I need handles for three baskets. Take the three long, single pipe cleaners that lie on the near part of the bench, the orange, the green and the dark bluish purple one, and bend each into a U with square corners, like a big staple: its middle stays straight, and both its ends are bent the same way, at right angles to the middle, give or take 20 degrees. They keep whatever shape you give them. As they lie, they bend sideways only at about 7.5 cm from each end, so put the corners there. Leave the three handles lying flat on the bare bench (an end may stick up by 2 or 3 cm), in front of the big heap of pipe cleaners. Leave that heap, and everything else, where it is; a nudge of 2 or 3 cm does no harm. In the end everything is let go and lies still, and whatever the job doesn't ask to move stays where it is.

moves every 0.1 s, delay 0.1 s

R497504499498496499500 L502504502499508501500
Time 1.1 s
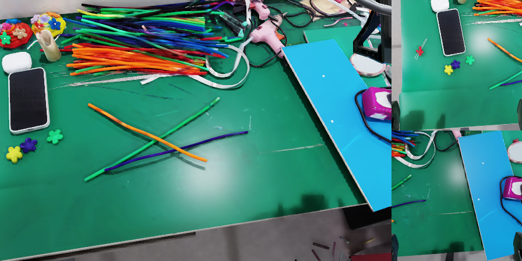C562 R566562315494587548600502509098 L430562300496588548599499510098

R493508499497492499500 L504508504498516502500
R489513498495489498491 L507513507497523502491
R485516497495487498491 L508517509496527502491
R481518497495486498491 L510519511496528502491
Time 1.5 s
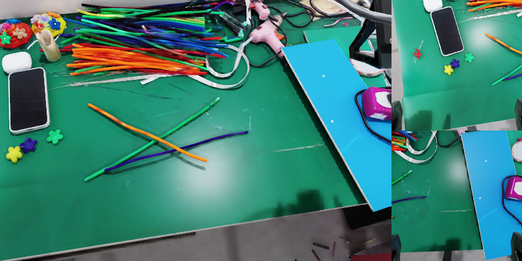C562 R564565315492589545599501515092 L431565301500589546600501497092

R480519497495486498495 L512521511497529502495
R478520497496486498494 L513522513498530502493
R478521498496486498495 L514523515499530502495
R477523497496486498493 L515525517499530502493
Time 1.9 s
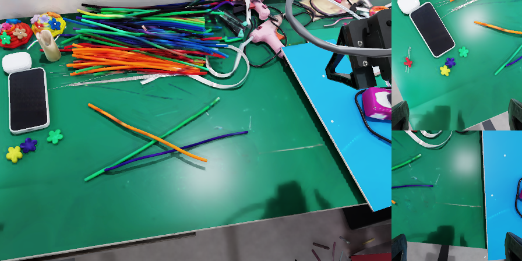C562 R558572313488592537596501528082 L433572303509592539596503472082

R477523497497487498495 L517526517498531502495
R475525496497487498493 L518528518499531501494
R475526495497487498495 L518529518499530501500
R475526495497487498493 L519530518499530501493
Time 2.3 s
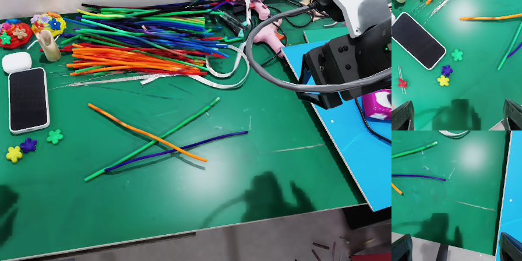C562 R549581312484594530591502541073 L437582308517593531584503446074

R475526495497488498495 L519530518498530501495
R474527495496488497493 L519531518498530501493
R473530495496488497495 L518532518499529501495
R473532496495488497494 L518532518499529501493
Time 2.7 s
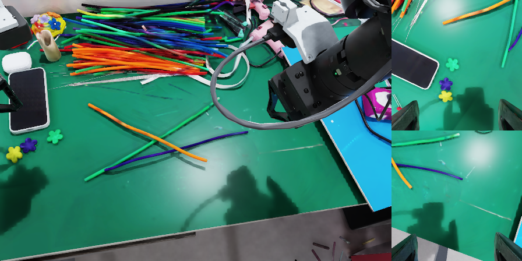C562 R540591310482596523585503553064 L441592314522595521565502424065

R474531495495488497500 L518533518498529500495
R474530496495488498493 L518532518498529500493
R474530496496488498495 L517530520499529500495
R475530495496488498493 L516525523501529501493
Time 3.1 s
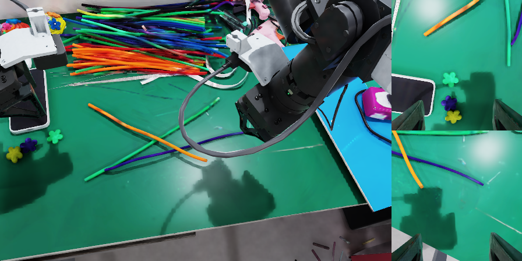C562 R531601309482597516577504563056 L446605317525596508542496409056

R475530494495488498495 L515522526503529501495
R476529494495488498493 L513521526503529501493
R476528495495487498495 L512522525502529502495
R477526495495487498493 L511521523502529502493
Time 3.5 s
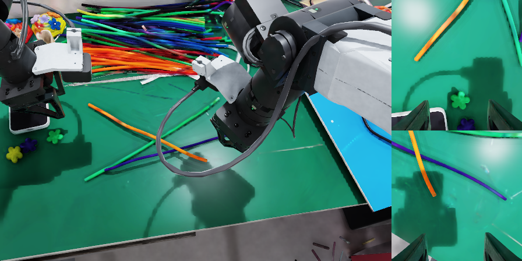C562 R523611308483598508569505572047 L451615323526597497515493401048

R478525495495487498495 L510520521501529502495
R485516496497490499500 L506511515502521501500
R485514496497490500500 L505510514502520501500
R485512497497490500500 L505509514501520501500
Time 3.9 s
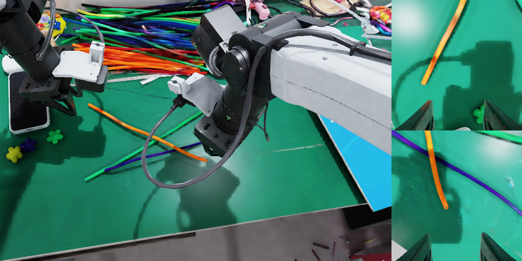C562 R518619306486599502561507579042 L453623327523597489491491401042

R485512497497491500500 L506509513501519501500
R485510499497491501500 L506510511500519501500
R485506501499491502500 L505507510500517501500
R484504502499491503500 L504506511501516501500
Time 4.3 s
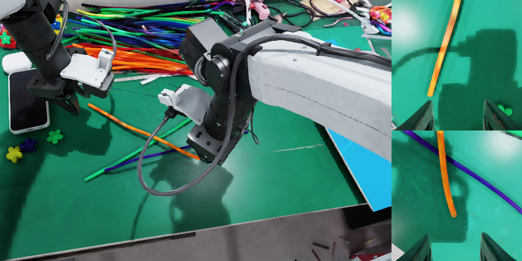C562 R516624305489599496556509583042 L455626329519597484474489404042

R484501503499492503500 L504505509501514501500
R484500504499492503500 L503505509500515501500
R483500505499491503500 L503505509500516501500
R484500504499490503500 L504506509500518501500
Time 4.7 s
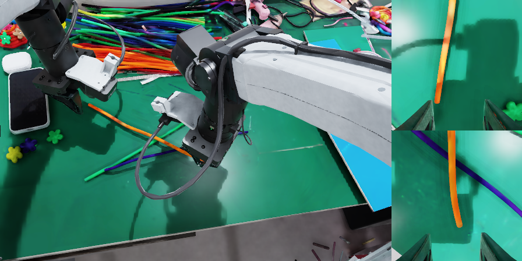C562 R514627304491599492550511586042 L455628331515597480462487409042

R485498504499492503500 L503505507500515501500
R487496503500494504500 L502502507501510500500
R489494504501496504500 L501500506501506500500
R490494503501497504500 L501499505501504499500
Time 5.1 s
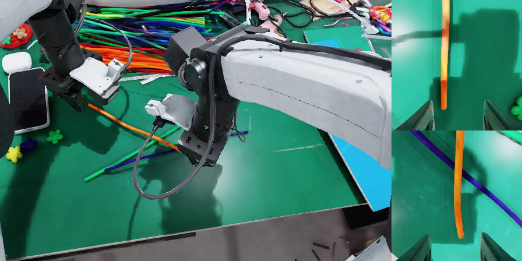C562 R512628304491599491546512588042 L456630332512597478451486414042

R491494503501497503500 L501500504501503499500
R491494503500497503500 L501500504
R492495503501498503500 L502500503
R495497501 L501500502
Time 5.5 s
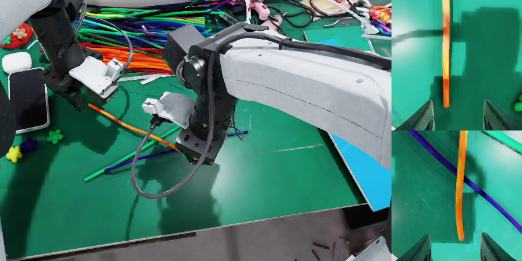C562 R511627305489599491544513589042 L456630333511597478449487415042

R498500500
hold
hold
hold
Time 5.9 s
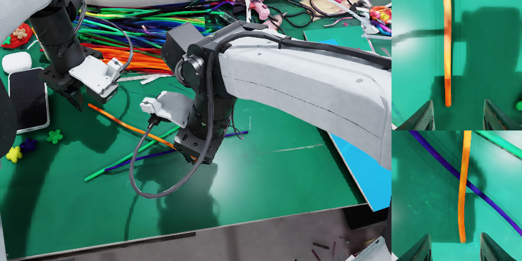C562 R510627305488599491543513589042 L456630333511597478448487415042

R499506502500499500492 L506505500500501500492
R498511503500499500492 L510510500500502500492
R498513502 L512512500
R499510501 L508511499
R500510499 L503512497
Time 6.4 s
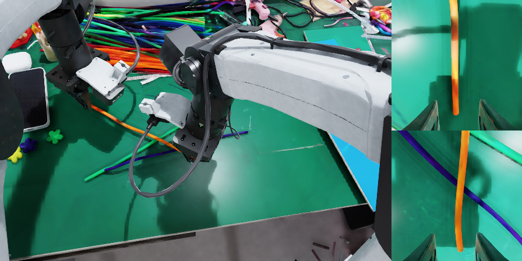C562 R509629306488599491542513590034 L459631334511597479446488417035

R501511498 L500514496
R502514496 L499516495
R504514495 L499515494
R505514492497499498492 L499516494497499500492
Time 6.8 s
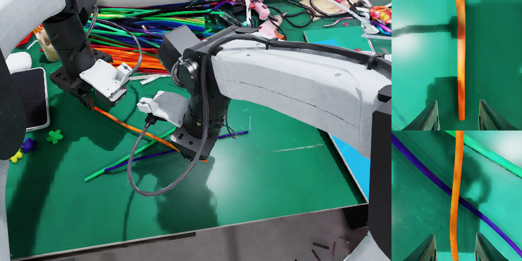C562 R508631308487599493542512590034 L459633334511597479445488417035

R506515491497499498492 L499516494498499500492
R506513492497499498500 L499514494
R506511492497500498500 L499511493
R506509492498500498500 L499508494
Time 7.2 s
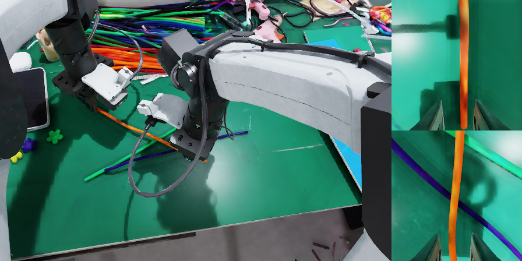C562 R508632308487599492541513590027 L459636334511597479445488417027

R506508492 L499508494
R506508492 L499507494
R506508492 L499507494
R504505494 L499504496
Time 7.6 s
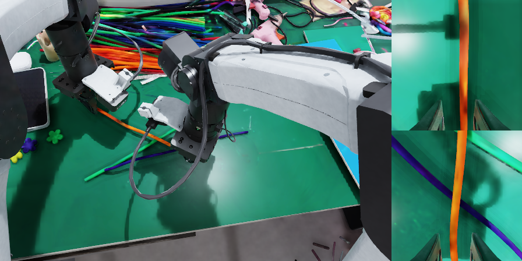C562 R509634307488599491541513590027 L459637334511597479445488417027

R502503497 L499502498
R501501499 L500502497
L500502497
L500503497
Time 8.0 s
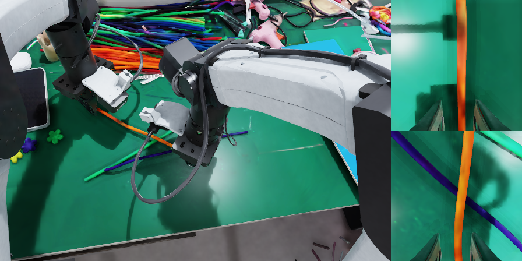C562 R509635305489599490541514590027 L459637334511597478445488417027

L499502497
L499502496
L500502497
L500502497
L500502497
L499502497
L500502497
L500502496
R501499501500500500488 L500502497498499500488
R500499501500500500488 L500502496498499500488
R500499501500500500479 L499502497499499500479
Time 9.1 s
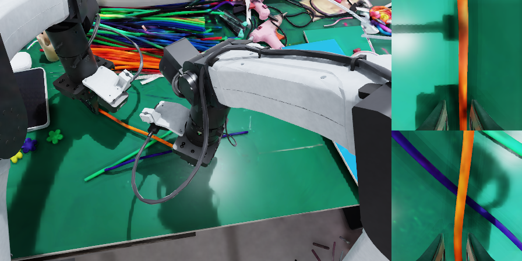C562 R509635305489599490541514590018 L459637334511597479445488417019

R500499501500500500485 L499502497499500500484
R500499501500500500495 L499501498
L500500498
R500494501 L500494498
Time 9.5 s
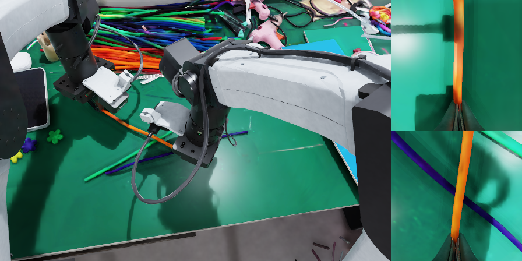C562 R509635305489599490541514590004 L460637334511597478446488417003

R500489501 L499487498
R499489502 L499488499
R498490504 L499489501
R497490507503500501497 L499489505
R497490507503500501497 L500489505
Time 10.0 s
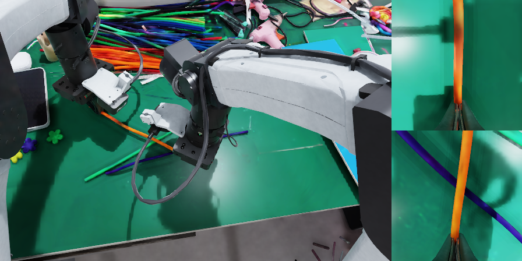C562 R510635304489599487541516590004 L460637332511596476446486417003

R497491507503500501497 L500490505
R497491507503500502497 L499490505
R497492507503500502497 L499490506
R497493506503500501497 L499491505
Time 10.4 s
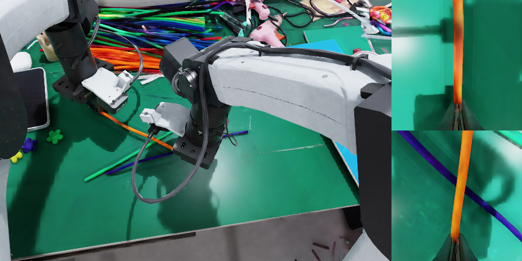C562 R510634304489599487541516590004 L460636332511596476446486417003

R498495505 L500493504
R499497503 L500495502
R499498502 L500496501
R499499502 L500496501
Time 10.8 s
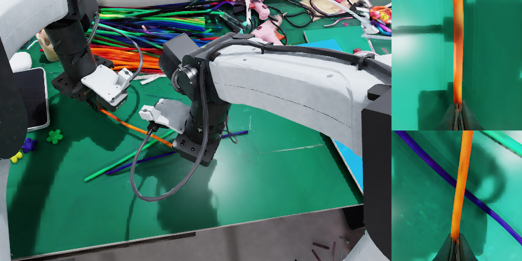C562 R509632305489599489541515590004 L459635333511597477446486417003

L500496501
L500496501
L501496501
L501497501
L501497500
L501498500
hold
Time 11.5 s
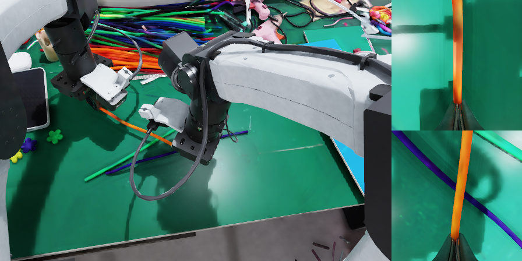C562 R509632305489599490541514590004 L459635333510597478446487417003

hold
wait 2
R500500498500504501497 L499498495500491500498
R501499498500507501497 L497497491500483501498
R501498495500511502497 L497495484500477501498
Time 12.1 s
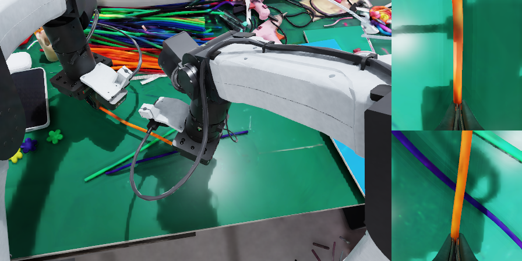C562 R509632306489599491542513590004 L459634333511597479448487415003

R502499491500513503497 L499497479499473501498
R503500485498514504497 L501498475498472502498
R504500481497514503497 L503498474498471502498
R504501479497514503497 L504500472497470502498
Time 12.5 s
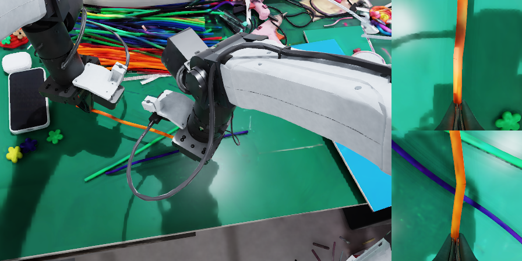C562 R509629306486599497551510586004 L457629327512598485471489405003

R503503478496514503497 L504501471497470501498
R503505475495513502497 L505505469496470501498
R503507474495513502497 L506508468496470500498
R503508473495512501497 L507510467496470499498
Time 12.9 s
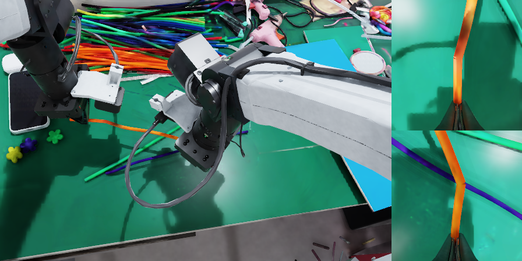C562 R510627303482598501561510578004 L457626319514598489498489401003

R504508472494513500497 L508511466495470499498
R504509472494513500497 L509511466495470499498
R505509473495513500497 L511511467496470499498
R506509474495513500497 L512510467496470498498
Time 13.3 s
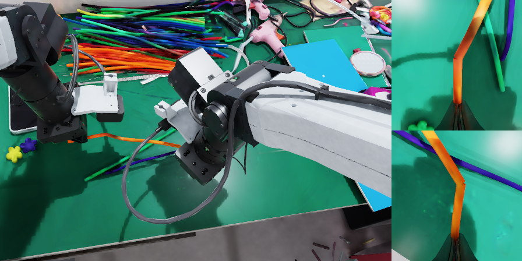C562 R510627298480598503570512571004 L459626309516598493527489404003

R506509474495513499497 L513510467496470498498
R505510474495513499497 L513510467495470498498
R505511475495513499497 L513510468495470498498
R505510476495513499497 L514510469495470497498
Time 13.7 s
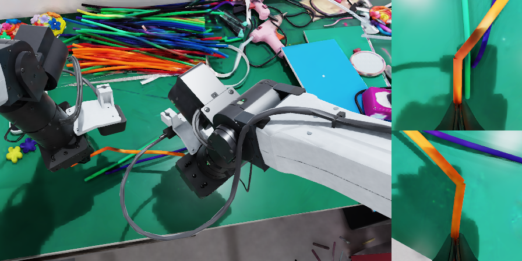C562 R511627293480598505578513562004 L462626300517598498553489416003

R506510477495514499497 L515510470496470497498
R505511478495513499497 L515511471496470497498
R504511479495513499497 L515511473495470497498
R503514481495513499497 L514513475495470497498
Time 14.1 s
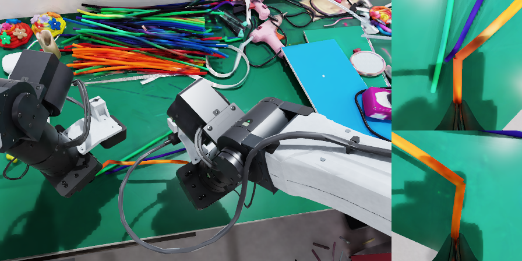C562 R511627289479598507585514551004 L465626291518598503574488434003

R503516482495513499497 L514516477496469497498
R503520484495512499497 L514519479496469497498
R502521484495512499497 L513521481495469497498
R501522486495512499497 L512522484495470498498
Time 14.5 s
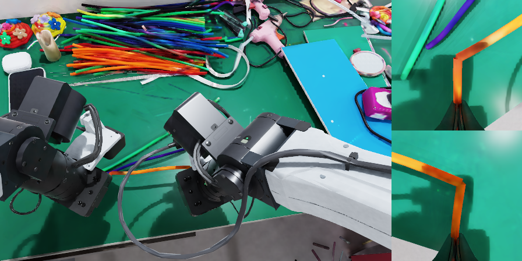C562 R511629287480597509591515539004 L469628285518598509589487457003

R501522488495511499497 L510522486495472498498
R501520490496508498497 L508519488495478499498
R502521490495506498497 L507518488495480499498
R502521490495505497497 L506517489496481499498
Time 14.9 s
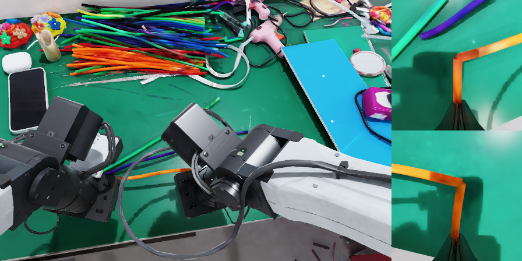C562 R510632286478597511594518529004 L472632284517598513597486480003

R502521490495505497497 L507517489496482498498
R503519490496504497497 L505515491496486499498
R504518490496505497497 L506514491496484499498
R503518491496506496497 L507514491497482499498
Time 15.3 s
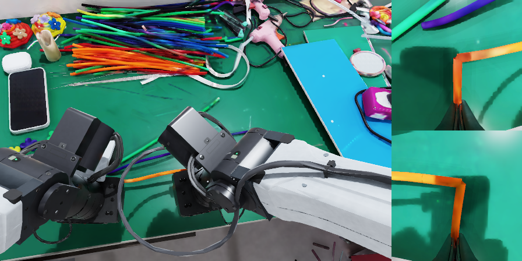C562 R509633287478597512596519522004 L474634283515598515599486497003

R503518491496506496497 L507514490496482499498
R504517491496503496497 L504513492497487499498
R505515491496501496497 L502511494497492499498
R505514491496500496497 L501510494497496499498
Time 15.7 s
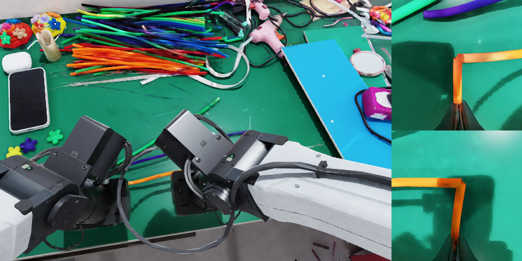C562 R508634287479597513597519517004 L476635282513598517598485511003

R505514491496500496497 L500510494497498500498
R506514491496499496497 L500510494
R506512491496499497497 L500510494
R505509492497500498497 L500509495
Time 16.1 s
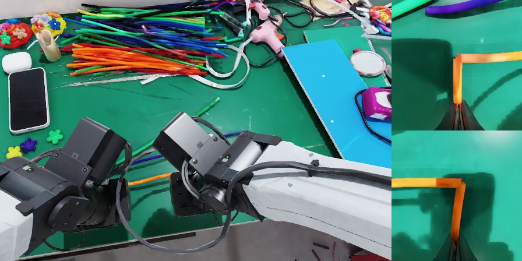C562 R508636287480597513597517517004 L476635281513598516598484514003

R504506494 L499507497
R503504496 L498505499
R502502498 L498503500
R502501499 L497502500
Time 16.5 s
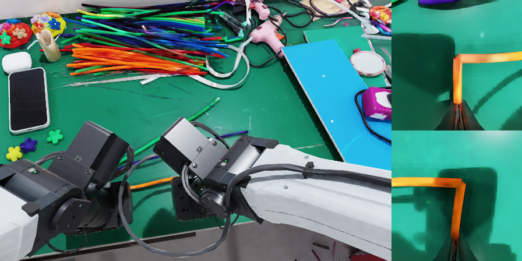C562 R509638285482598511597516517004 L477637280514598514598484514003

L497501500
L497501500
L497501500
L498501500
L498501500
L498500500
L498500501
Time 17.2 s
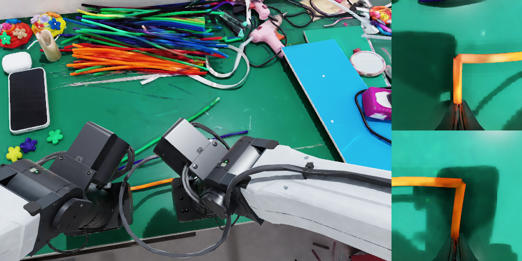C562 R509638285482598510597516517004 L477637280514598514598484514003

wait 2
R500499500500500500514 L499499501501500501514
R500497500500500500508 L499498500501500501509
R500496500500500500510 L499496500501500501511
R500494500 L501494500
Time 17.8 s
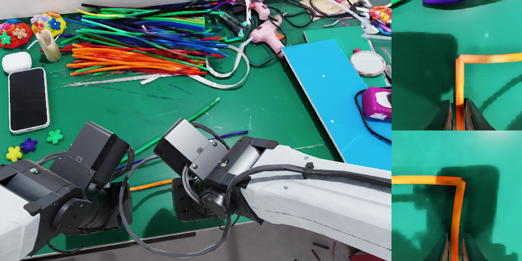C562 R509638285482598510597516517014 L476637280513598515598485514014

R498492501501499500520 L502492499500501499520
R498489502501499501517 L503490501500501498517
R498486504502500501510 L503486501501501498510
R496482505 L505482503
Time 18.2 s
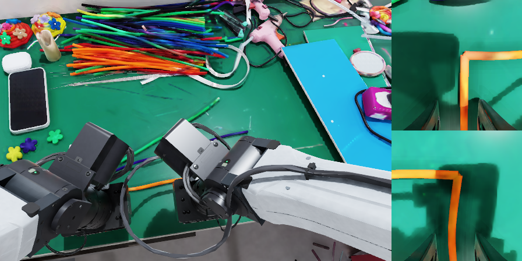C562 R510638283483598508597515516034 L475637279511598513598487514034

R493477507503499502500 L507477507503501497500
R490473510504499504500 L508474511504501496500
R491475517506493505500 L509474515505506496500
R495478522506486505500 L508476517505512497500
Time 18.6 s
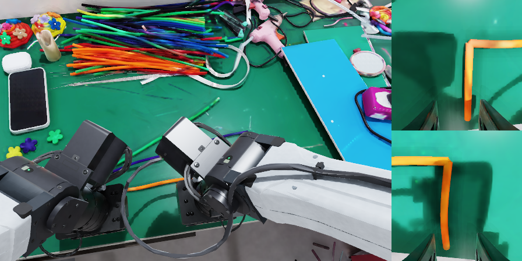C562 R512635282486599506598513516035 L474634278510599511598488514035

R500482525506479503500 L507480518505518498500
R501484527506473503500 L506483519504522498500
R501486527506470503500 L506487517502524498500
R502489526506468503500 L506488517502525498500
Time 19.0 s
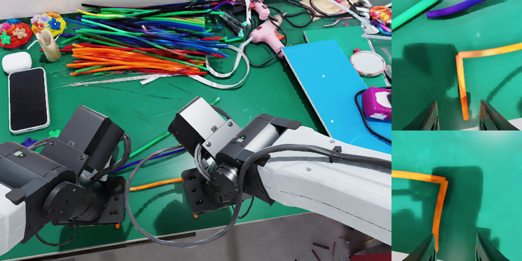C562 R514633288484598506594513531035 L474631282510599512599490501035

R503491525505468502500 L508488517502526498500
R504491524505467501500 L508488517503526498500
R503491526505467502500 L508489516503526497500
R503491526505467502500 L508489516502526497500
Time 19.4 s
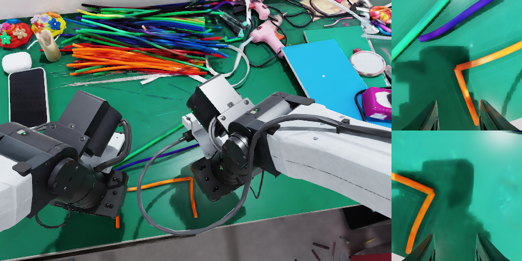C562 R518632293483598503583513555035 L473631285510599510597493478035

R504491526505468502500 L508489516502526497500
R504491526506468502500 L508488517502526497500
R504492527506468503500 L508488517502526497500
R505492527505467503500 L508489518502526497500
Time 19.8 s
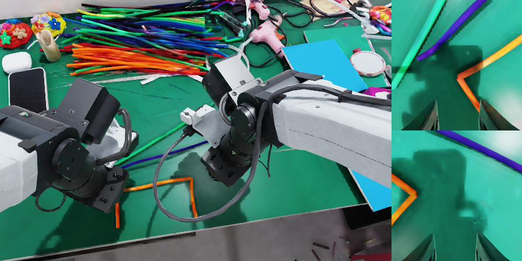C562 R521632300482598500565511575035 L473630288510599507590494457035

R505492527505467502500 L508489517502526497500
R505492527506467502500 L508489517502526497500
R505492527506468503500 L508489517503525496500
R506493527505468503500 L507489518503525496500
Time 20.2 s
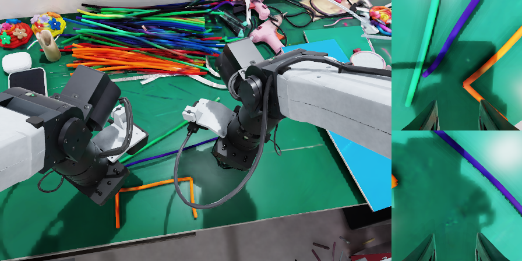C562 R525632305483598497542510590035 L472630291509600505578496437035

R507493527505468502500 L507489517502525496500
R507493527506468502500 L507489517502526497500
R503493521505476503500 L508490514502519496500
R503493520505478502500 L508490513502518496500
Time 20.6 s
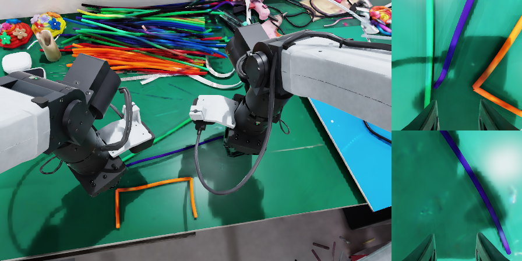C562 R528632311484599494516509598035 L472629294508600503562497422035

R504494519504480502500 L507490513502516496500
R504494521504480502500 L507490514502516496500
R503494517504485502500 L507490512502512496500
R502494516504487502500 L506490511502510496500
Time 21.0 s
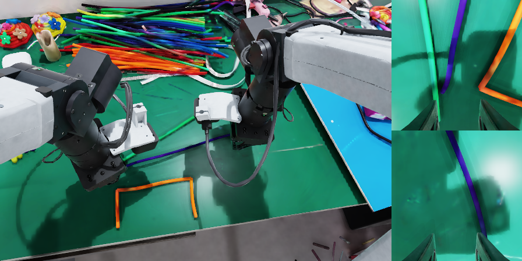C562 R530631315485599492499508600035 L472629296508600502550498414035

R503494515503487501500 L506490511501510496500
R504494517503487501500 L506490512501510496500
R504495517503487501500 L506490513502511496500
R504495517504487501500 L506490512502510496500
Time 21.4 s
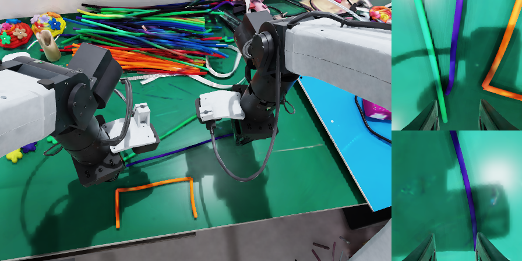C562 R531631317485598491488507599035 L472629297507600501543497410035

R503495515503490501500 L506490510502508496500
R502495512503493501500 L506491509502505496500
R501495510503495501500 L506491508501503496500
R501495510502497501500 L506491508501502496500
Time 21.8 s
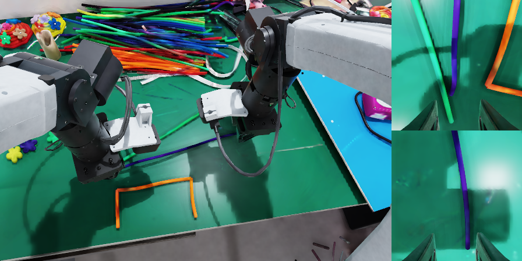C562 R532631318485598491481506598035 L472628298507600500537498407035

R501495510502498500500 L506491508501502496500
R501495510502498500500 L505493506501502496500
R501496507 L504497502500501496500
R501498504 L503499500
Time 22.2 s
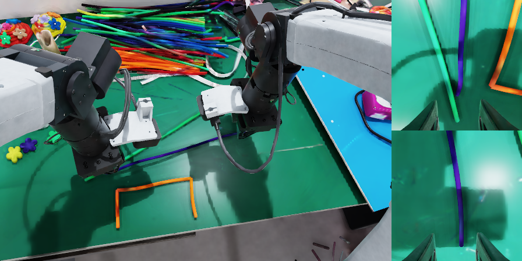C562 R532630320485599492479505598035 L473626300509600502535498406035

L503499500
hold
hold
hold
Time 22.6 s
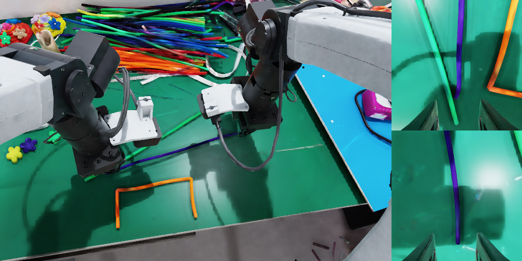C562 R532630321485599492478504598035 L473626300511599501535497406035

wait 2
R498506500500500499500 L502508500501501500500
R497511500501499499500 L505514500501501499500
R496514499501498498500 L506519498500502499500
R496514497 L505521492498502499500
R498515493498499498500 L502521489497502500495
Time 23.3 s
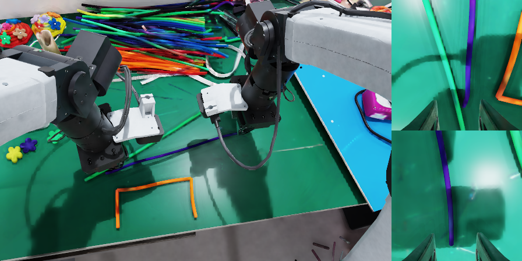C562 R532631323486599494478502598035 L474628302513599504535499406035

R498516490497499498500 L502519489498502500495
R497517489497499499500 L501518489
R497516489 L501516488497501500500
R497516489498499499490 L500515489497501501492
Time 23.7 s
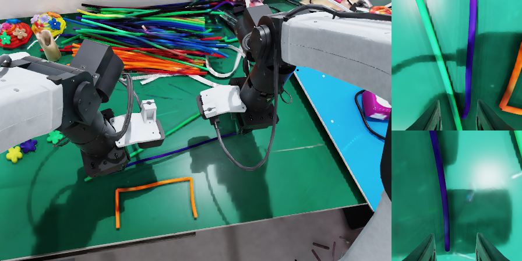C562 R532634323487599495478502598035 L475632302514599504535499406031

R497515489498499499491 L501515490498501501492
R497513488497499499495 L500514490
R497511488497499499500 L500512489
R497509489 L499510490
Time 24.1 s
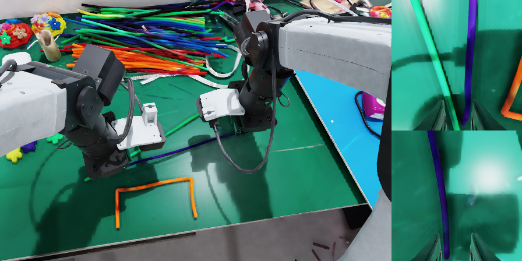C562 R532636323487599495478502598026 L475634302514599504534499406024

R497508489 L500509491
R497508489 L500509491
R497508489 L500508491
R498506492 L499506492
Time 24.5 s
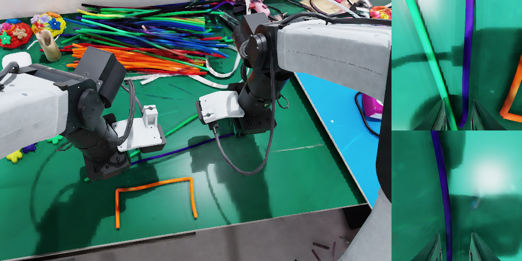C562 R532637322487599494477503597026 L475635301514599503534498406024

R499503496 L499504496
R499501498 L499502498
hold
hold
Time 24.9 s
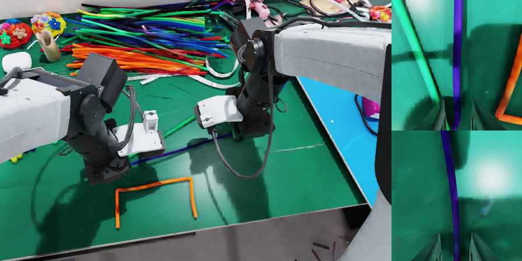C562 R532638321488599493477504597026 L475636299513599502533497406024

R500501499500500500489 L499500500500500500492
R500502499500500500489 L499500501500500500492
R500502498499500500480 L499500501500500500481
R500502497499500500484 L500500501500500500484
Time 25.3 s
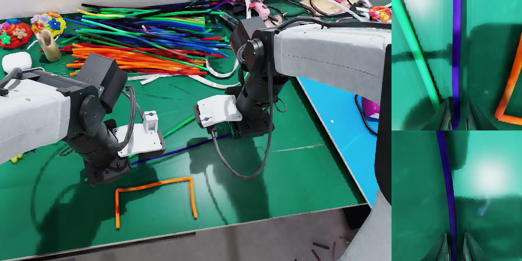C562 R532638321488599494477503597010 L475636299513599502533497406010

R501501497
R501501497 L499499501
R501495496 L500494501
R501489497 L500488501
R500489498 L500489502
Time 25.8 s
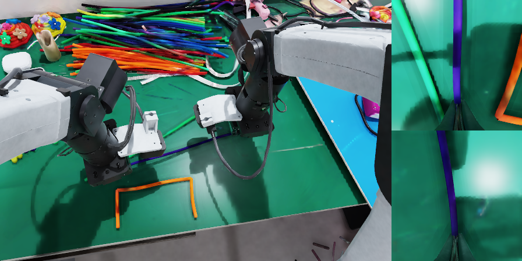C562 R532638321488599493477504597003 L475636299513599501533497406003

R500490502 L500488506
R500490506 L501488509503500500498
R500490505 L501489509503500500498
R500490506 L501489509504500500498
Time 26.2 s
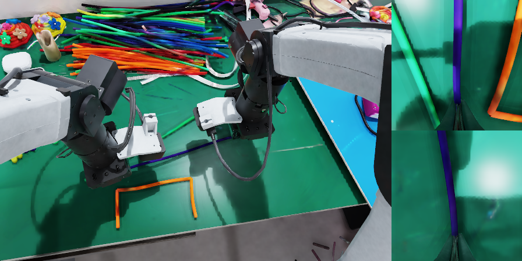C562 R532638319488599491476506597003 L475636297513599499533494406003

R500490506 L501489510504500500498
R500490506 L501490509504500500498
R500490506 L501491509504500500498
R500492506 L500493507503500500498
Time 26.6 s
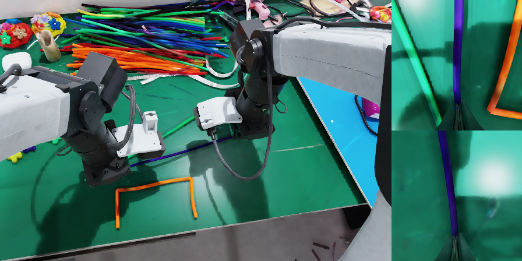C562 R532638319488599491476506597003 L475635298513599499533495406003

R499494504 L500495504
R498497502 L501497502
R498498501 L501498500
R498499500
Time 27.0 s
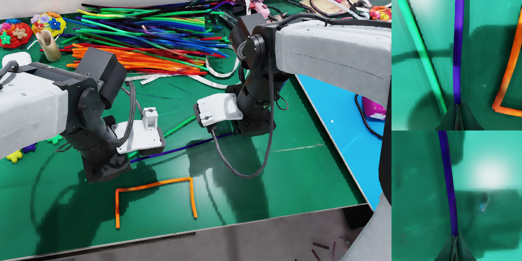C562 R532636321488599493476504597002 L475633299512599501534497406003

hold
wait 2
R500500496499508501498 L502500499500493499498
R502500493499517501498 L504499498500487499498
R504499490499524501498 L506499498500481499498
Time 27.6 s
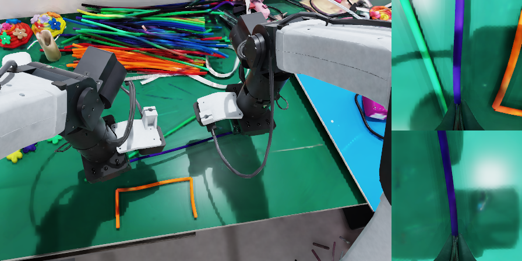C562 R532635321488599494479503598003 L475633300512599502536497407003

R507502486498527501498 L509501497499478499498
R508504486497529501498 L512502498498476499498
R508505486496529501498 L514503499498475499498
R509505488496529501498 L515503501499475499498
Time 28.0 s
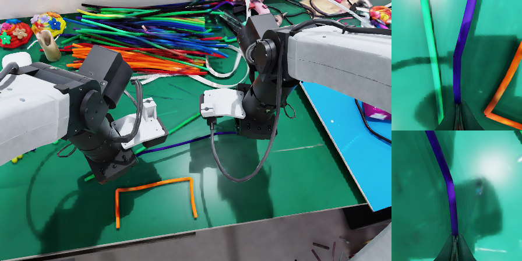C562 R533634319487599499505502600003 L477631300512599505553498415003

R509505489496529501498 L517503505499475499498
R510506490496530501498 L518503508500474499498
R510507489496530500498 L519504510500474499498
R510509488495530500498 L520506510499474499498
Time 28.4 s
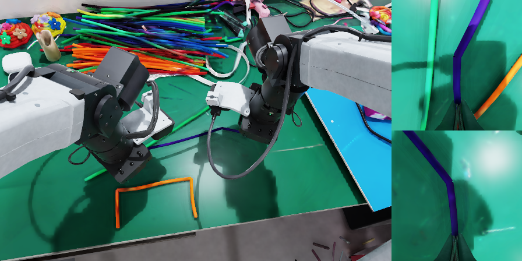C562 R536632318486599503533502594003 L482630300511599507571497430003

R511510488495529500498 L520507511499474500498
R510510489495529501498 L520507513499475500498
R509510489495529501498 L520507513499475500498
R507510488494529501498 L519508512499475500498
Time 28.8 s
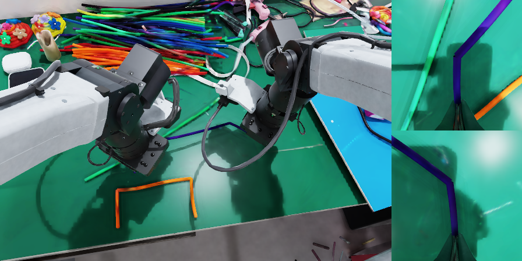C562 R539632318486599506559503581003 L488630303510599509586496449003

R506510488494529502498 L519508511499475500498
R505511488495529502498 L519509511500475500498
R503513488495529502498 L518511510500475501498
R502515488495529501498 L516513509499475501498
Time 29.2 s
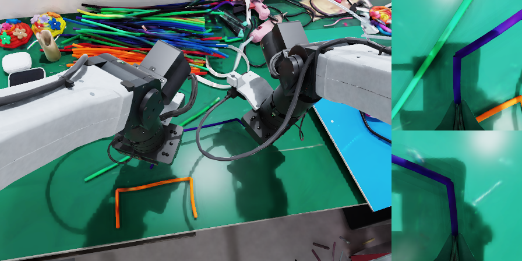C562 R540632318487599509579505561003 L494630306509599510596494471003

R501515488495528501498 L514515509500477501498
R501514488496521500498 L509514507500482501498
R499513488496520500498 L506514507500483502498
R498514488497519499498 L505514507500483503498
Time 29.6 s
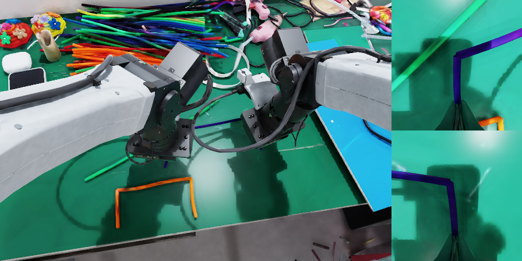C562 R540634317487598511592508538003 L499631307508599511599493490003

R498514488497518498498 L505515507500483503498
R497513487497520498498 L504515505500483503498
R496512488497521498498 L504514505500481503498
R497511489497519498498 L503513505500484503498
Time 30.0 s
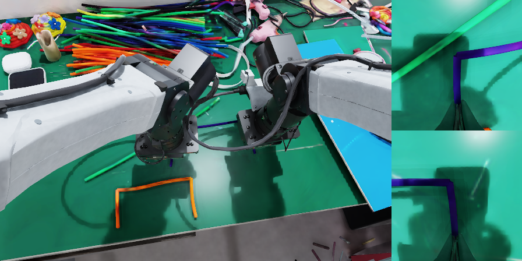C562 R538636316488598513597509520003 L500633308506599512600493506003

R500510490497513498498 L502513504500489503498
R502510490498507498498 L500512503500493504498
R503510490498503497498 L498512503500496504498
R503510490498501497498 L498512503500497504498
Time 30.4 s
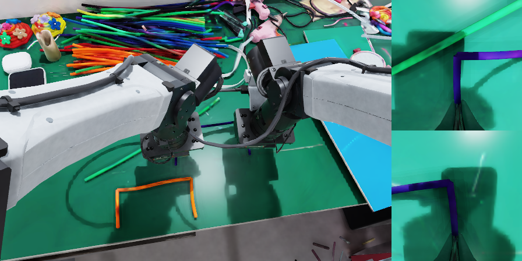C562 R537636316489598514599510507003 L502633309506599513598492516003

R503509491498500497498 L497512502500498504498
R504509491498500497498 L497510501500499504498
R503507494499500497498 L497507501
R503505496 L498503502
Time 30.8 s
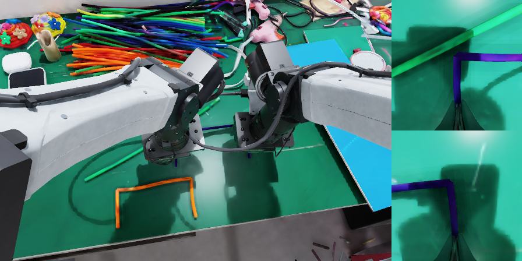C562 R537637314490599513599509507003 L502635309503599512598495518003

R502503498 L498501502
R502502498
R502501499
R502501499
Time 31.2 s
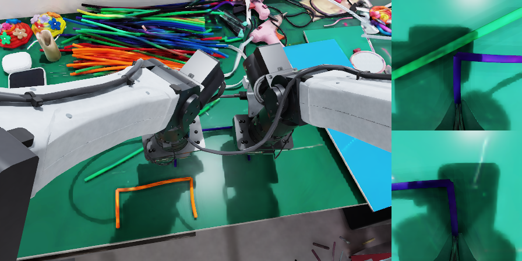C562 R537638314491599513599509507003 L501636310502599512598496518003

R502501500
R502501500
R502501500
R502501500
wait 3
R507500500 L505499499
R511499500 L509499499
R512498499 L512498499
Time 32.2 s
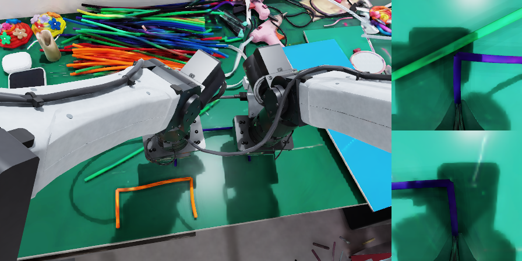C562 R538638313492599513599508507003 L502636310502599513598496518003

R512497499 L511498498
R507497500 L507499498
R507498501 L506501498
R507499500 L507502497
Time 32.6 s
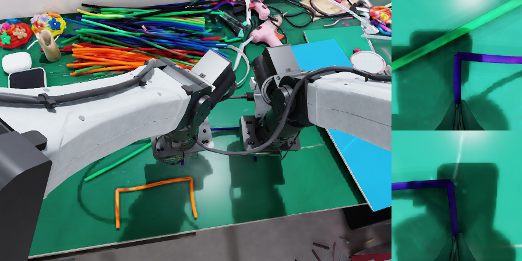C562 R541638314493599513600507505003 L505635310502599514598496517003

R509500500 L508503497
R507500500 L507503497
R505500499499497502498 L504502497
R502500499499497502498 L501502497
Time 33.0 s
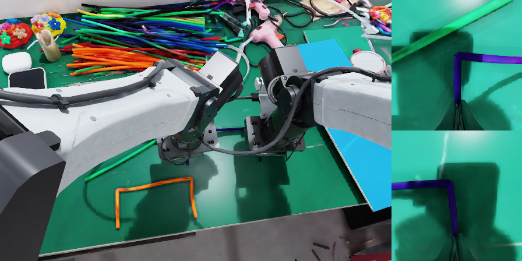C562 R543638313493599513600506505003 L508636310502599514598496517003

R501500499499498502498 L500502497
L500502496
L500502496
L500502497
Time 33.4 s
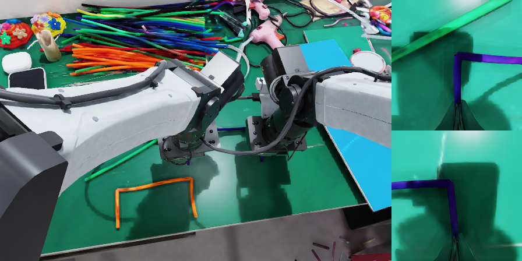C562 R544638313493599513600507506003 L508635310502599515598495518003

L500502497
L500502497
L500502497
L500502497
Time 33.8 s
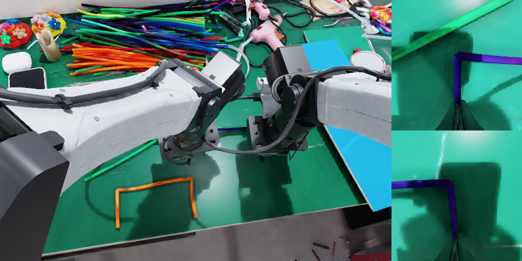C562 R544638313492599513599508507003 L508635311502599515598496518003

L500502497
L500502497
L500501498
L500501498
L500501498
L500501498
L500501498
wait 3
R500498501500500500514 L500500499500500500514
R500497501500500500509 L499498499500500500509
R500496501501500500511 L500497500500500499511
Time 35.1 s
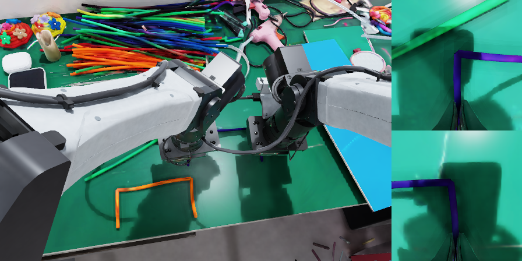C562 R543638313491599512599509507009 L508636310501599514598496518009

R501494502 L501495501
R500492502501500499520 L501493502501500499520
R500490503502500499518 L502490503502500499518
R500486506503500499510 L503486504502500498511
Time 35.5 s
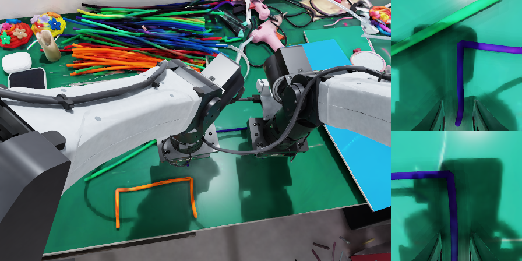C562 R544638312491599510599509507029 L507636309500599512598498518029

R499482509504500500500 L504481506503500498500
R498477512505500500500 L506477508504500497500
R497474516507500500500 L507474509505500496500
R494476520508493501500 L502477507505504496500
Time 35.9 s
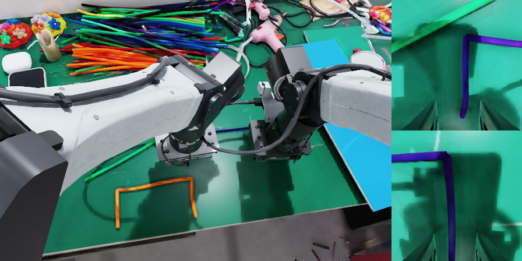C562 R544636309492599506599508507035 L506634308498600509598500518036

R492479522507485501500 L497479506505508496500
R489483523506478501500 L492480504505512495500
R487487522505474501500 L486482502505514496500
R486493520504471501500 L482487499504515497500
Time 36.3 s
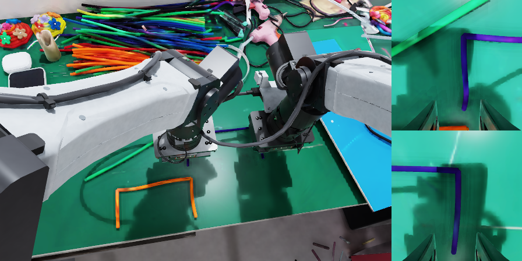C562 R543632313491599509598507518035 L505632307500600509599499512036

R484495518503470502500 L483489500504516497500
R483494518503469502500 L484490499503516497500
R482494518503469503500 L484490500504516496500
R481494518503469503500 L485490500504517496500
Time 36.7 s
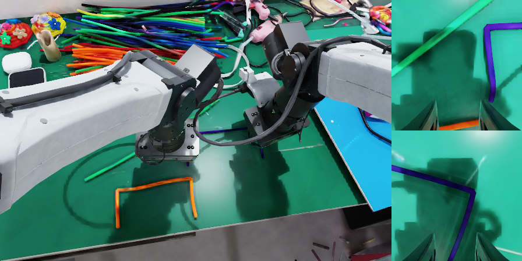C562 R542632316489599506590508543035 L499632306502600508600498499036

R481495518502469503500 L485490499504517496500
R480495518503469503500 L485490499504517496500
R479495518503468503500 L485490499504517496500
R479494517503468503500 L485490499504517496500
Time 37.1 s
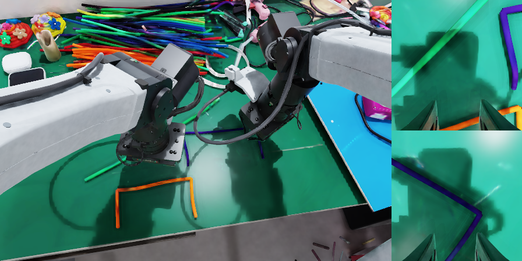C562 R539631320487599501575509565035 L493631304505600507599496484036

R479495517503468503500 L485491499505517497500
R479495517503469503500 L485491499505517497500
R479496516503469503500 L485491499505517496500
R479496516503468503500 L485491499504517496500
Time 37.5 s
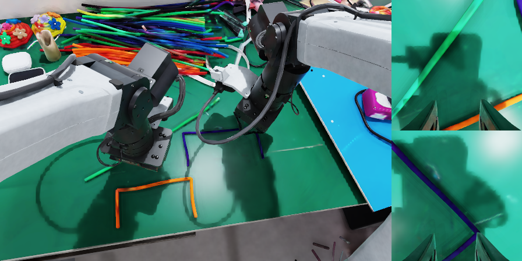C562 R536631323487599497555510583035 L488631303507600505595495470036

R479496516502468503500 L485492499504517496500
R478497516502468503500 L485492498504517497500
R478497516503469504500 L485493497504517497500
R479497516503469504500 L485492496504517497500
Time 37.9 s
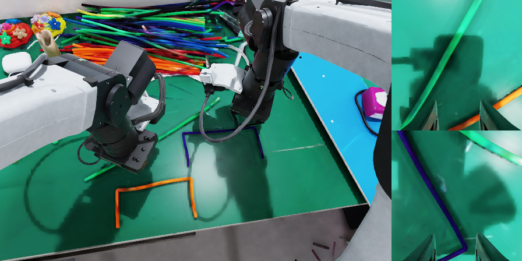C562 R533631326488599492529511595035 L482631302509599504590493457036

R479497515502469504500 L484493496504517497500
R479498516502468504500 L484493495504518497500
R478498515502468503500 L484493495503518497500
R479498515502468503500 L484493495503518497500
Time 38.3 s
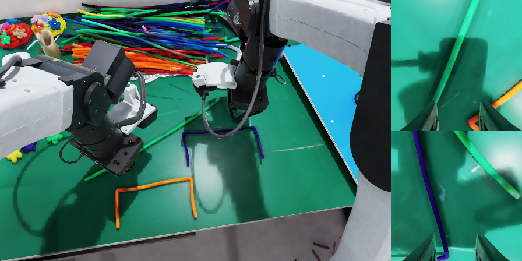C562 R530631329489599488502513599035 L477631301511599503583492445036

R479498515502469503500 L484494495503517497500
R480499515502469503500 L485494494504517497500
R481500515503469503500 L485494494504517497500
R484500511503477502500 L490494496504513497500
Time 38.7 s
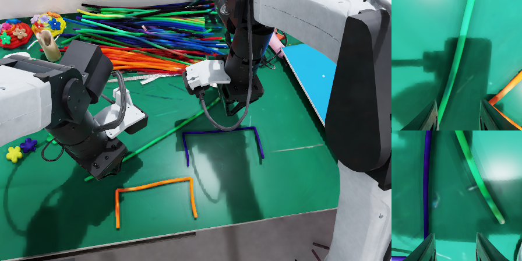C562 R526630332491598484475513596035 L471631300513599501574491433036

R486500510502478502500 L491494496503513497500
R486499510502479501500 L492494496503512497500
R486500511502479501500 L491494496503511497500
R487501508502484501500 L494494497504509498500
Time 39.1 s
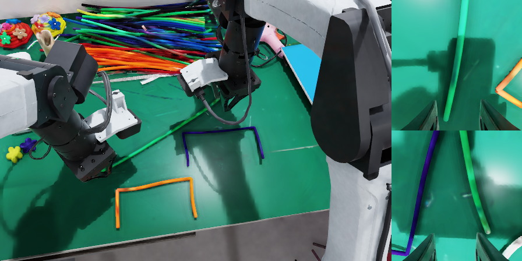C562 R524630335493598482457513589035 L467631299514599499566490426036

R488501508502485501500 L495495497504508498500
R488501508502485501500 L494495496503508498500
R487501509502483500500 L492495496503508498500
R487501508502483500500 L492495496503508497500
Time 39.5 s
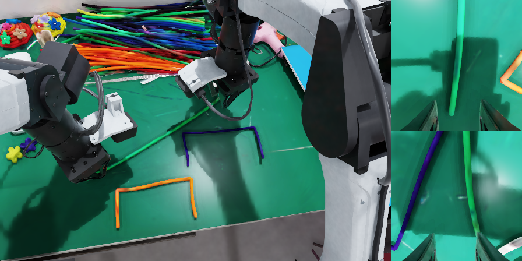C562 R523630336494598482446513583035 L465631298514599498561490421036

R488501507502487500500 L495495497503507497500
R490501505502491501500 L498494498503505498500
R491501505502494501500 L500494498503503498500
R491501504501495500500 L501494499503502498500
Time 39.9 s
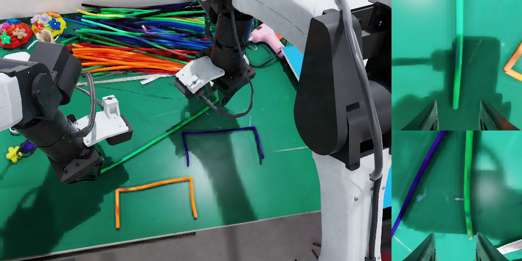C562 R522630337496598481438512578035 L463631297514599497557489418036

R491501504501496500500 L501494499504501498500
R491502504501496500500 L501494500504501498500
R493502502501497500500 L500496500503501498500
R496501502
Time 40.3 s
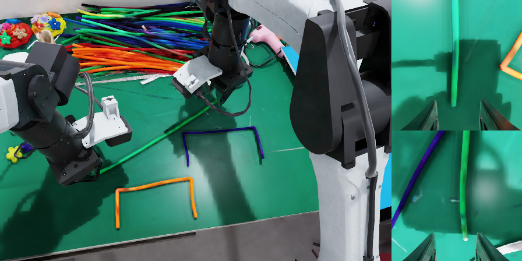C562 R521630338497598482436512576035 L463629297515599498555490417036

R498500502
hold
hold
hold
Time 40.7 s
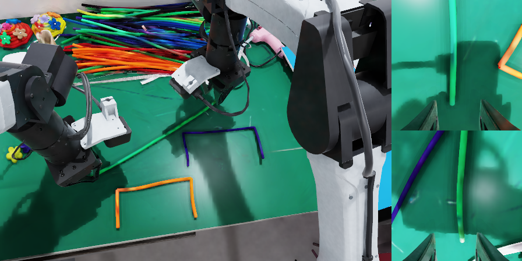C562 R520630338497598482435512575035 L463629296516599498555490417036

hold
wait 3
R498506498500499500500 L504506503500504500500
R496511497500498500500 L506510505500507500500
R495515494499497500500 L508514504499510500500
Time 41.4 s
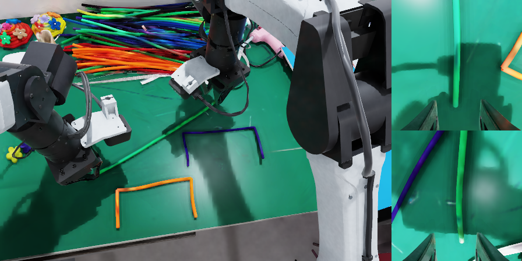C562 R520630338497599483435511575035 L463629298517599501554491416036

R498515490497497499500 L507515501497509501500
R502516489496498499500 L506515499497507501500
R503516491497499499500 L504514499497504500500
R504516492497500499500 L503515498497502500500
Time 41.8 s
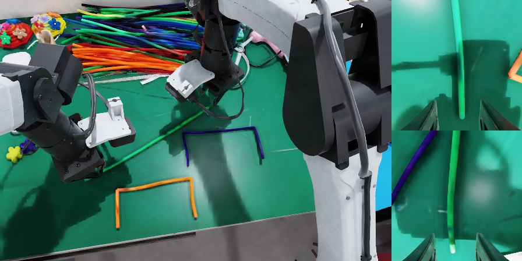C562 R518633338496599484433509573035 L464632299517599501549492413036

R504514492497500499500 L503516495496502501500
R504515491496500499491 L503515495496502501490
R504515491496500499491 L502516495496502501490
R504514491497500499495 L502514495496501501495
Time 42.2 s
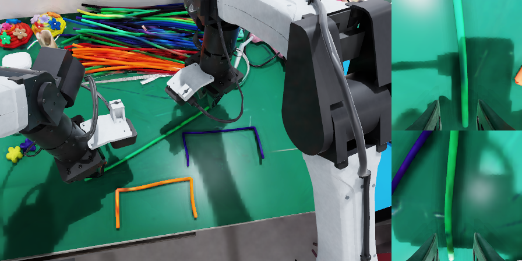C562 R518635339496599485433509573029 L465634300517599501548493413029

R504511491497500499500 L502511495496501501500
R504508491497500499500 L502509496497501501500
R504506492497500499500 L503508496497501501500
R504506492497500499500 L502508495496501501500
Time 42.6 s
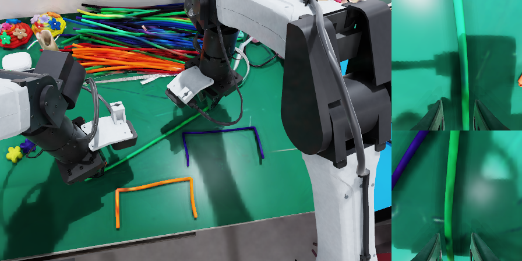C562 R518637338496599484433509573026 L465636300517599501548493413027

R504506492497500499500 L502508496496501501500
R503505494 L502506497497501501500
R502502497 L501503498
R501501498
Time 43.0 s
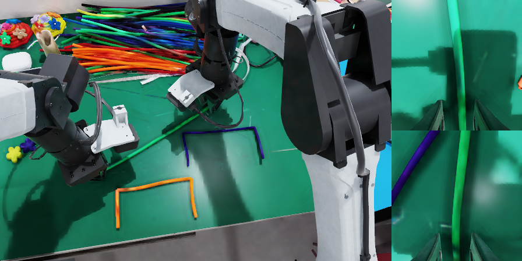C562 R518638337497598482433511573026 L465637299516599498547491412027

R501501499
R501502498499500500489 L501502499499500500489
R501503498499500500489 L501503499499500500489
R501502499499501500479 L500503499499500500479
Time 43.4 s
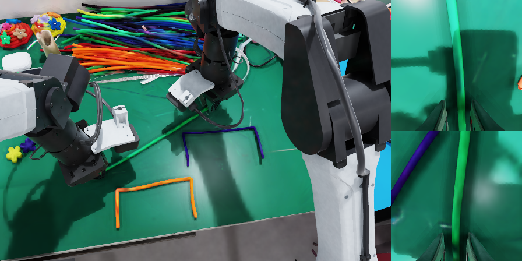C562 R518638337497598482433511573018 L465637299516599498547491412019

R501502499499501500484 L500502499499500500484
R501502499
R501501499 L500501499
R501496499 L500496499
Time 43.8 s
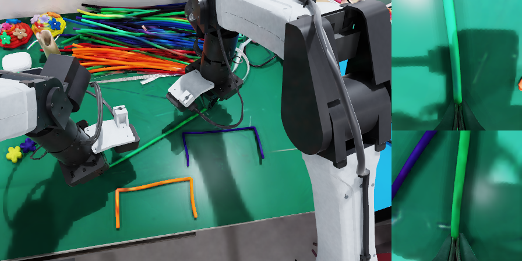C562 R518638337497598483432511573004 L465638299516599498547491412004

R501490499 L500490499
R501490499 L500490501
R500491503 L500491504
R499492505 L499491507503500501498
R499492506 L499491507503500501497
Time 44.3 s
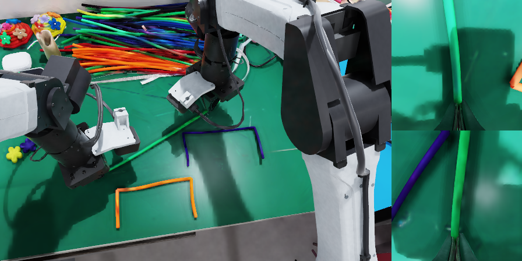C562 R519638335498598480433513573004 L466637297517598495547488412004

R499492506 L499491507503500501497
R499492506 L499491507503500501497
R499492506 L498491508503500501498
R498493505 L499493507503500500498
R499494504 L499494506503500500498
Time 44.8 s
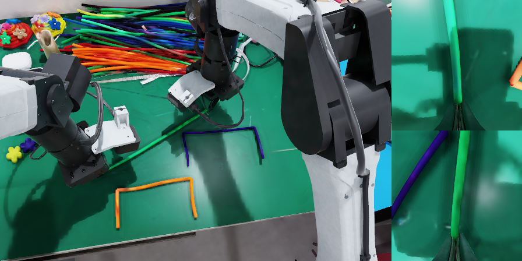C562 R518637336497598481433512573004 L465636298516599495547488412004

R499495502 L500495504
R500496501 L500496503
R500497500 L500498503
R500498500 L501499502
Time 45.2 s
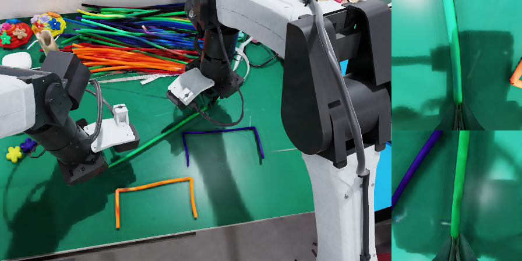C562 R518637337497598482433511573004 L465636298516599497547490412004

R500498500 L501499502
R500498500
R500498500
R500498500
R500498500
R500498500
R500498500
R500498500
R499498499
R499498500
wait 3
R502499497500508500497 L500500500500495500498
R504499494500516500497 L500500500500490500498
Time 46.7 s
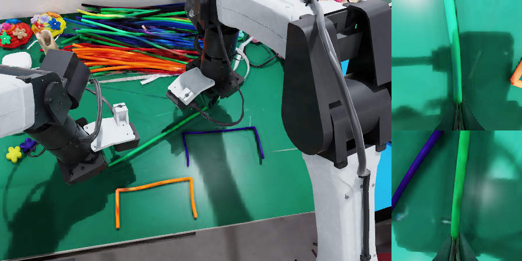C562 R518636337497598482433512573004 L465635298516599497546490412004

R505500491500522500497 L500500502500486500498
R505502490499526501497 L500501503499484500498
R504504490498528501497 L499502504499483500498
R502505491497528502497 L498501506499482500498
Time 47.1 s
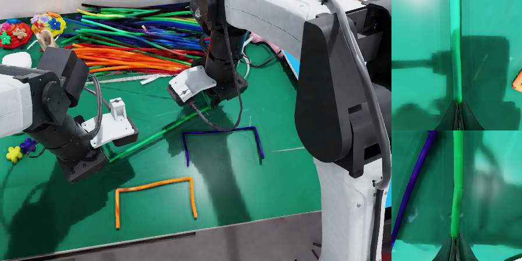C562 R520634335495599485449510585004 L465634300516599500555491417004

R501504494498529502497 L498501509499481500498
R500505495498529502497 L498501512500481500498
R499505495498529502497 L498502514500481500498
R498506495497529502497 L497504515499481500498
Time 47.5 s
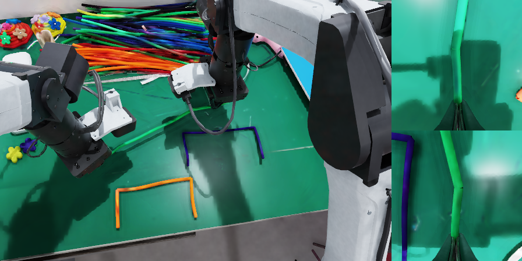C562 R520633335491599489474508596004 L465633302516599503567492426004

R497507495497529502497 L496505516499482501498
R495508495497530502497 L496508517498482501498
R494509494497530502497 L496509517498482501498
R494508494497530502497 L495509518498482502498
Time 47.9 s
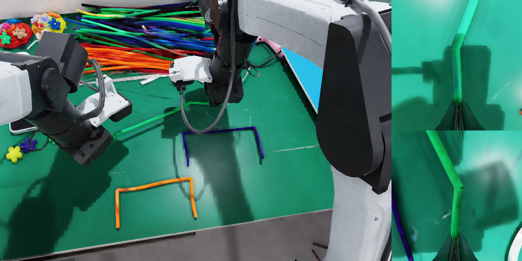C562 R520633336488599494502506600004 L465632308515599507578493438004

R493508495497530502497 L495509517498482502498
R492508496497529501497 L494510517498482502498
R490508495497529501497 L494511516497481503498
R490509494497529500497 L493512517497481504498
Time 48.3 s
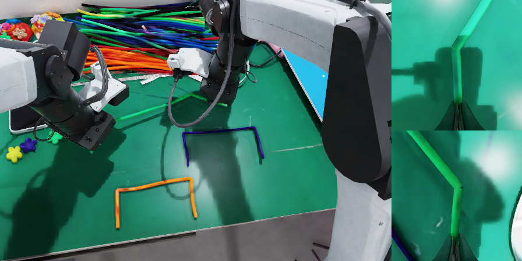C562 R518633338485599500531505595004 L466631314514599510587493451004

R490508494497529499497 L493511516498482504498
R489508494498529499497 L494511515498482503498
R489509494498529499497 L495513514497483503498
R490511493498529499497 L496514514497483503498
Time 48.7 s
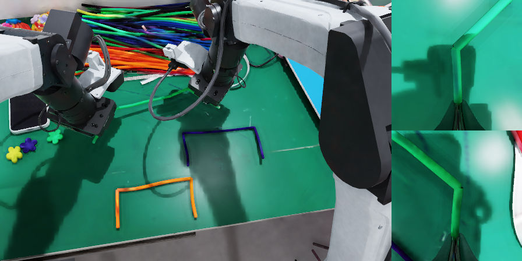C562 R515633338486599504556504583004 L465631320511599512594494466004

R490512493498529499497 L497516511497483503498
R490513493498529499497 L497517509497482503498
R491513492498529499497 L499517508497482503498
R492514492498530499497 L501518507497483503498
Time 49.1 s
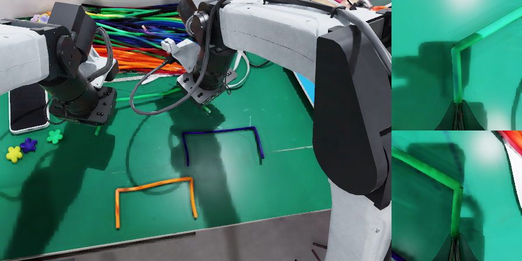C562 R512634338488599508576504565004 L464632325508599514598495482004

R493514491498528498497 L502519504497484503498
R494513491499526498497 L502518503497485503498
R495513491499522499497 L501517501497488503498
R496513490498522499497 L501516501497488503498
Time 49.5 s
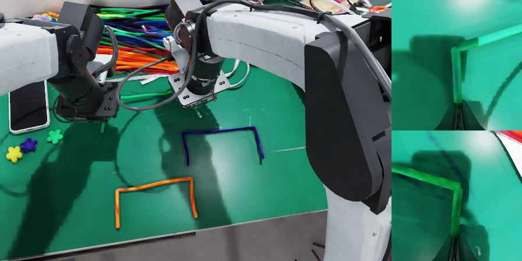C562 R509635337491599511590504543004 L465634327506599514600495496004

R496512491499522499497 L502515502497487503498
R497511492499520499497 L502514502497489503498
R499510493499514498497 L501514500497492503498
R501509494499508498497 L499514498497495503498
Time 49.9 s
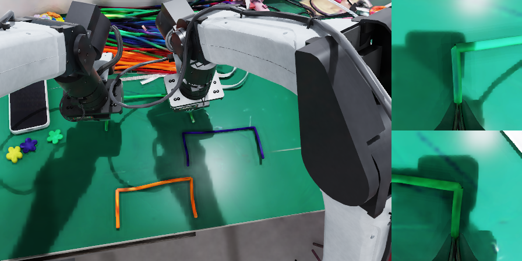C562 R507636335492599512597504525004 L466634328504599515600495507004

R502509495499504498497 L499514497497497503498
R502509496499502498497 L499514497497498503498
R502509496 L498514497497499503498
R502509496 L498512497497499502498
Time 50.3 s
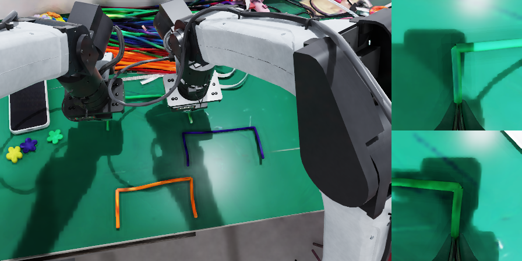C562 R506636335493599512598505520004 L467635328503599515600496509004

R502508496 L498509497497499501498
R502508496 L498507497
R502507497 L498507496
R502507497 L497507496
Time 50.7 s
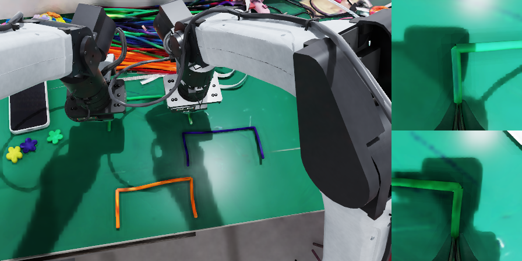C562 R506637335493599513598505518004 L467636329502599514599496509004

R502507497 L498506495
R502507497 L498506495
R501505497497499506497 L498505496499500494498
R501504497496499513497 L498503496499500486498
R501505497494499518497 L500504494500500481498
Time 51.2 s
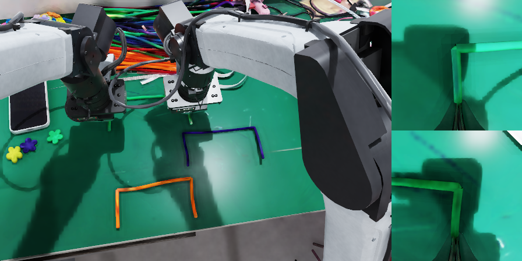C562 R507637335491599513598506518004 L467636329504599515599495510004

R499504497493497521497 L501503492500501477498
R499502497494497516497 L501501491500501483498
R499500497496497510497 L501499490500502490498
R500500496497498506497 L501499490500503495498
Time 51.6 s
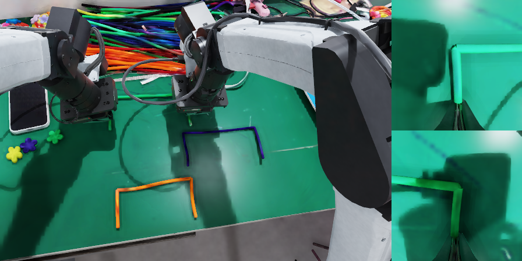C562 R506638335476597510596522518004 L467637330522596516596477512003

R500500497497499504497 L501499490500503497498
R500500497497499504497 L501499490499503498498
R500500497497499504497 L500499491499502498498
R499500497498499503497 L500499491500502498498
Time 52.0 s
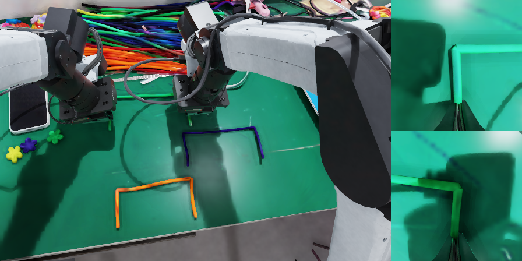C562 R506638334474596509595524518004 L467637330523596516596475512004

R499500498498499502497 L500499491
L501499494
L501499496
L501499496
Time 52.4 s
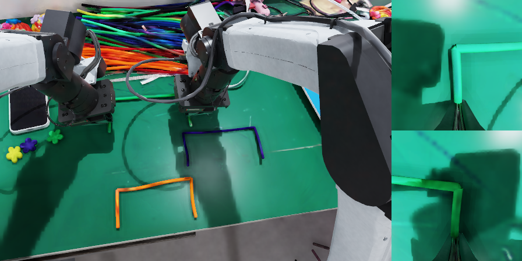C562 R506638334472596508595526519004 L467637329524596515596474511004

L501499496
L501499496
R499498500500500500514 L501498496500502499514
R499497501500500500505 L501496496500502499506
R499495502 L500495496499501500505
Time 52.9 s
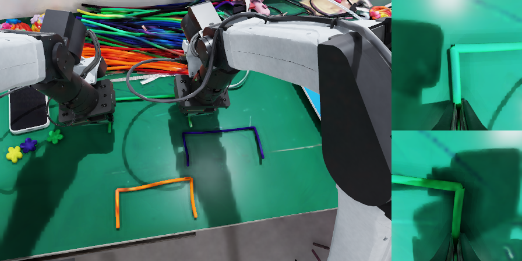C562 R506638333471595506594528518009 L467637329525596515596473510009

R502495504 L498494496
R501492507504500499515 L498491498500500501513
R501489508504501499515 L498489498500500501511
R502485508504501498519 L498485499500499501518
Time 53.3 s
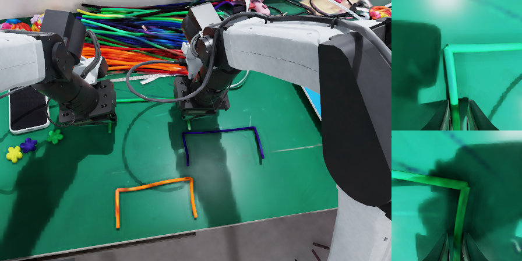C562 R505638331469595503594530518018 L468637328526595515596472509019

R503481510505501497513 L497480501501499501513
R503476512506501497506 L497475504502499502506
R502470516508501498500 L497469508504499502500
R502459517510501498500 L496457511506499502500
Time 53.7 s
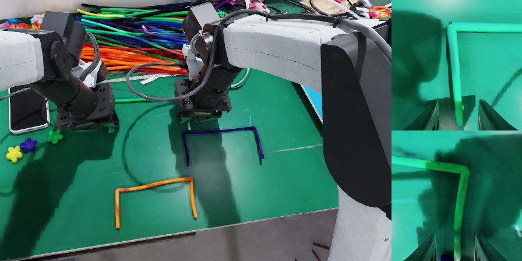C562 R506636329470595498594530517034 L467636324526596509596474511034

R504449516511501497500 L496446512508499502500
R516442507512501492500 L486437502509500507505
R527440498513500488500 L477434491509500511505
R533438494514500486506 L471432485508500514500
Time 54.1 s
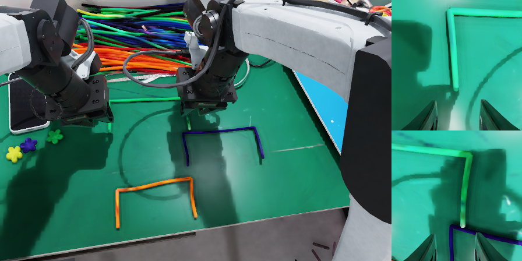C562 R509625326473596498595527516034 L465625321522597506597477511037

R534437495515500485506 L469432486509500515500
R524455504514500488500 L477449497509499511500
R514472513513500492500 L485467506509499507500
R508486515510500494500 L490480508506499504500
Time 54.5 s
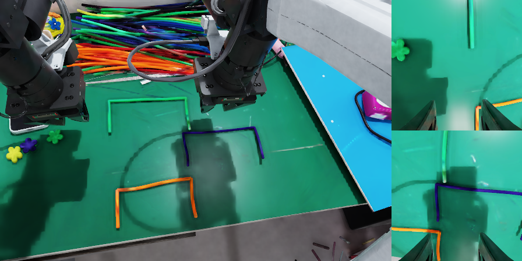C562 R517610321483598503597516518039 L459611314512599508599488509038

R506490513508500495500 L493484506505499503500
R505489512507500496500 L494484507505499502500
R504489512507500496500 L495484507505499502500
R504491510506501497500 L496486506505499501500
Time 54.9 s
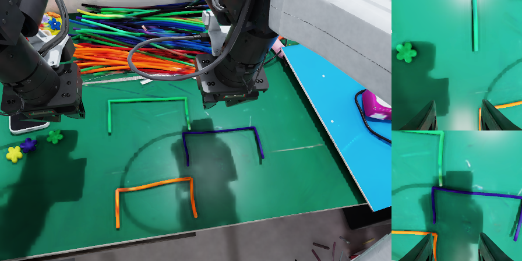C562 R518609322485599506597514519039 L458609315509599510599490509038

R503495506504501498500 L498490503504499501500
R501496503 L499493502
R500496502 L500496501
R499496502
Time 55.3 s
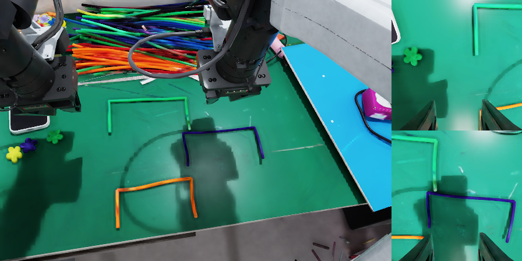C562 R519608324488599509598510519039 L457607316508599514599491509038

R498497501
R498498500
hold
hold
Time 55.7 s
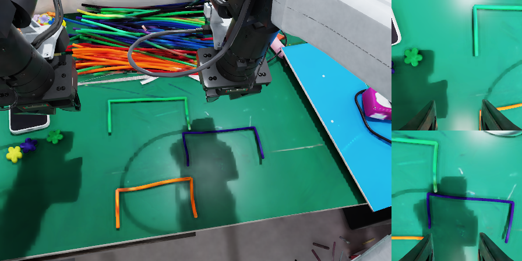C562 R519607324488599510598510519039 L457606316508599514599491509038

hold
hold
hold
hold
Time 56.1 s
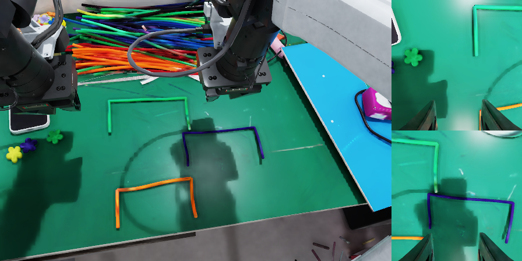C562 R519607324488599510598510519039 L457606316508599514599491509038

hold
hold
hold
hold
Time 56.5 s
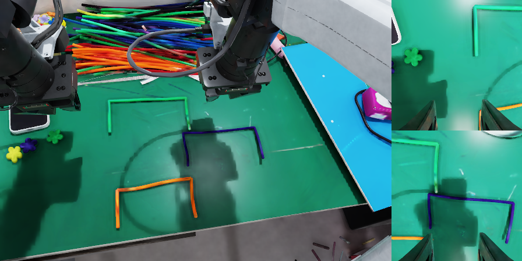C562 R519607324488599510598510519039 L457606316508599514599491510038

hold
hold
hold
hold
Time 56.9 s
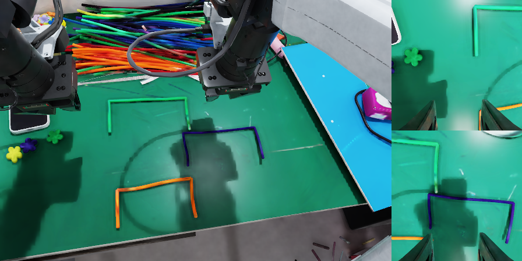C562 R519607324488599511598510519039 L457606316508599514599491510038

done
